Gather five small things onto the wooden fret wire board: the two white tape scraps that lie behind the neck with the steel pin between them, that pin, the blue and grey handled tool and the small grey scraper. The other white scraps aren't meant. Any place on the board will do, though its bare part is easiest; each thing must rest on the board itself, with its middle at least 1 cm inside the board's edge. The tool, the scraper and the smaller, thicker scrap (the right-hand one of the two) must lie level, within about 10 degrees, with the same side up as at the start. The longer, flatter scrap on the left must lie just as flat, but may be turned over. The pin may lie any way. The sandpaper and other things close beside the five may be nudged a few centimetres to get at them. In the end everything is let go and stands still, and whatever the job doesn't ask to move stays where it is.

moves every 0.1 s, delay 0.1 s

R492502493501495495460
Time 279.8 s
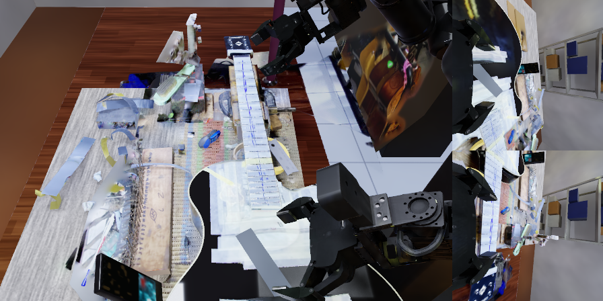C549 R513623422419558492488497599108e628615439 L514625306421560512515499599107e628616287

R483503487502490490460
R473498484502487490460
R471498489504488489460
R471501488505486485473e415464563
R468501486506484483485e409455555
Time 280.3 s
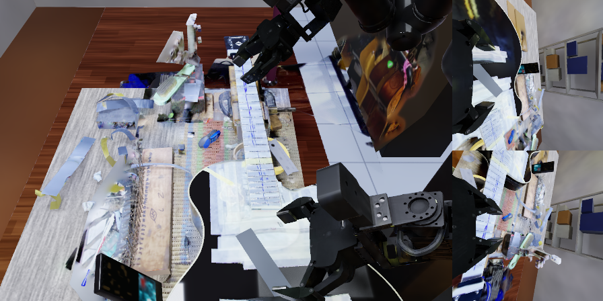C549 R507626414431570481472498596049e605613450 L514625306421560512515499599107e628616287

R466500487507484483500e410449542
R466501489508485484500e419448526
R470504488508486488500
R475508484507486489500
R480517486507487492500
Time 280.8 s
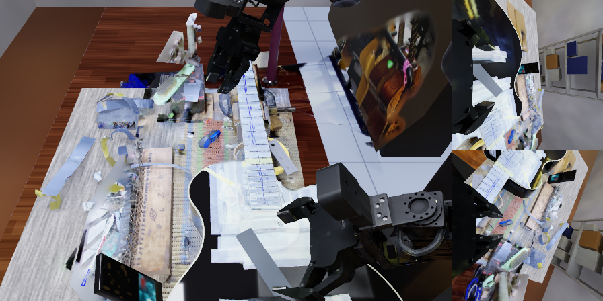C549 R494629406459587473446501584040e570594464 L514625306421560512515499599107e628616287

R484525489507488494500
R492521492505492496500
R496522491503493497500e487483502
R496527492502493498500e490482505
R498528499504494498500
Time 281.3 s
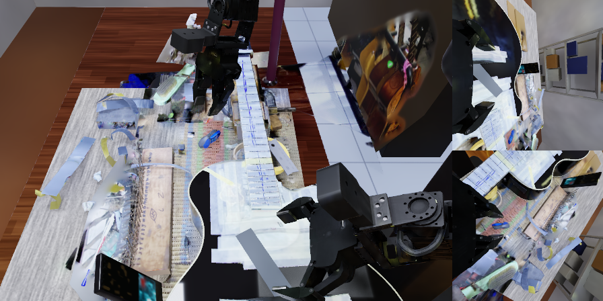C549 R488640399472592473432501574040e558584462 L514625306421560512515499599107e628616287

R499522498503496499500
R498514498502497500500
R500512496501497499500e493491500
R499510497e493489500
R498510501502498499500
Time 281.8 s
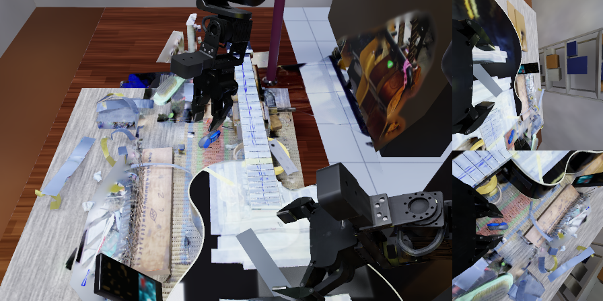C549 R488649397476593474428500569040e555581462 L514625306421560512515499599107e628616287

R498508501
R498507498
R499507497500498500500
R500507498e496495499
R499506499501498500500
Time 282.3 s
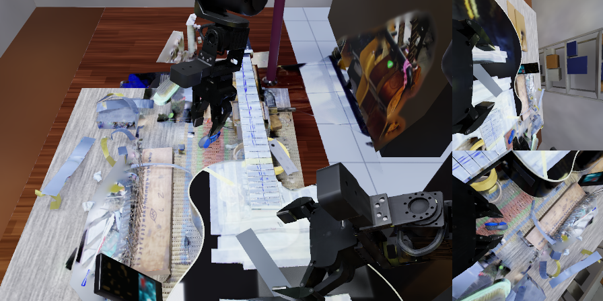C549 R488653397477594474426500567040e553579462 L514625306421560512515499599107e628616287

R499504501
R498502501
hold
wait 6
R502503502
R503507504
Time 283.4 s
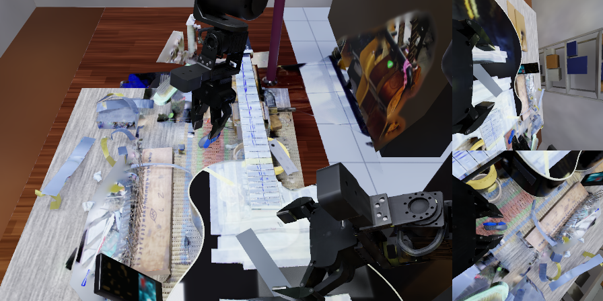C549 R487655397478594475425500566040e553578461 L514625306421560512515499599107e628616287

R503519505
R503527503
R504521502
R503510500
R500504500
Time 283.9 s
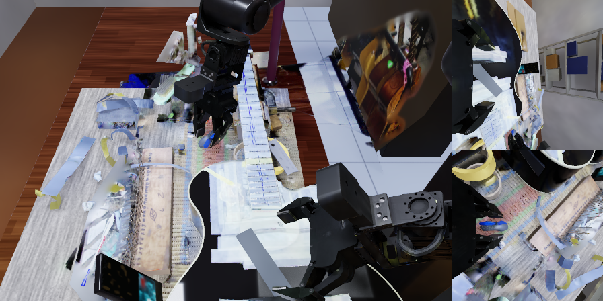C549 R488663398478594475425500566040e554580461 L514625306421560512515499599107e628616287

R500502500500500500468
R501501500500500500468
R501501500500500500479
R501501500500500500483
R501501500500500500483
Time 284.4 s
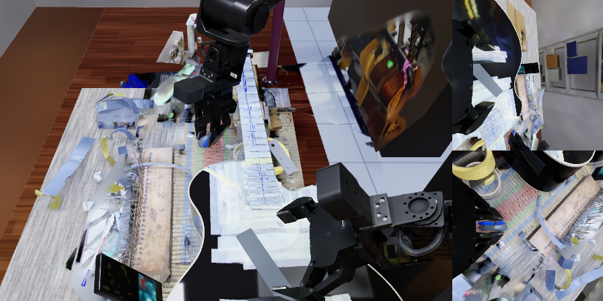C549 R488663398477594475425500566027e554580461 L514625306421560512515499599107e628616287

R501501500500500500483
R499496499
R498492497
R497484495
R495477493
R496476493
R498479493
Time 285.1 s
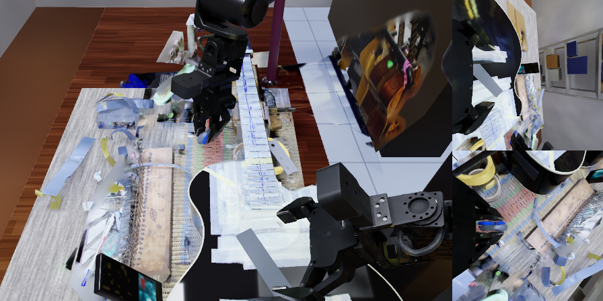C549 R487658396478594475425500566027e553579460 L514625306421560512515499599107e628616287

R499487495
R499494497
R500497499
R500498499
R499498499
R499498499
hold
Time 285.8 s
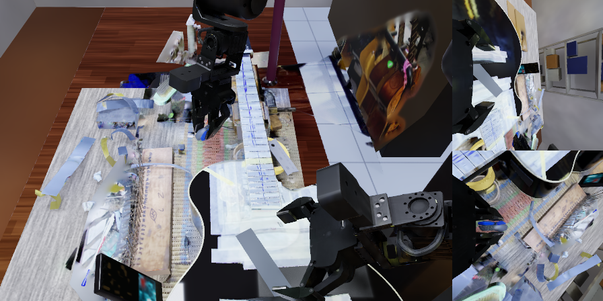C549 R487654395477594475425499566027e552578460 L514625306421560512515499599107e628616287

hold
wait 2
R493497488500505500490
R486494476499510500490
R484492466498512500490
R483493468498512500490
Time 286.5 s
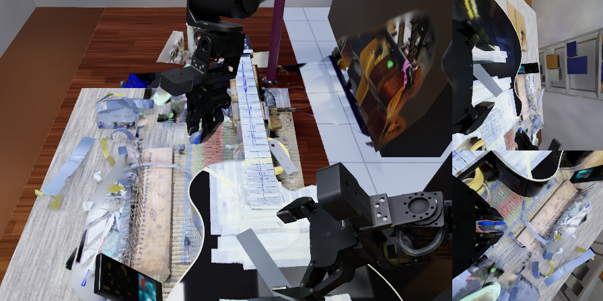C549 R483651389474594477431499572027e549580453 L514625306421560512515499599107e628616287

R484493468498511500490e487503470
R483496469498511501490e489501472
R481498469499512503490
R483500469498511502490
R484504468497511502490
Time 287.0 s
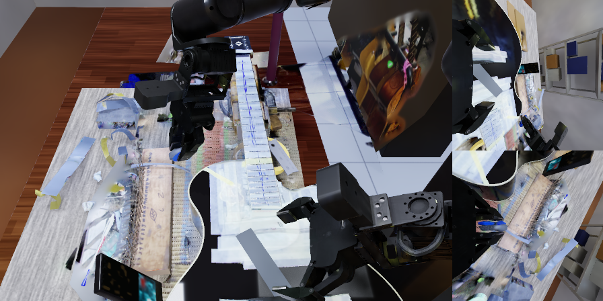C549 R474649373467593481448499585027e544584438 L514625306421560512515499599107e628616287

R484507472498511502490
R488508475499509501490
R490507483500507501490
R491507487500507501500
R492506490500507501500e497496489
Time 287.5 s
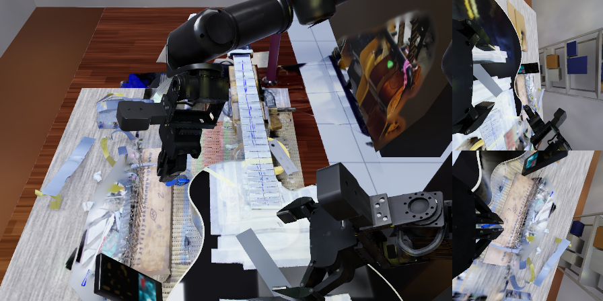C549 R467652361462591484462500592009e542585425 L514625306421560512515499599107e628616287

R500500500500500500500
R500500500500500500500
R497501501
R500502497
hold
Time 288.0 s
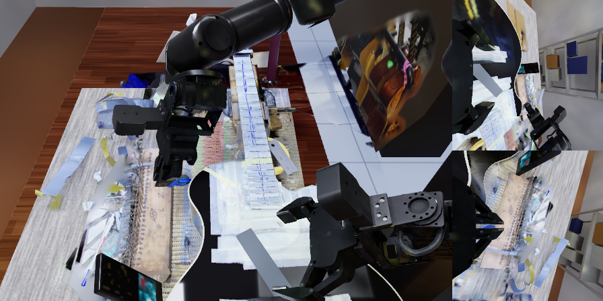C549 R466652359461591485465501594009e541584423 L514625306421560512515499599107e628616287

hold
hold
R501499504501499501533
R502498506503497501533
R503498507504496501523
R501498505502498501506
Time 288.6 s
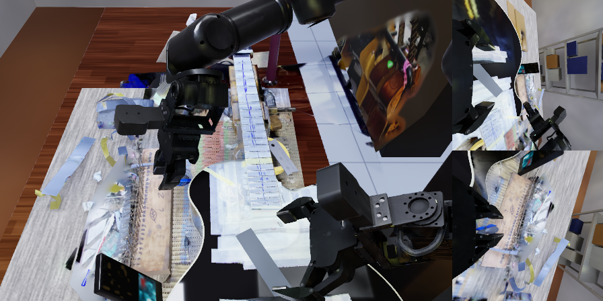C549 R467652360461591486463499593038e541584424 L514625306421560512515499599107e628616287

R501499506502498502500
R502500508503496502500
R503501508504496502500e497494511
R502501506503498501500e497494508
R499500504
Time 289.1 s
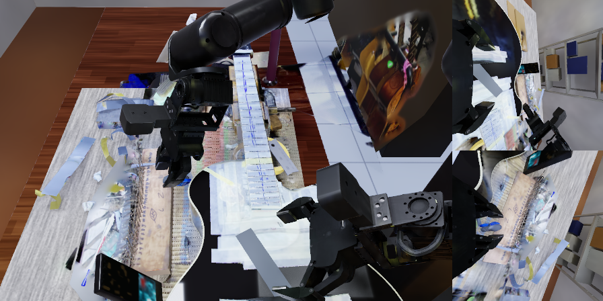C549 R468651362460591487459495591041e541583426 L514625306421560512515499599107e628616287

hold
hold
hold
R501507502501499500500
R502514503501498499500
R501516503
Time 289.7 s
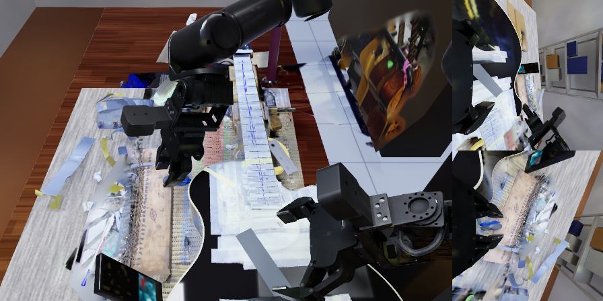C549 R468653362460591487457494590041e541583427 L514625306421560512515499599107e628616287

R501515502
R501510499
R501506499
R500502499500500500468
R500501500500500500468
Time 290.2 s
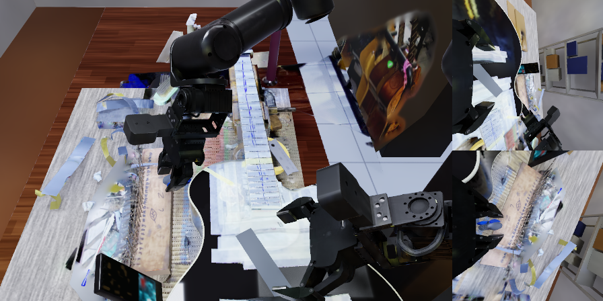C549 R468657363460591488457493590036e541583426 L514625306421560512515499599107e628616287

R500501500500500500478
R500501500500500500482
R500501500500500500482
R500500500500500500482
R500496499500501500490
R499491497500502499490
R494489497498506497490
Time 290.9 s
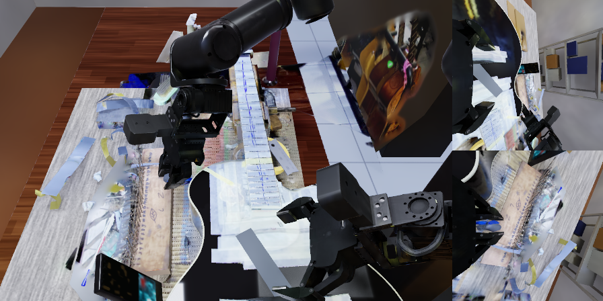C549 R468657363461591489458493590028e541583425 L514625306421560512515499599107e628616287

R489489498497510497490
R488492501497511497490
R490494500496509497490e495490494
R491495500497508498490e495490497
R493496503500504499490
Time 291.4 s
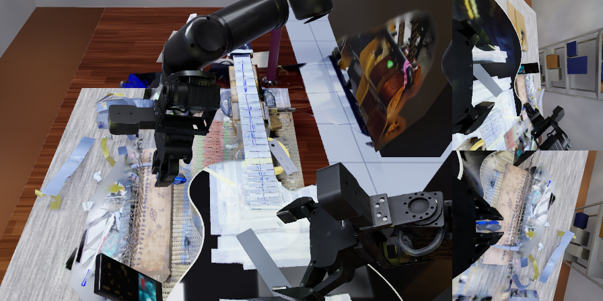C549 R464654363464593490472500596028e539581422 L514625306421560512515499599107e628616287

R496497501499503499490
R496496500498504499490
R494496501498506499490
R494496501498506499490
R496497499498503499490
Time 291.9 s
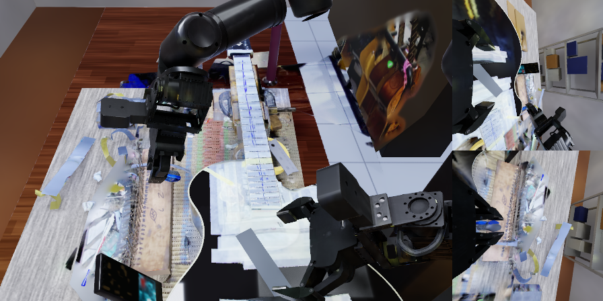C549 R461653364465593491480502598028e538579420 L514625306421560512515499599107e628616287

R498498499
R499498499
R500498499
R500498499
R500498499
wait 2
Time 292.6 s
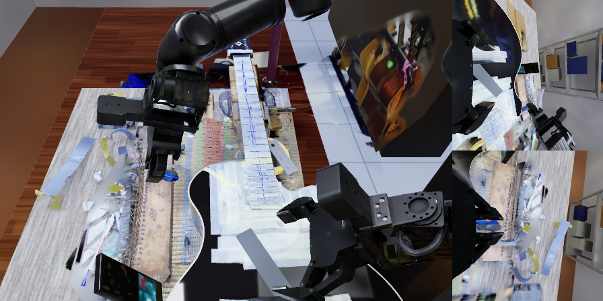C549 R461652364465593491482503598028e538578419 L514625306421560512515499599107e628616287

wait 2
R499502499
R498505499
R498507501
R499508502
R499507502
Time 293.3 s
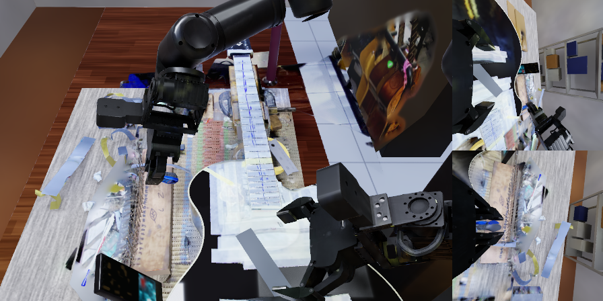C549 R460654363465593490482504598028e538578418 L514625306421560512515499599107e628616287

R500507501
R501506502501500500514
R501505502501500500510
R501504502501501500507
R500502501
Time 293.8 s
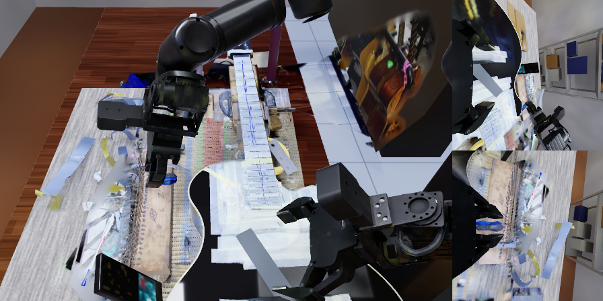C549 R460655364465593491482503598037e538578418 L514625306421560512515499599107e628616287

R500502501e498497501
hold
R498501504
R499500502
hold
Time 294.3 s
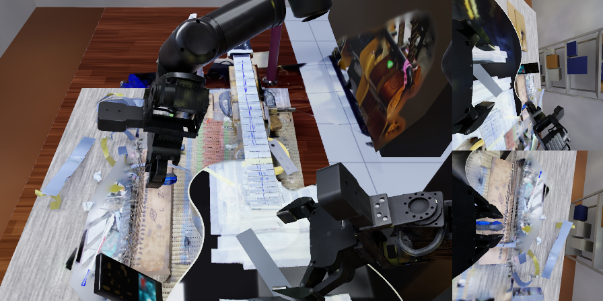C549 R460655364465593491482503598037e538578418 L514625306421560512515499599107e628616287

hold
hold
hold
hold
R504489501
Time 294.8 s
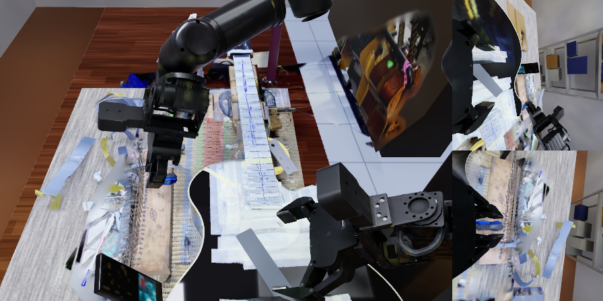C549 R460656364465593491483503598037e538578419 L514625306421560512515499599107e628616287

R509479502
R518467502499498500500
R526461502
R536464501499497500527
R544470500499496501527
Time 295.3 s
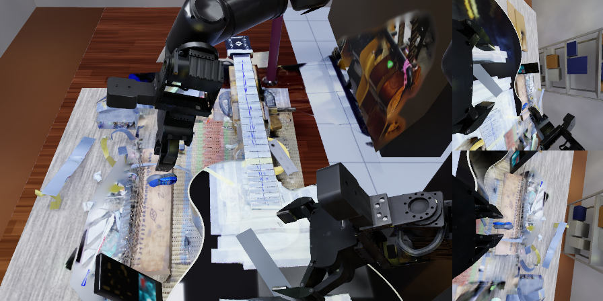C549 R469641365465593492481502598041e540580429 L514625306421560512515499599107e628616287

R544482500499496501519
R539490500499496501500
R537493500500496501500e510503524
R537494500500497501500e509499524
R537496501501496502500
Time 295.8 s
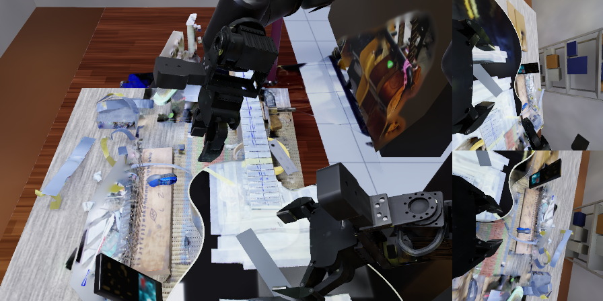C549 R489633365464592489476502597063e547586442 L514625306421560512515499599107e628616287

R538498499500495502500
R524500499
R523501499e502494513
R530500500500499501500e503492516
R538500500501497502500
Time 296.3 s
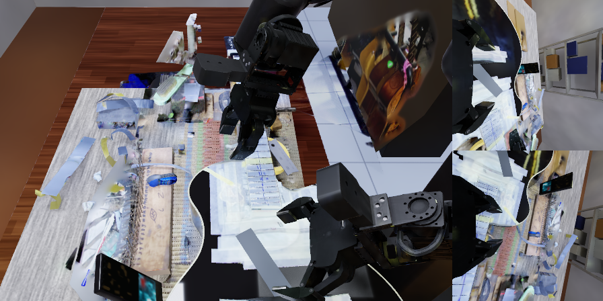C549 R503632365462592487472502596063e551587450 L514625306421560512515499599107e628616287

R538503499
R538507498500498501500
R538509499e508501511
R537512499500497501500e506498511
R532512500500496502500
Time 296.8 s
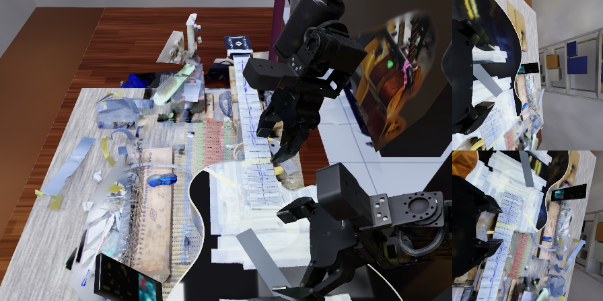C549 R522634364460591486469500595063e555588455 L514625306421560512515499599107e628616287

R527511499500496502500
R523510499
R515507500e498495504
R512506500500498500500e495491504
R508504501500497501500
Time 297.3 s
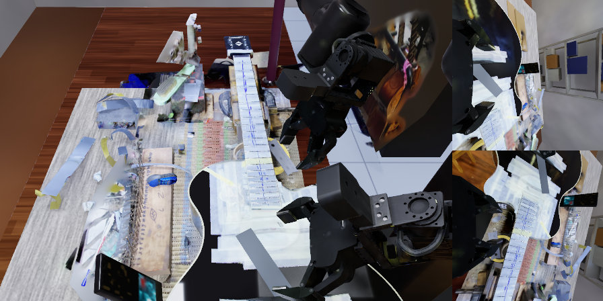C549 R533638364458590484465500594063e558589457 L514625306421560512515499599107e628616287

R509505500
R507504500500499500500
R508504500500498500500e496495501
R507503500e495492501
R505503501
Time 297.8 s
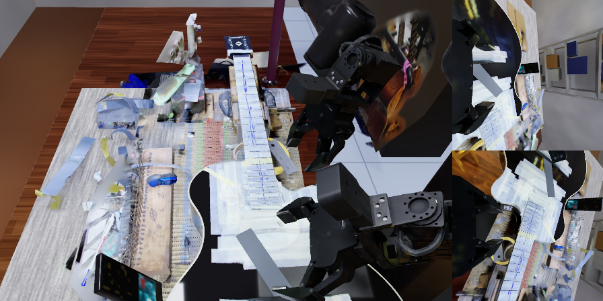C549 R537640364459589483462500592063e557588459 L514625306421560512515499599107e628616287

R505503500500498501500
R504502499
R503501500
Re496495499
Re496495499
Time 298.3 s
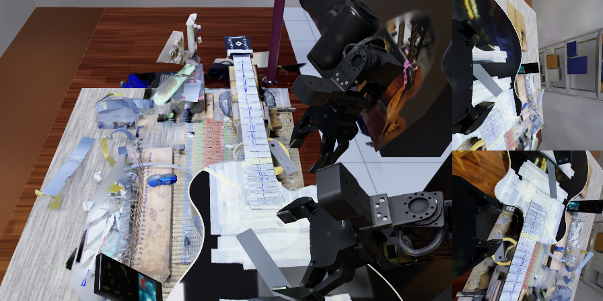C549 R538641364458589482460500592063e557587459 L514625306421560512515499599107e628616287

hold
hold
hold
R500507500501494498466
R501513499502488497466
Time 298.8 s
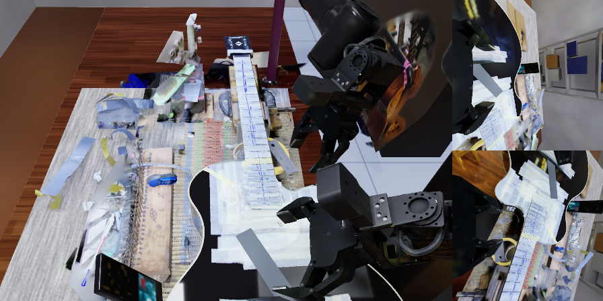C549 R539641364459589481458500591059e556585459 L514625306421560512515499599107e628616287

R498514502503486497476
R498511501503486497493
R496509501504486497500
R497508499504486497500
R496508496504486497500
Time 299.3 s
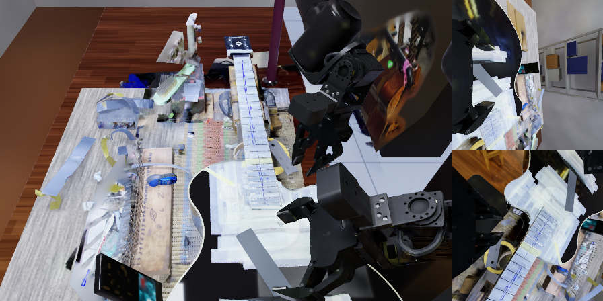C549 R539647363471593476436500577030e552580458 L514625306421560512515499599107e628616287

R497510495504485497500
R496512494503487498500
R496512493503489499500
R497511494503491499500
R497506496502495499500
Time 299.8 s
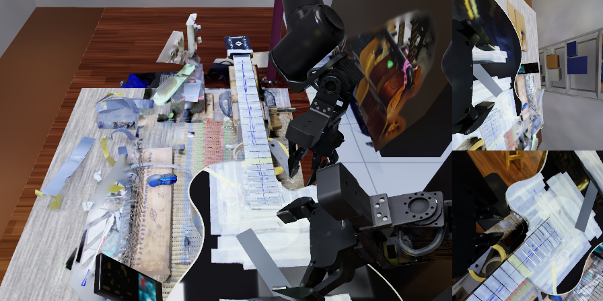C549 R539653360482595476420500560030e546577452 L514625306421560512515499599107e628616287

R497505497502496500500
R499505496502495500500
R500506495502495500500
R499506496501495499500
R499506496501495499500
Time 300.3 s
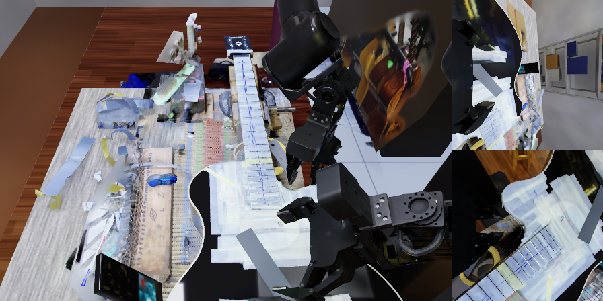C549 R539655358486596477415500553030e543576447 L514625306421560512515499599107e628616287

R497505497502496500500
R498503497
R498501499
hold
hold
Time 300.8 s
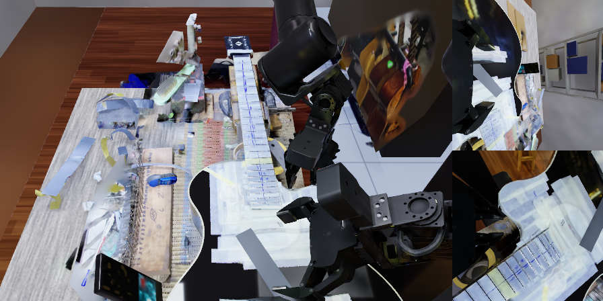C549 R538657357487597478413500550030e542576445 L514625306421560512515499599107e628616287

R499513499
R498524498
R500518498
R501509499
R499506498
R500506499
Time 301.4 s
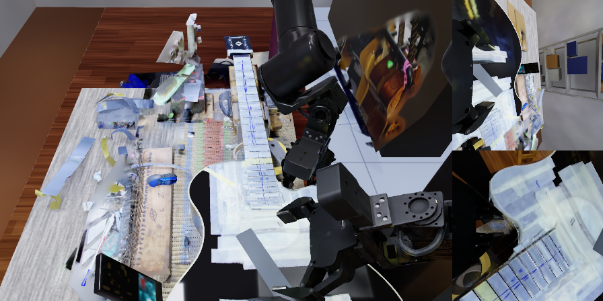C549 R538663357487597478413500549030e543579443 L514625306421560512515499599107e628616287

R500504499
R500502499
hold
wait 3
R500501500500500500485
R500501500500500500485
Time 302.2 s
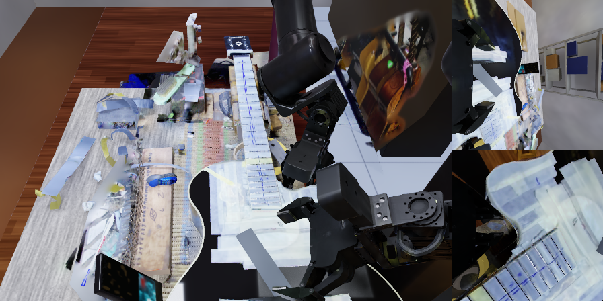C549 R538664356487597478413499549028e543579443 L514625306421560512515499599107e628616287

R501500500500500500489
R502501501500500500495
R502501501500500500495
R502501501500500500495
R500496501500500500505
R499491501
R498484501
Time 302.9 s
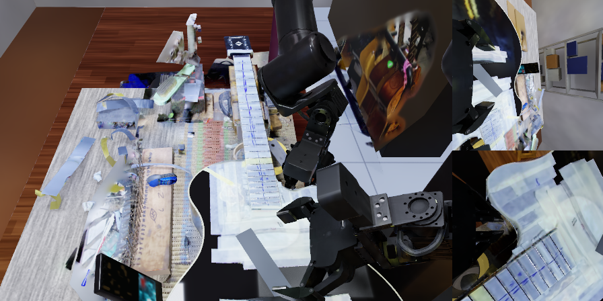C549 R538664357487597478413500549020e543579443 L514625306421560512515499599107e628616287

R497478500
R498477499
R498479499
R498487499e501500502
R497494499e502503501
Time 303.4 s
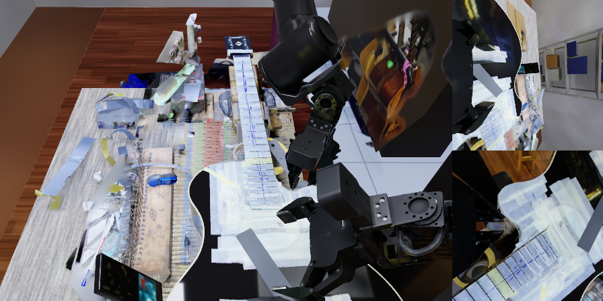C549 R538655357487597478413499549020e541576444 L514625306421560512515499599107e628616287

R498498499
R497498500
R497498500
R497498500
R498499501
hold
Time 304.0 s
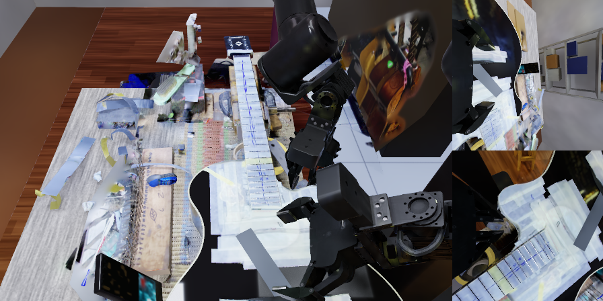C549 R538655356487597478413499549020e542576444 L514625306421560512515499599107e628616287

hold
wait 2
R499485502500501500500
R498471505500503500500
R486460505499507500500
R477457505499510500500
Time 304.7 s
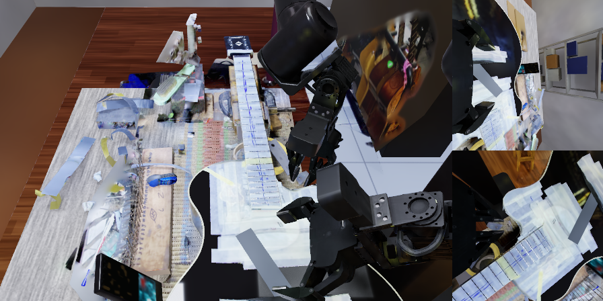C549 R537647358486597479415500552020e541573446 L514625306421560512515499599107e628616287

R463460503499512501500
R456465501498513501500
R455475500498513502500e498492500
R460483499498512502500e499498498
R467489497497511501500
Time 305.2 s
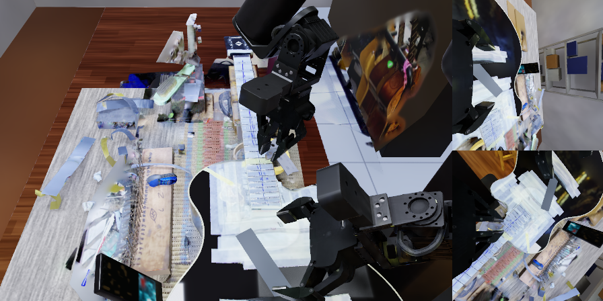C549 R519631360480596480427499569020e539564448 L514625306421560512515499599107e628616287

R466492495497511502500
R464495495497511502500
R464496495497510502500
R464499494497510503500
R463502493497511504500
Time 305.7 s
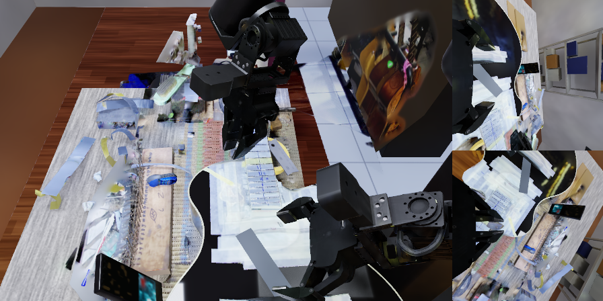C549 R501628358473594480441501581020e538564445 L514625306421560512515499599107e628616287

R465505494498511503500
R467509494498511502500
R467511493498511502500e499514483
R468513493498510502500e499515481
R470517492498510502500
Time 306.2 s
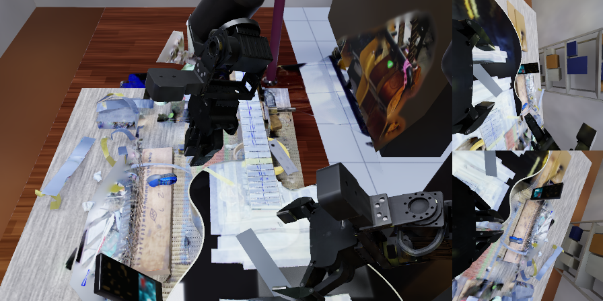C549 R483631356464592483458500591020e536567438 L514625306421560512515499599107e628616287

R471519492498510502500
R473521493498510502500
R475525494499509502500
R479528494500508501500
R483527495500506501500
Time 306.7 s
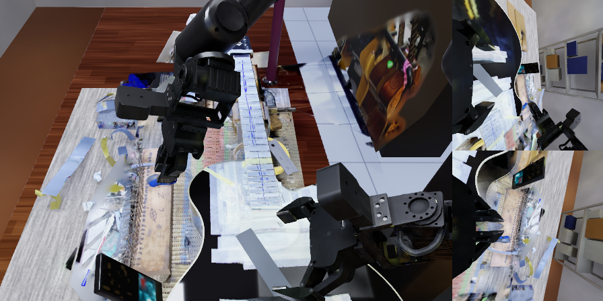C549 R468641353457589487474502597020e536572429 L514625306421560512515499599107e628616287

R489519497500504500500
R494517498500503500500
R496516497
R499517498500501501500
R499514499
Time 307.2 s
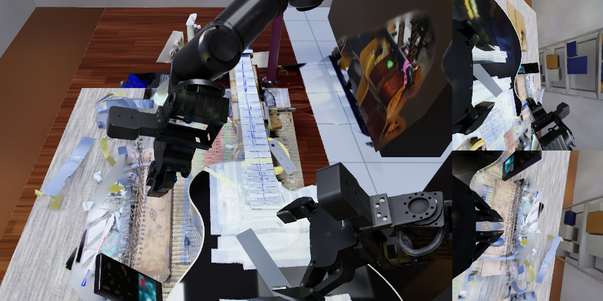C549 R463650352455589489480502598020e536574421 L514625306421560512515499599107e628616287

R500512499
R500509498
R500507498
R501507498
R501508499
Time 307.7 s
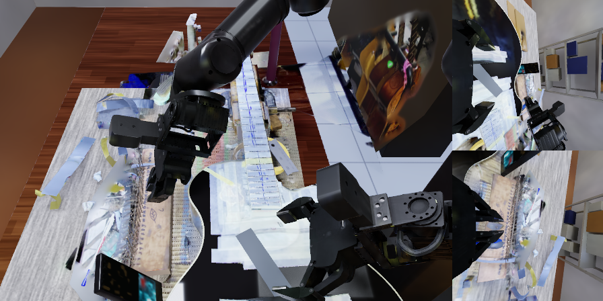C549 R463654352454588489480501598020e537576419 L514625306421560512515499599107e628616287

R501508499
R501505499
R501503499499500500514
R500501498499500500509
R500501499500500500505
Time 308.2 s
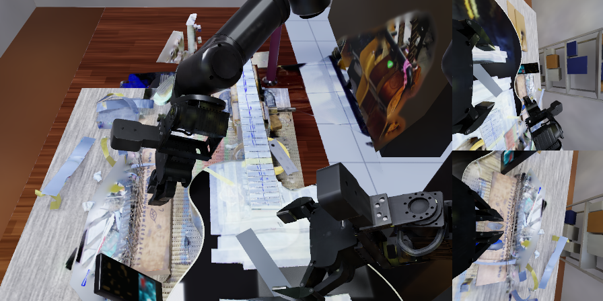C549 R463656352455588489480502598026e537577419 L514625306421560512515499599107e628616287

hold
hold
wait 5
R502490501
R503481502500502500500
R510476511500505496500
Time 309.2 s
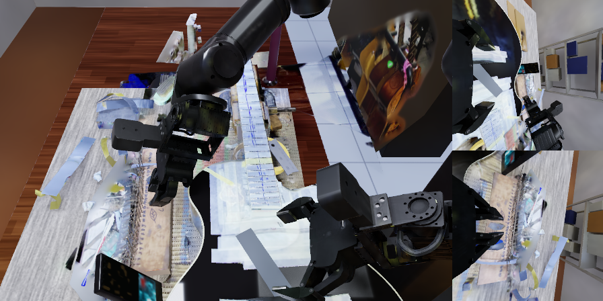C549 R463655352454588490481501598028e537577420 L514625306421560512515499599107e628616287

R517477519501507492500
R520483525501506491500
R522488526500504490500
R521492526501504490500
R521497527501504490500
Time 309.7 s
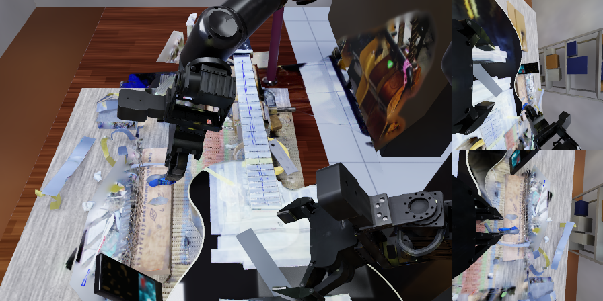C549 R473646363467594496491501600028e538575431 L514625306421560512515499599107e628616287

R523502526500503489500
R521505528501503490500
R521508526501503490500
R523512526500504490500
R521513526501504490500
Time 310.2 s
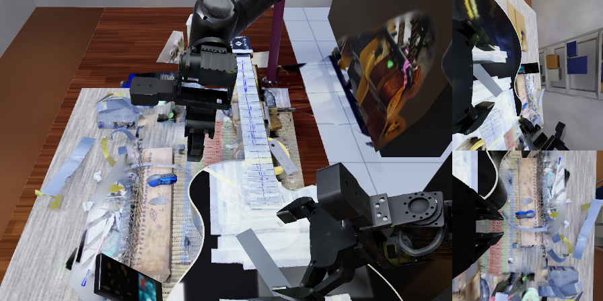C549 R484648375485599499497501600028e540576440 L514625306421560512515499599107e628616287

R521512525501504490500
R519510521500503491500
R517509520500503492500e502494514
R514507515500502493500e500491511
R508504512501501496500
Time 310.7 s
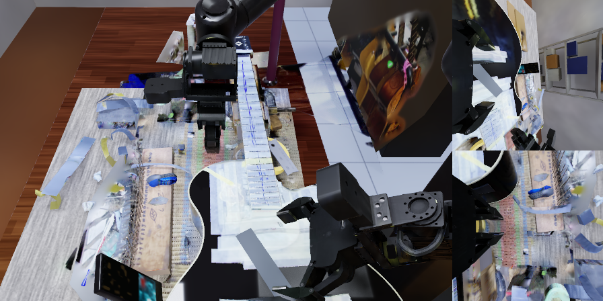C549 R494653385501600500503500600028e543577446 L514625306421560512515499599107e628616287

R507504509500501497500
R507504509500500496500
R507504508500500496500e498492504
R505503507e497490504
R503501509501500498500
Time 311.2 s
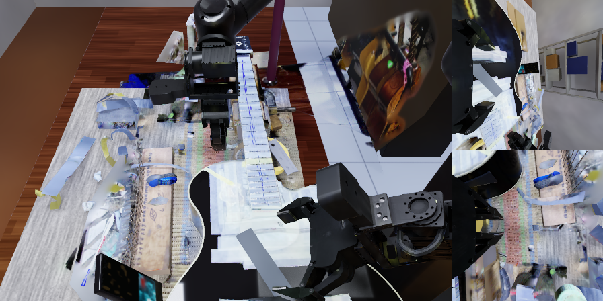C549 R497655389507600499504500600028e543575448 L514625306421560512515499599107e628616287

R505502507
R504502506500500498500
R504502505500500498500
R503502503
R502501502e498495501
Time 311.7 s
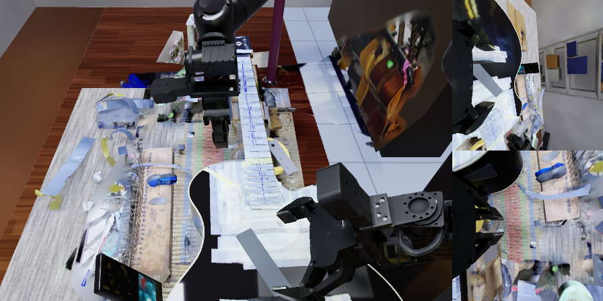C549 R498656391509600500504500600028e543573450 L514625306421560512515499599107e628616287

R502500502e498494501
R500499503
hold
hold
hold
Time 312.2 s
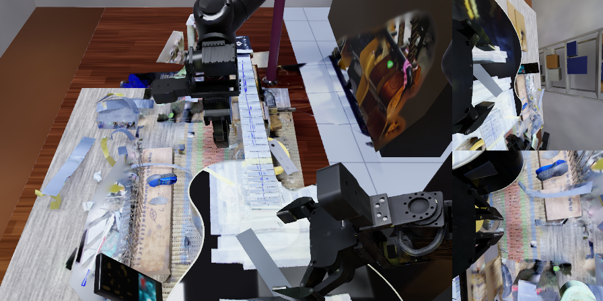C549 R499656392510600500504500600028e543572450 L514625306421560512515499599107e628616287

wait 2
R502509505500499499495
R504518510500498499495
R503521510
R502517504
R500510500
R501506499
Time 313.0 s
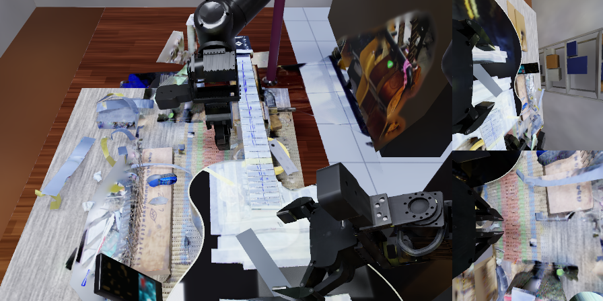C549 R500663395511599500503500600024e543574449 L514625306421560512515499599107e628616287

R500503500500500500476
R501502500500500500476
R500501500500500500486
R501502499
R501502499
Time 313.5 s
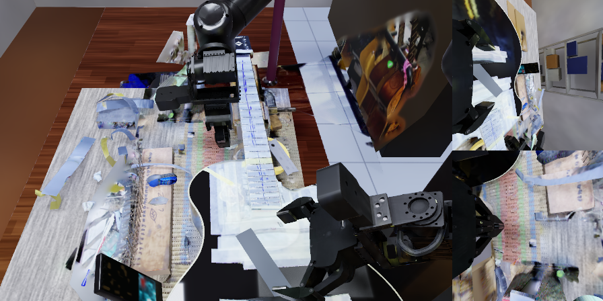C549 R499663395511599500503500600000e543574449 L514625306421560512515499599107e628616287

R501502499
R500497500
R499492500500499501500
R499484497
R498479495
R498478492
R499480492500501500500
R499488495
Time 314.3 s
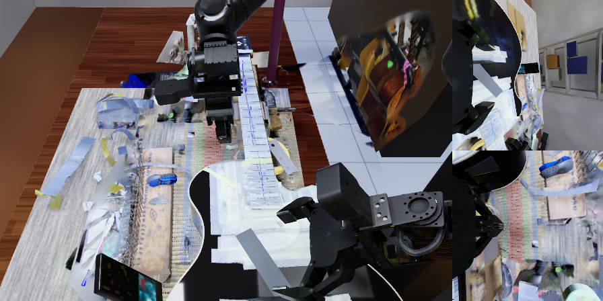C549 R500656392511599500502500600000e543572450 L514625306421560512515499599107e628616287

R498495498
R498498500
R499498500
R499498500
hold
hold
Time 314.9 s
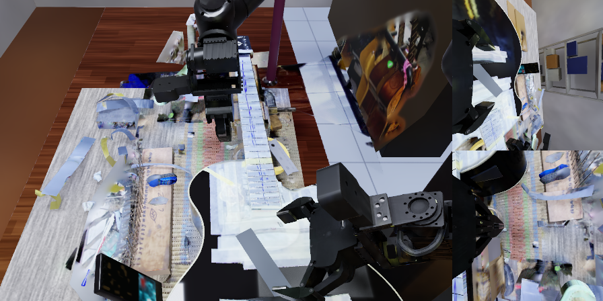C549 R500654391510599500503500600000e543572451 L514625306421560512515499599107e628616287

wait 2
R500505504500499502522
R500511507500497504522
R501515507500498504517
R503516505500499503505
R503514504501500502500
R503509502
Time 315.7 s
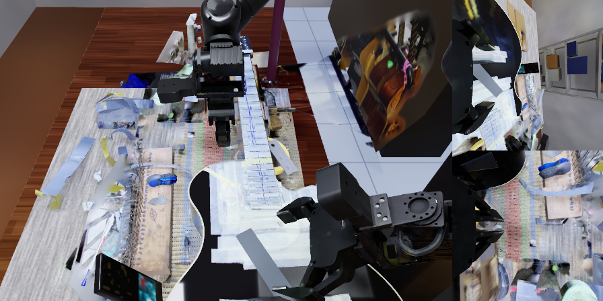C549 R499659394504600500501500600021e544573453 L514625306421560512515499599107e628616287

R502508500
R501508500
R502509500
R502509499
R502508499
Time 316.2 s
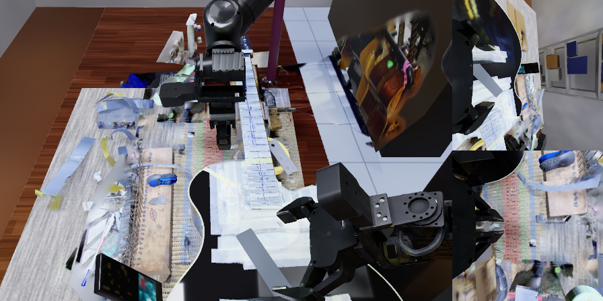C549 R500662394504600500501500600021e545574453 L514625306421560512515499599107e628616287

R501506500
R501506500
R501504499
R502503499
R502502499
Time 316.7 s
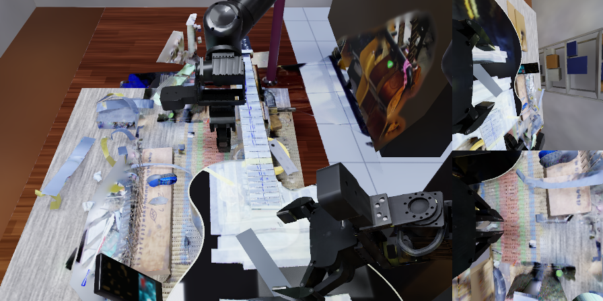C549 R499664394504600500501500600021e545575452 L514625306421560512515499599107e628616287

R502502500
R502502500
R501502500
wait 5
R500501499
R500501499500500501478
R500501500500500501478
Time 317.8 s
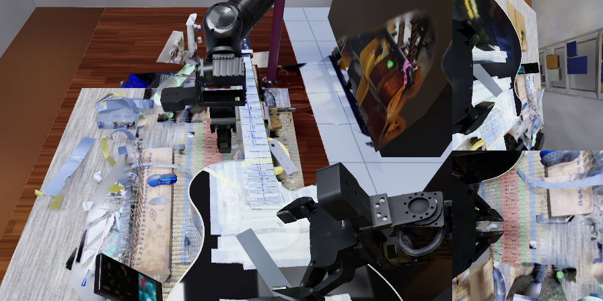C549 R500665394504600501501499600018e545575451 L514625306421560512515499599107e628616287

R502501500499500500487
R502501500500500499493
R502501500500500499493
R502501500500500500494
R500496500
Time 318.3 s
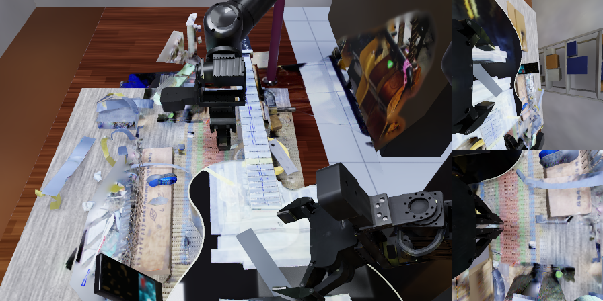C549 R499665394503600500501499600007e545575452 L514625306421560512515499599107e628616287

R498491500
R495484499
R493478496
R494477495
R495479495
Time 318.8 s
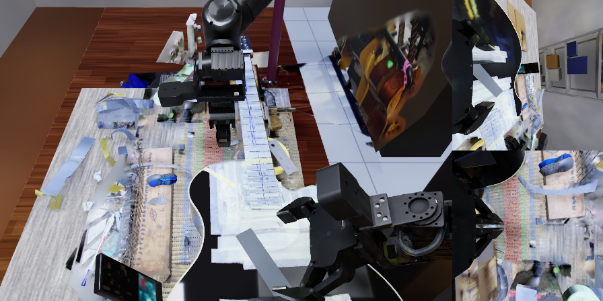C549 R499659393504600501500499600006e544573452 L514625306421560512515499599107e628616287

R496487497
R496493498
R497497500
R497497500
R498497500
R498497500
R498498500
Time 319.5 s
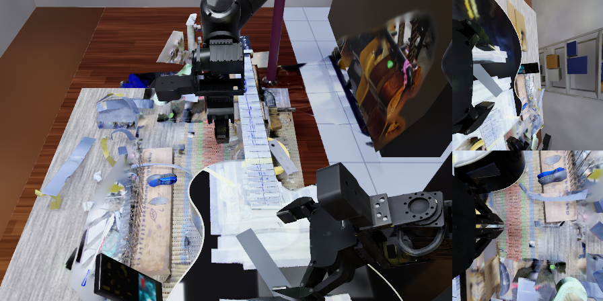C549 R498656392503600500500500600006e543572452 L514625306421560512515499599107e628616287

hold
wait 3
R490494494500503503494
R481489488500505506494
R473488483500504507494
R469491483500503506494
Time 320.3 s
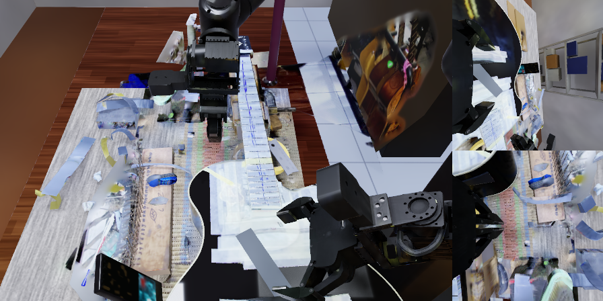C549 R493653390498600501506499600006e542571450 L514625306421560512515499599107e628616287

R471493486500503505494
R469497491500502505494
R465501493501501505494
R469502496501500504494
R472503498501501503494
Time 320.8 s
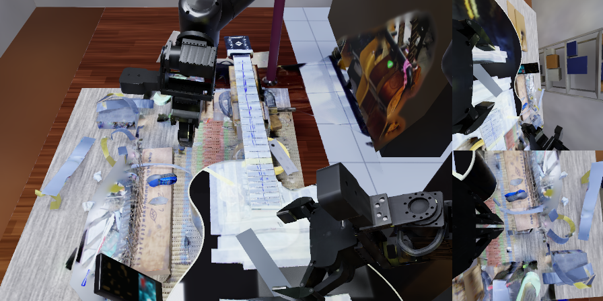C549 R477651385489599501510500600006e538569440 L514625306421560512515499599107e628616287

R473505502501502503494
R476504501501501503494
R481504501501501503494
R489502501
R493504501501500502494
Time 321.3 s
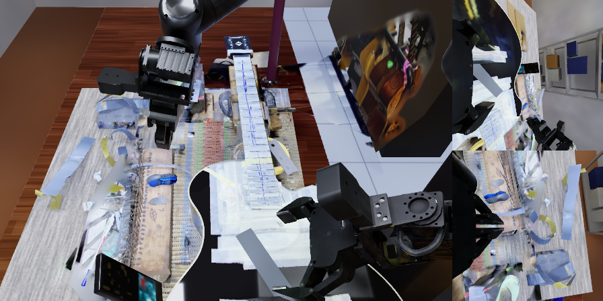C549 R465652385484599502513500599006e535568429 L514625306421560512515499599107e628616287

R492505501
R492505500501500502494
R493504500
R494504500501500502494
R497503500
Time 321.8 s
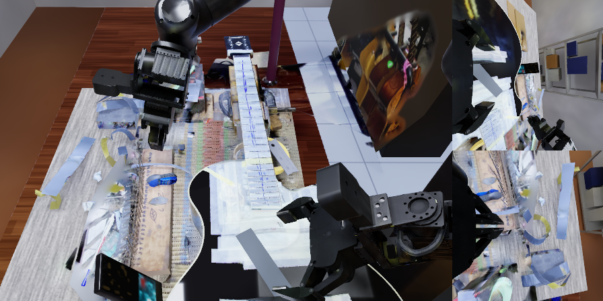C549 R461654386481598502513500599006e534568425 L514625306421560512515499599107e628616287

R499505500
R500507499
R501507499501499501494
R502505499500499501514
R502503500500499500511
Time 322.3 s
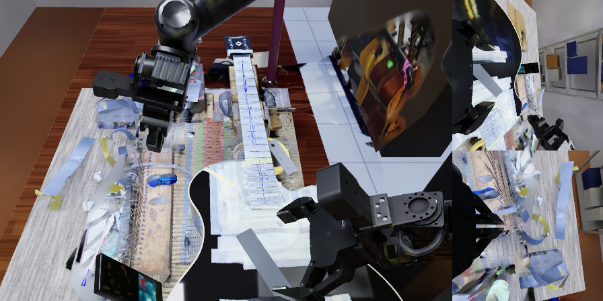C549 R460656385479598503513500599007e534568424 L514625306421560512515499599107e628616287

R501502502501500500508
hold
R501501499
R501502499
hold
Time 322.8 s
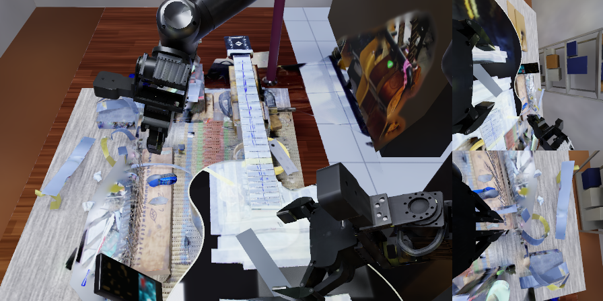C549 R460656386479598503513500599016e534568425 L514625306421560512515499599107e628616287

hold
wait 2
R504490500
R507479500
R514481502498504500500
R521488504498507501500
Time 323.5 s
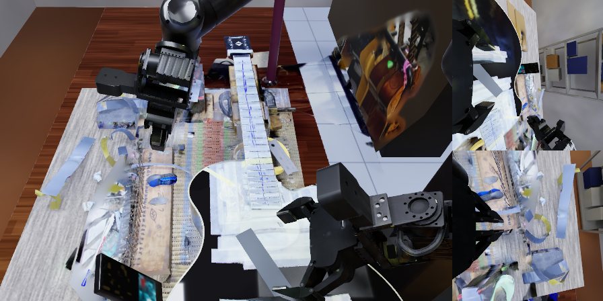C549 R463652386479598504514498599016e535568430 L514625306421560512515499599107e628616287

R531498508499505500500
R536501509499502500500
R536501512499502500500
R532503517499499498500
R529505522499496496500e517505529
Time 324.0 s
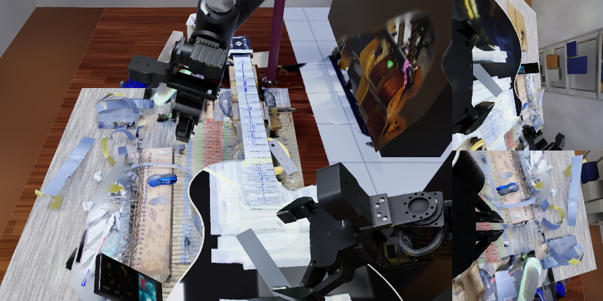C549 R478651391479598505520499598016e542571449 L514625306421560512515499599107e628616287

R526506525499495496500e516503527
R524508526499496494500
R520508525499497493500
R516508521499498493500
R513507518499499494500
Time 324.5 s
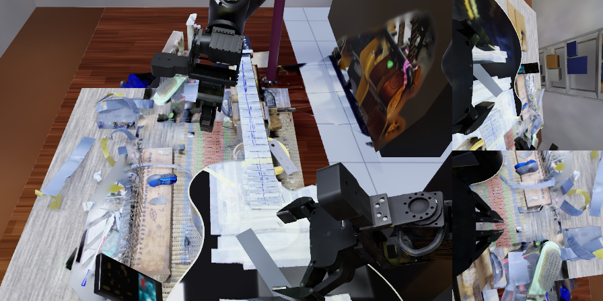C549 R490654402488599502513500599016e548572460 L514625306421560512515499599107e628616287

R508505513499500496500
R506503512500500497500
R506503510500499497500
R505503510500499497500
R503502509500500497500
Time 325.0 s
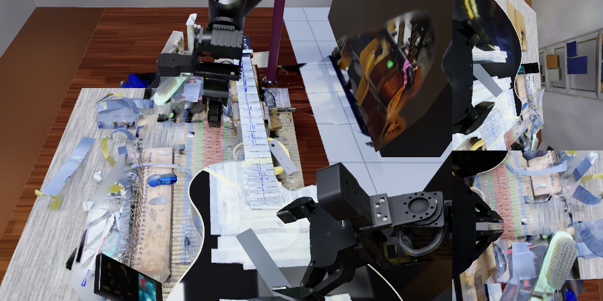C549 R494657408495600501511499599016e550571462 L514625306421560512515499599107e628616287

R502500508499500498500
R502500507499500498500
R503501508
R503501507500500498500
R502501505
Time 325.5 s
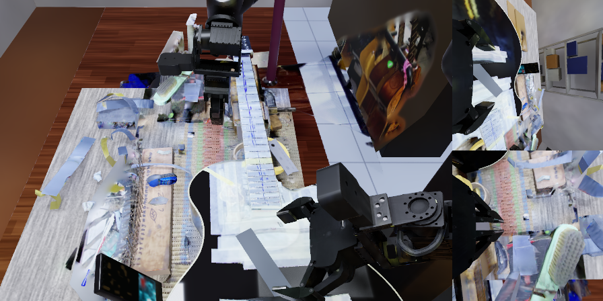C549 R496658411499600500510500600016e550571463 L514625306421560512515499599107e628616287

R500500502
hold
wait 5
R504511500
R507523499
R508522500
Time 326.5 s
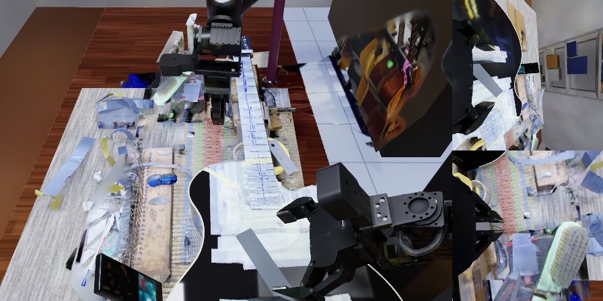C549 R496660411499600500510500600016e551571463 L514625306421560512515499599107e628616287

R505513499
R501506500
R501505500
R501503500
hold
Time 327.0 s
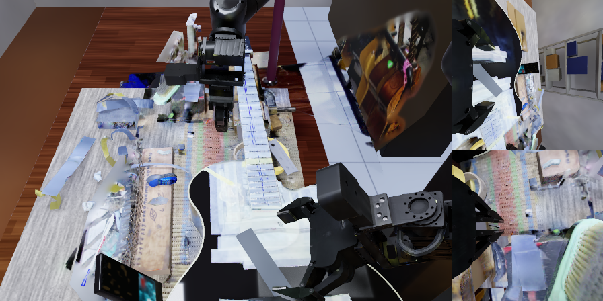C549 R498665411500600500510500600016e551573463 L514625306421560512515499599107e628616287

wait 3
R500502500500499500483
R500502500500499500483
R501502499500500500491
R502502499
R502502499
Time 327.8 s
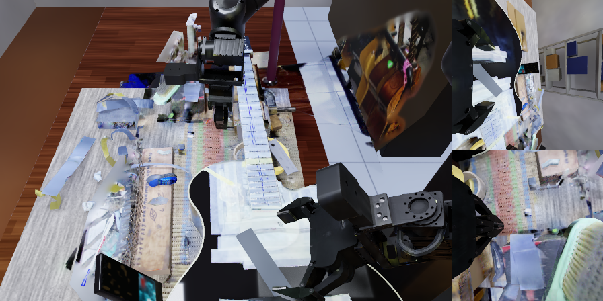C549 R498665412500600500510500600001e551573463 L514625306421560512515499599107e628616287

R502502499
R499497499
R496493499
R493485499
R491479498
R491478497
R493480497
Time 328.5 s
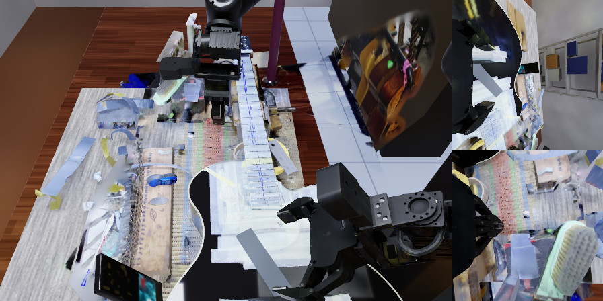C549 R496660411500600501510499600001e550571462 L514625306421560512515499599107e628616287

R496487498
R497494499
R499498501
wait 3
R492495488501501505500
R485491476501502511500
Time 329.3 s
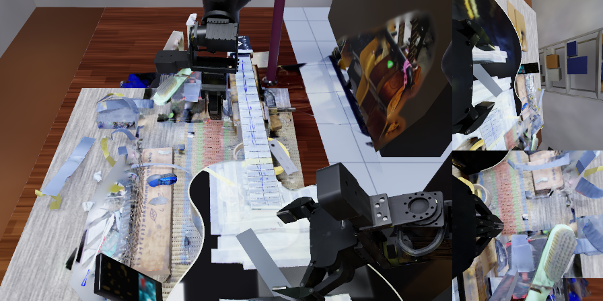C549 R494655411499600501510499599001e549570462 L514625306421560512515499599107e628616287

R482490466500500513500
R483492466501499511500
R482493467501500511500
R478495469500498510500
R476498472500495509500
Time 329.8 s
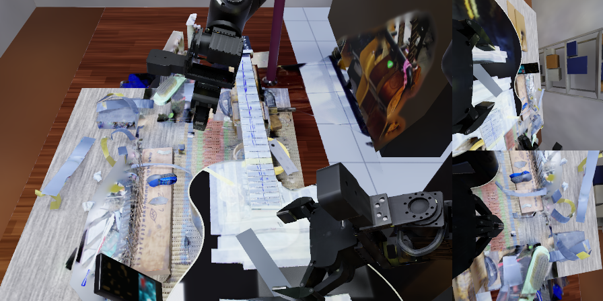C549 R483651396478598503512500599001e546572457 L514625306421560512515499599107e628616287

R473498475501495509500
R472500477501495509500
R471502479501495508500
R475503484501496507500
R481503488501497505500e496506484
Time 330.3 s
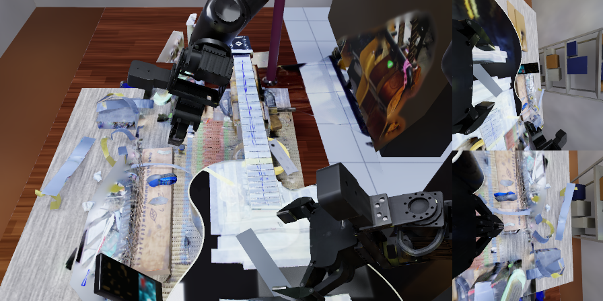C549 R469651385463593501503500600001e541572446 L514625306421560512515499599107e628616287

R485504491500497505500e498507487
R488505490499498504500
R490505493500498504500
R492505493500498503500
R494504495500499502500
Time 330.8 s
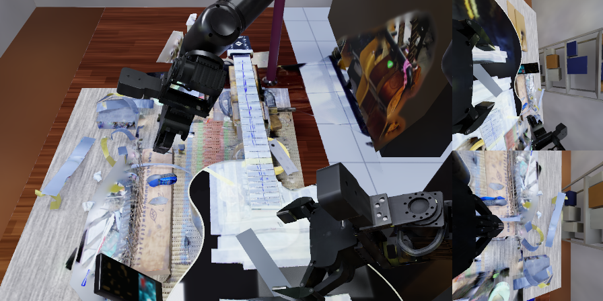C549 R462653381456590499499500600001e540574441 L514625306421560512515499599107e628616287

R494503495500499502500
R497502497
R499504498
R499506499501499501500
R500508499
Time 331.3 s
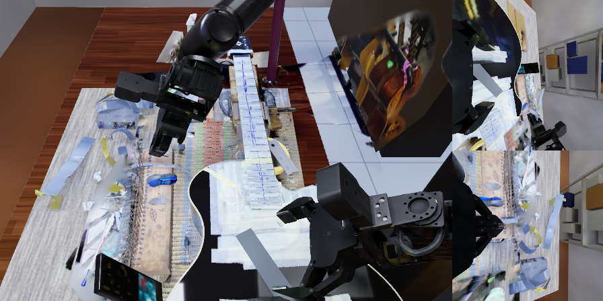C549 R460654380454589499498500600001e539574439 L514625306421560512515499599107e628616287

R501506498
R501503498500500501514
R500501498500500501511
R501501499500500500507
hold
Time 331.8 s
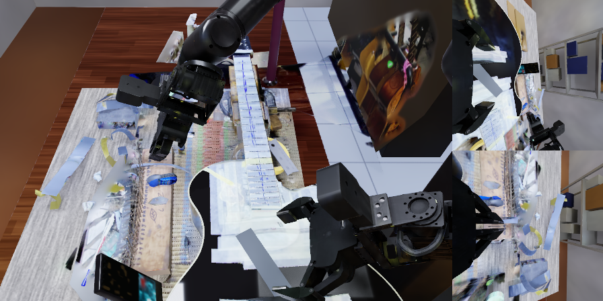C549 R460655380453588499497500600010e539575438 L514625306421560512515499599107e628616287

hold
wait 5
R503492500
R506483500500501499500
R513484506499503496500
R518488512499505494500
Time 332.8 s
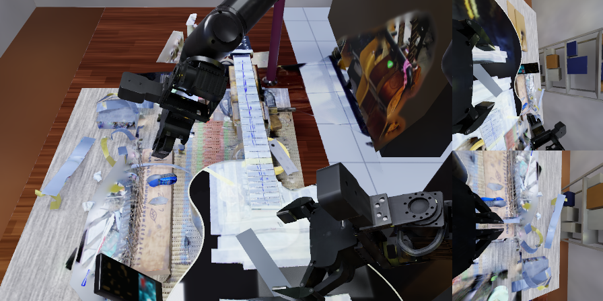C549 R462652380455589500499499600010e540574441 L514625306421560512515499599107e628616287

R525495518500504494513
R528498519500503494513
R527500519500502494509
R526499520500500493500
R528499522500498492500e513502523
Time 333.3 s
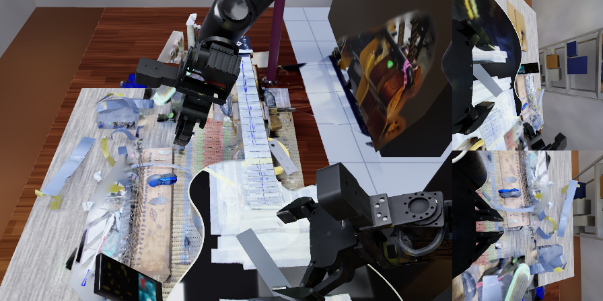C549 R475651389465594503504498600022e544574451 L514625306421560512515499599107e628616287

R525499522500498493500e513502521
R523503523499499491500
R522505526500499489500
R518504526501499490500
R516505526501499491500
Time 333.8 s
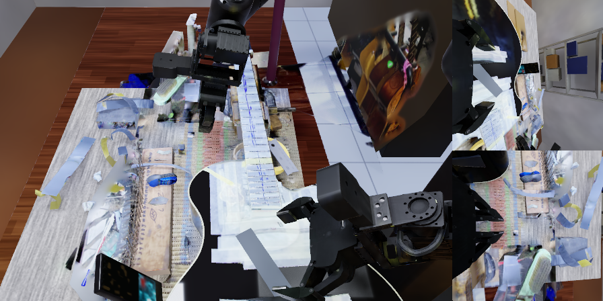C549 R488652401482598502501498600023e549573460 L514625306421560512515499599107e628616287

R514506525501499491500
R512506523501500492500
R509504517500500494500
R506503512500500496500
R505502510500500497500
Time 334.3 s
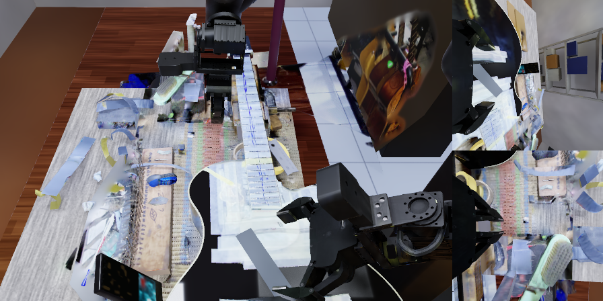C549 R495655410495600503499497600023e550572463 L514625306421560512515499599107e628616287

R505502509500499497500
R504501509500499497500
R503501508500500497500
R503501507500500498500
R503501507500499498500
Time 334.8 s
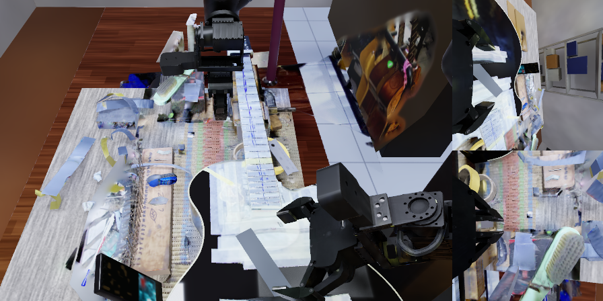C549 R497656414500600503498497600023e551571463 L514625306421560512515499599107e628616287

R503501507500499497500
R502500505
hold
hold
hold
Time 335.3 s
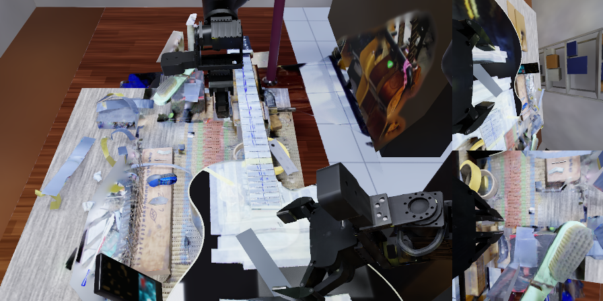C549 R498657416503600504497496600023e551571463 L514625306421560512515499599107e628616287

hold
R502508499
R503515500
R504516500
R502512500
R501509500
R500506503
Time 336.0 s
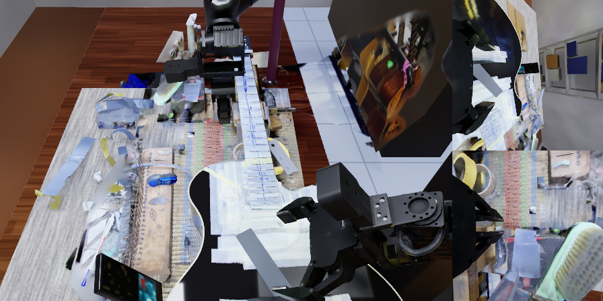C549 R499662416503600503497497600023e551573463 L514625306421560512515499599107e628616287

R500504506
R501504508
R502504510
R502505510
R502507509
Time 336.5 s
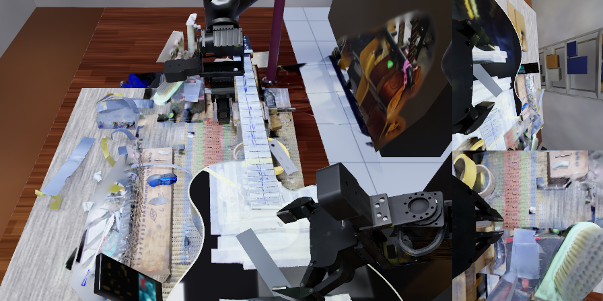C549 R499662416503600501497499600023e551573463 L514625306421560512515499599107e628616287

R502509506
R502510504
R502509505
R504509505
R505509506
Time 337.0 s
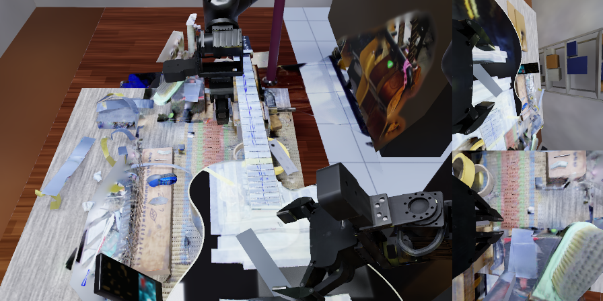C549 R498662416502600502497498600023e551573462 L514625306421560512515499599107e628616287

R505509506
R505509506
R505508506
R505508506
R505509506
R505509506
R505508506
R505508506
R505508506
R505509506
R502503503
R500497501
R500497502
R499498502
R499499501
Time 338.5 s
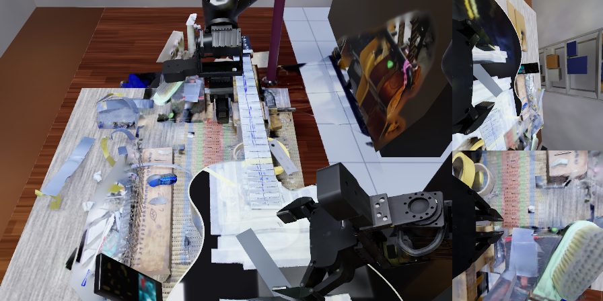C549 R498662417503600503497497600023e550573462 L514625306421560512515499599107e628616287

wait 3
R500501501
R500503501
R501505501
R501505500
R502504502
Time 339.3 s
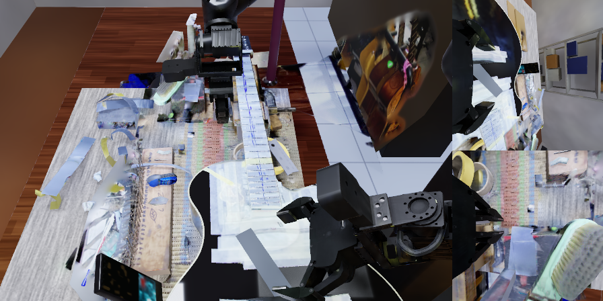C549 R498662417503600503497497600023e550573462 L514625306421560512515499599107e628616287

R503504504
R504504506
R505504508
R505504508
R504504506
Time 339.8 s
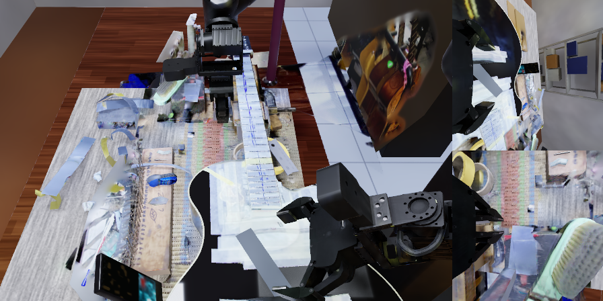C549 R498662417502600502497498600023e551573463 L514625306421560512515499599107e628616287

R504505505
R504505505
R504505505
R503505505
R503505505
R504505505
R504505505
R504505505
R503505505
R504505505
R504505505
R501501503
R498497500
R495498499
R492499498
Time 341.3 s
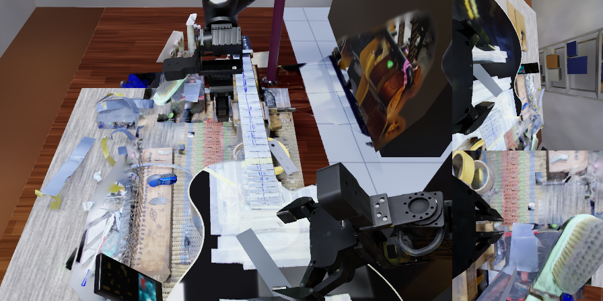C549 R498662418503600504497497600023e551573463 L514625306421560512515499599107e628616287

R494500500
R496502500
R498505500
R500500500
R500500500
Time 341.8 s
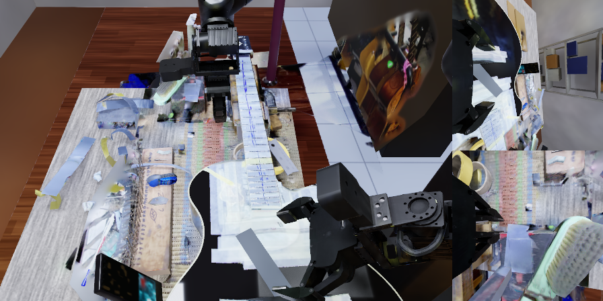C549 R497662418504600503497497600023e549572461 L514625306421560512515499599107e628616287

R501495500
R501495500
R500497500
hold
hold
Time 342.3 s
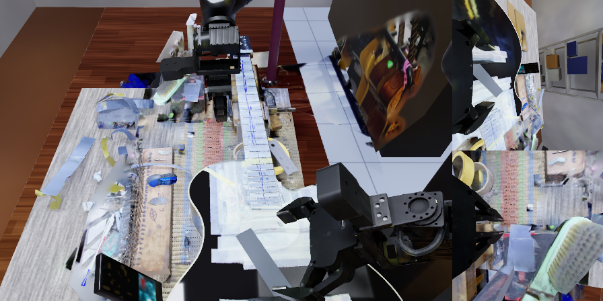C549 R497661418504600504497496600023e550572462 L514625306421560512515499599107e628616287

hold
R501499499
R504500497499500502500
R505500496499500503500
R505501497
R502501499
hold
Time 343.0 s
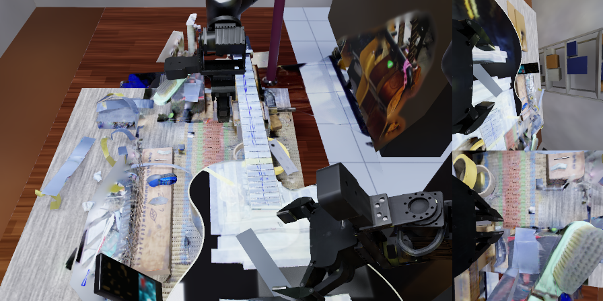C549 R499661416501600503497497600023e552572464 L514625306421560512515499599107e628616287

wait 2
R500503501501500501500
R500506501
R501506500
R501505500
R501505500
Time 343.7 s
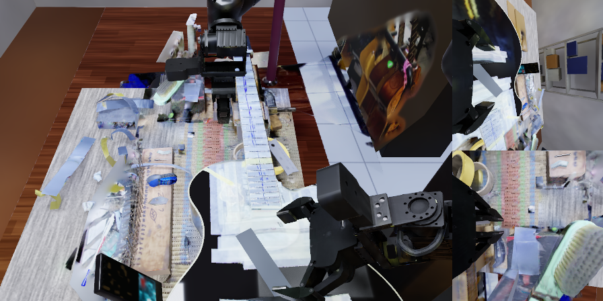C549 R499662417500600503497497600023e552573464 L514625306421560512515499599107e628616287

R501505500
R502505500
R503504500
R503504500
R503504500
R503504500
R503504500
R503504500
R503504500
R503504500
R503504500
R503504500
R503504500
R501500500501500501500
R499496500
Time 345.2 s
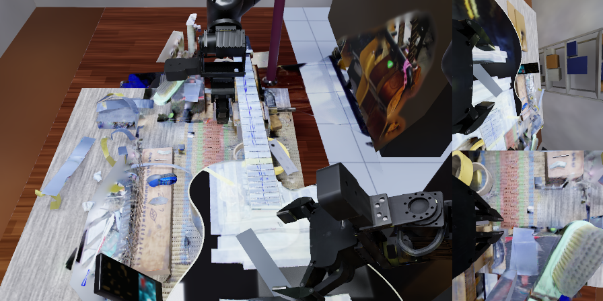C549 R498662416499600503497497600023e552573464 L514625306421560512515499599107e628616287

R495497497500499503517
R491498495500500505517
R493499495500500504511
R497502496
R497504496500500502500
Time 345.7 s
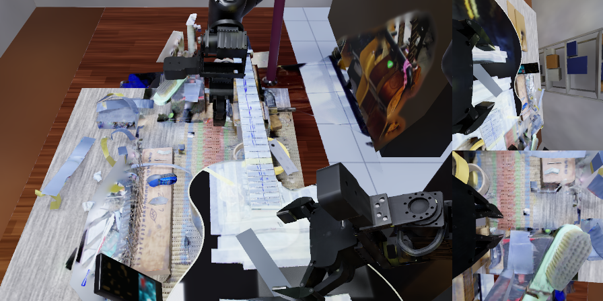C549 R495661415494600504497496600039e552573464 L514625306421560512515499599107e628616287

R497504497
R500504497
R500505498
R500506499
R501506499
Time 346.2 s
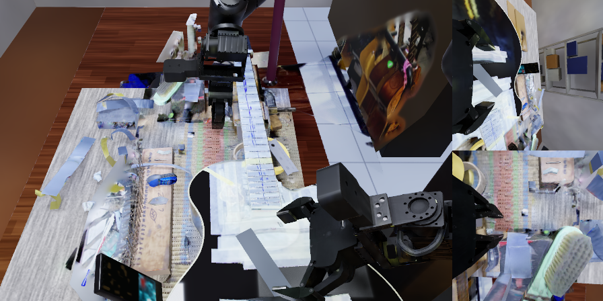C549 R495663415492600504498496600039e552574463 L514625306421560512515499599107e628616287

R501504498
R501503499
R501503499
R501503499
R501503499
R501503499
R501503499
R501503499
R501503499
R501503499
R501503499
R501503499
R501503499
R503501500
R504499501500500498500
R505500502
R504501504500500498500
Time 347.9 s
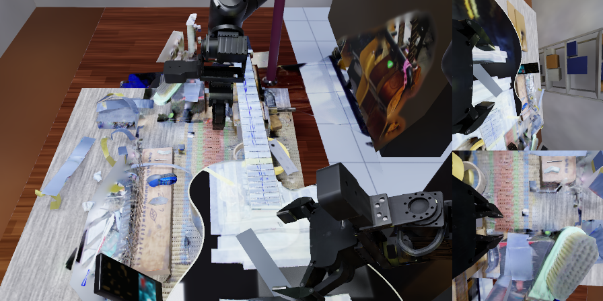C549 R495664415493600504498496600040e552574463 L514625306421560512515499599107e628616287

R504501505
R503501505500500498500
R503501505
R502501506
R502501507
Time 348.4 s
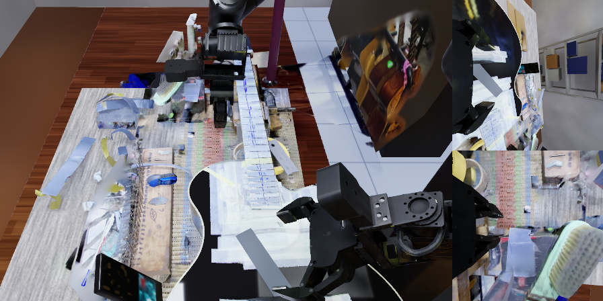C549 R496664417495600503498497600040e552574464 L514625306421560512515499599107e628616287

R502501508
R502501505
R502501503
R501501502
R501501502
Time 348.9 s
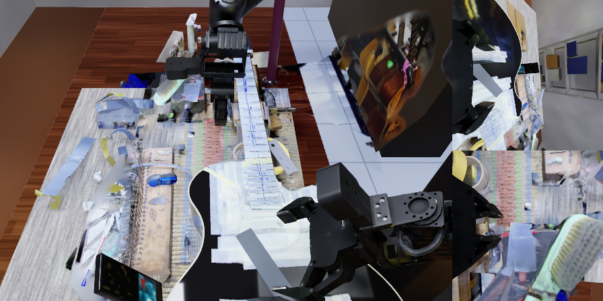C549 R497664418495600503498497600039e553573465 L514625306421560512515499599107e628616287

R501501502
R501501502
R501501502
R501501501
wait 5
R501500500500500499488
R502499499500500499489
R502499497500500498492
R502499494
R502499493
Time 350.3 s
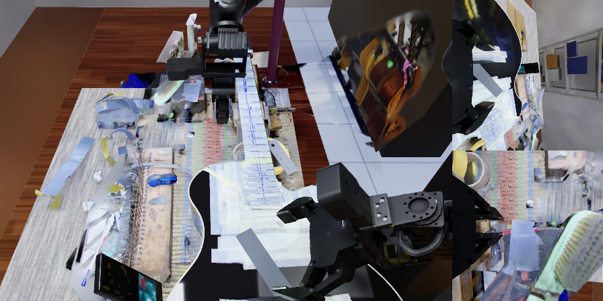C549 R498664419497600505498495600028e553573465 L514625306421560512515499599107e628616287

R501499492
R501499490499499499500
R501499488
R500499489
R499498490
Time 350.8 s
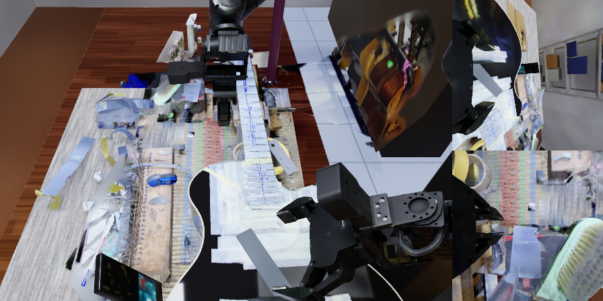C549 R499665418498600505497495600028e552574464 L514625306421560512515499599107e628616287

R499498489
R499498489
R499498491
R499498494
R499498494
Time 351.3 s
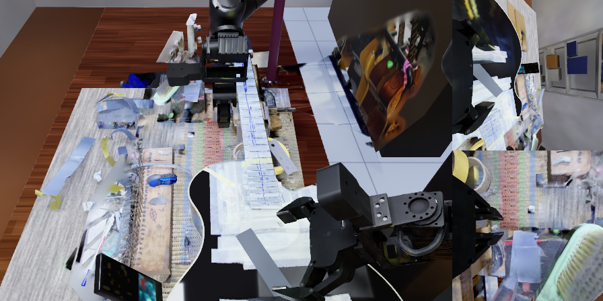C549 R499665416498600505497495600028e552574463 L514625306421560512515499599107e628616287

R499498494
R499498495
R499499497
R499499498
hold
hold
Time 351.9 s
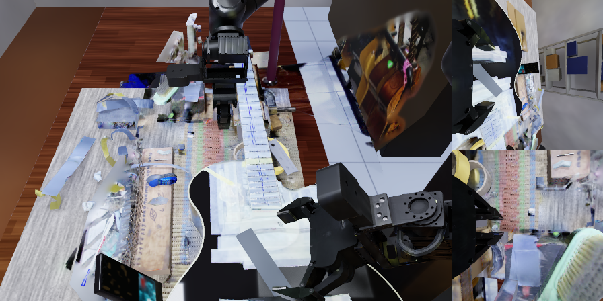C549 R499664415498600504497496600028e552574463 L514625306421560512515499599107e628616287

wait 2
R500500502500500499500
R501500504499500498500
R501502504500500498500
R502503503500501498500
R502503501
R501502502
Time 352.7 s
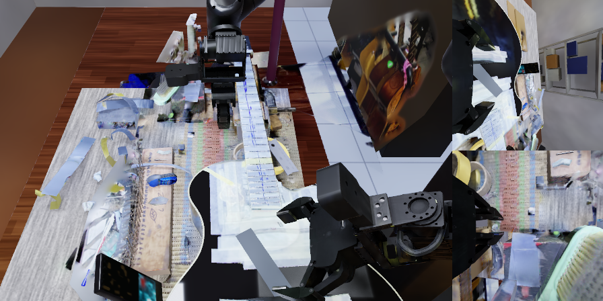C549 R499664415501600503497497600028e551574462 L514625306421560512515499599107e628616287

R501502502
R501501502
R502501502
hold
hold
R501501501
R501502500
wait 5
R500501500500500500472
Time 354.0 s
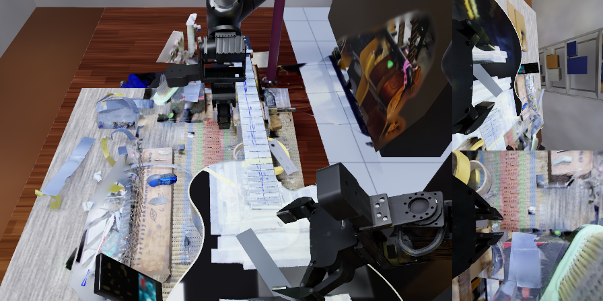C549 R499665415501600503497497600028e551574462 L514625306421560512515499599107e628616287

R500501500500500500472
R500500502501500500483
R500500502501500500488
R500500502500500500488
R500500501500500500488
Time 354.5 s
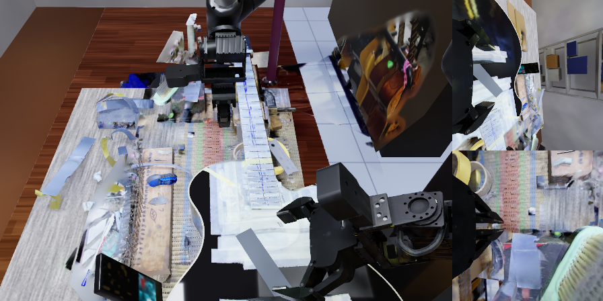C549 R499665415501600503497497600012e551574462 L514625306421560512515499599107e628616287

R498495501
R497490502
R496483498
R496477494
R497477489
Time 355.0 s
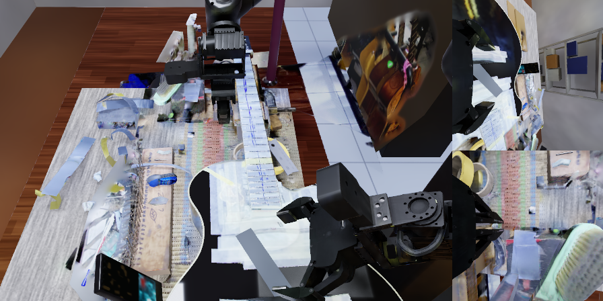C549 R499661415502600504497496600012e551573463 L514625306421560512515499599107e628616287

R497479489
R498487493
R497493497
R498496499
R498496498
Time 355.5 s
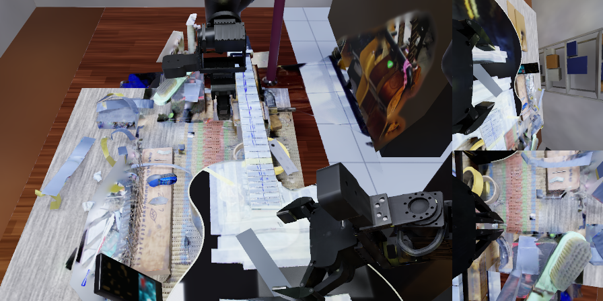C549 R499656413502600504497496600012e550571463 L514625306421560512515499599107e628616287

R498496498
R498496498
R498497499
R499498500
hold
hold
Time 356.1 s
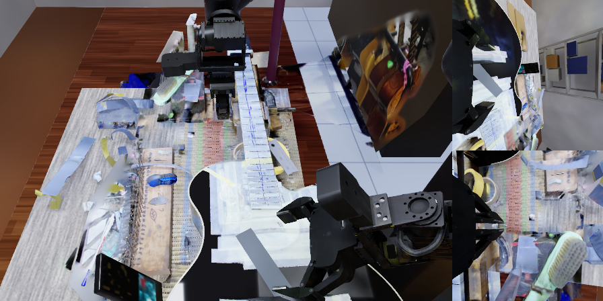C549 R499655412501600503497497600012e550571463 L514625306421560512515499599107e628616287

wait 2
R493492492500501504490
R487483485500502508490
R480474477499503511490
R475470474499503513490
R473474474499501510490
R475480474499498506490
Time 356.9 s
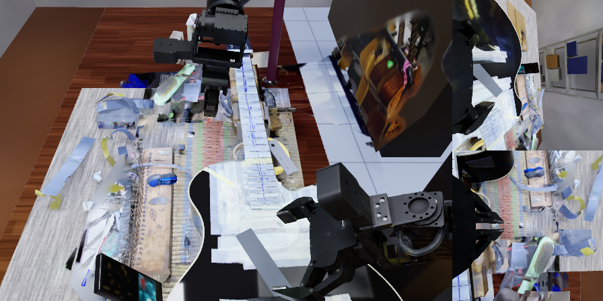C549 R490645404486599503502497600012e549570462 L514625306421560512515499599107e628616287

R477485480500499505490
R474490482500498504490
R469495482500498502490e481491473
R471497483500498502490
R471503486
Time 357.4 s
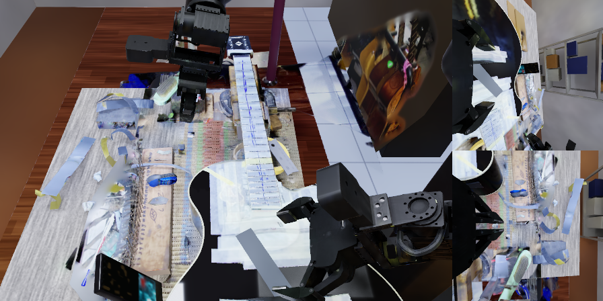C549 R476639393479598501500499600012e541567451 L514625306421560512515499599107e628616287

R470510487500500502490
R473511488
R475516490501501502490
R475520491501502502490
R479520493501503502490
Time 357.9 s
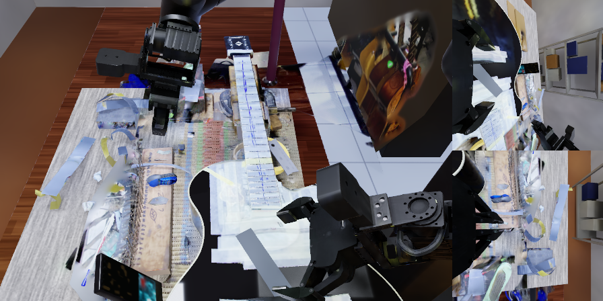C549 R462644387476597500500500600012e535566436 L514625306421560512515499599107e628616287

R488512497
R492513499
R493515499500501502490
R496515499e502508491
R497514500501501501490
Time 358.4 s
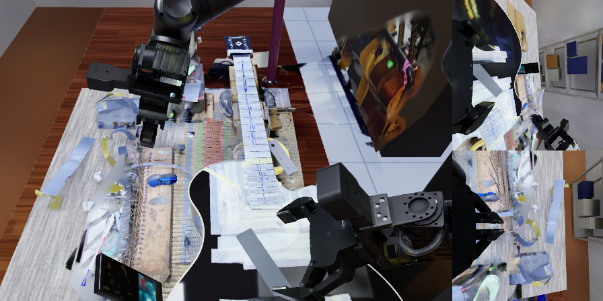C549 R456651385473596501503500600012e534567426 L514625306421560512515499599107e628616287

R498511497500501501490
R498508497
R499507500
R500507500
R501508500
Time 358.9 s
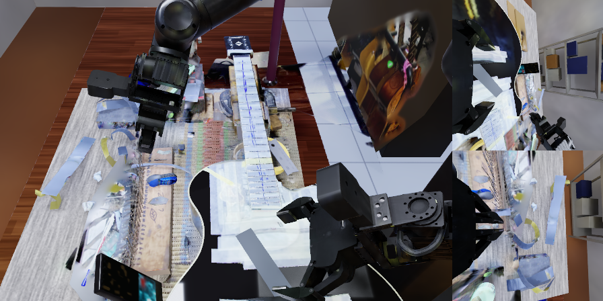C549 R454655385471596501505500600012e534569423 L514625306421560512515499599107e628616287

R501509500
R501507500501500501490
R501504500501500501517
R501503500500499500517
R500501502500500500514
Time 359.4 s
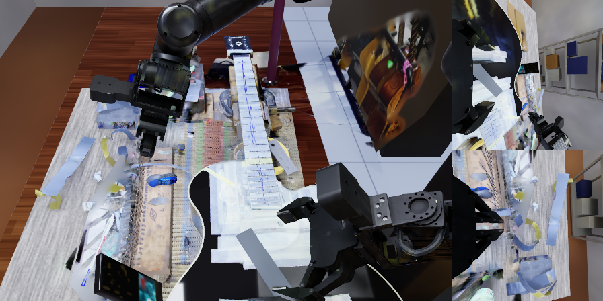C549 R455657384470596501504500600019e535570422 L514625306421560512515499599107e628616287

R500501502
hold
hold
hold
hold
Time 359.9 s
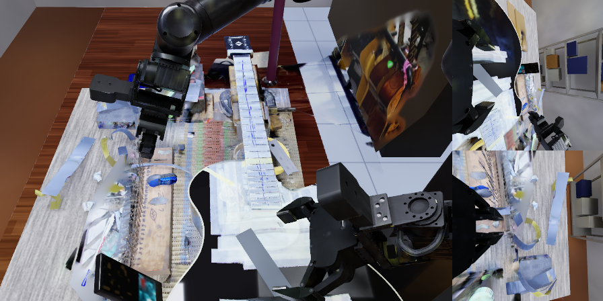C549 R454657385470596502505500600027e535570423 L514625306421560512515499599107e628616287

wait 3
R503492500
R506484500
R508470500
R511461500
R512454499499499501540
R514454499499499501540
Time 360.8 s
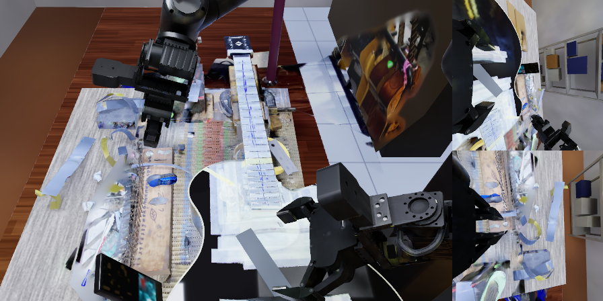C549 R459646385471596503504498600033e535568433 L514625306421560512515499599107e628616287

R511462499499500501540
R509470499499500500522
R505484500499500500510
R500493500
R499498501
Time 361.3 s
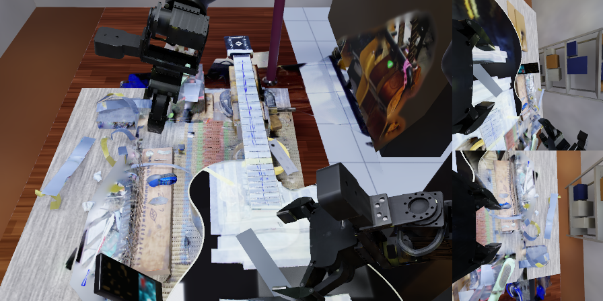C549 R464632384471596502504499600079e537565441 L514625306421560512515499599107e628616287

hold
hold
hold
hold
hold
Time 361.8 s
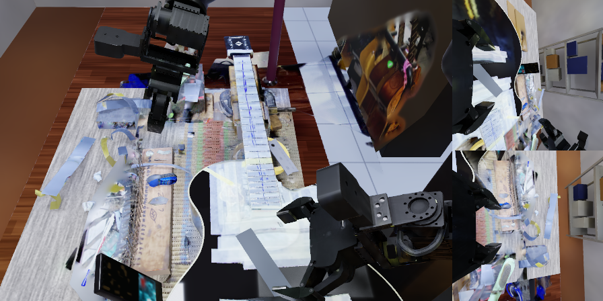C549 R464632384471596502504499600079e537565441 L514625306421560512515499599107e628616287

hold
hold
hold
hold
hold
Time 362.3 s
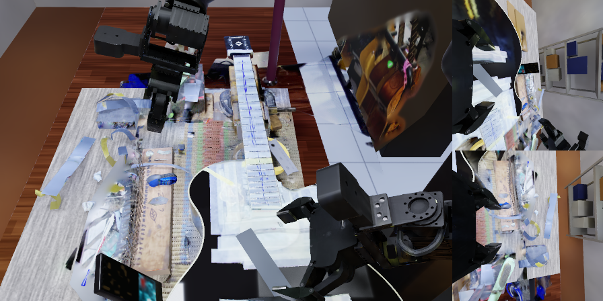C549 R464631385471596502504500600079e537565441 L514625306421560512515499599107e628616287

hold
hold
hold
hold
hold
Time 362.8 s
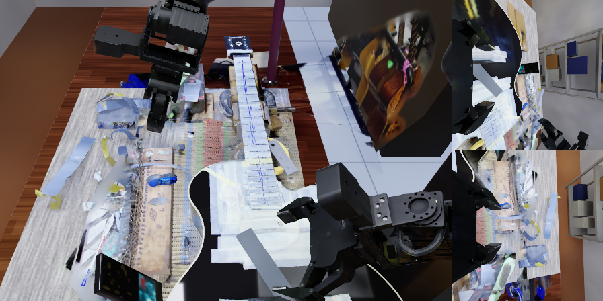C549 R464631385471596502504500600079e537565441 L514625306421560512515499599107e628616287

done
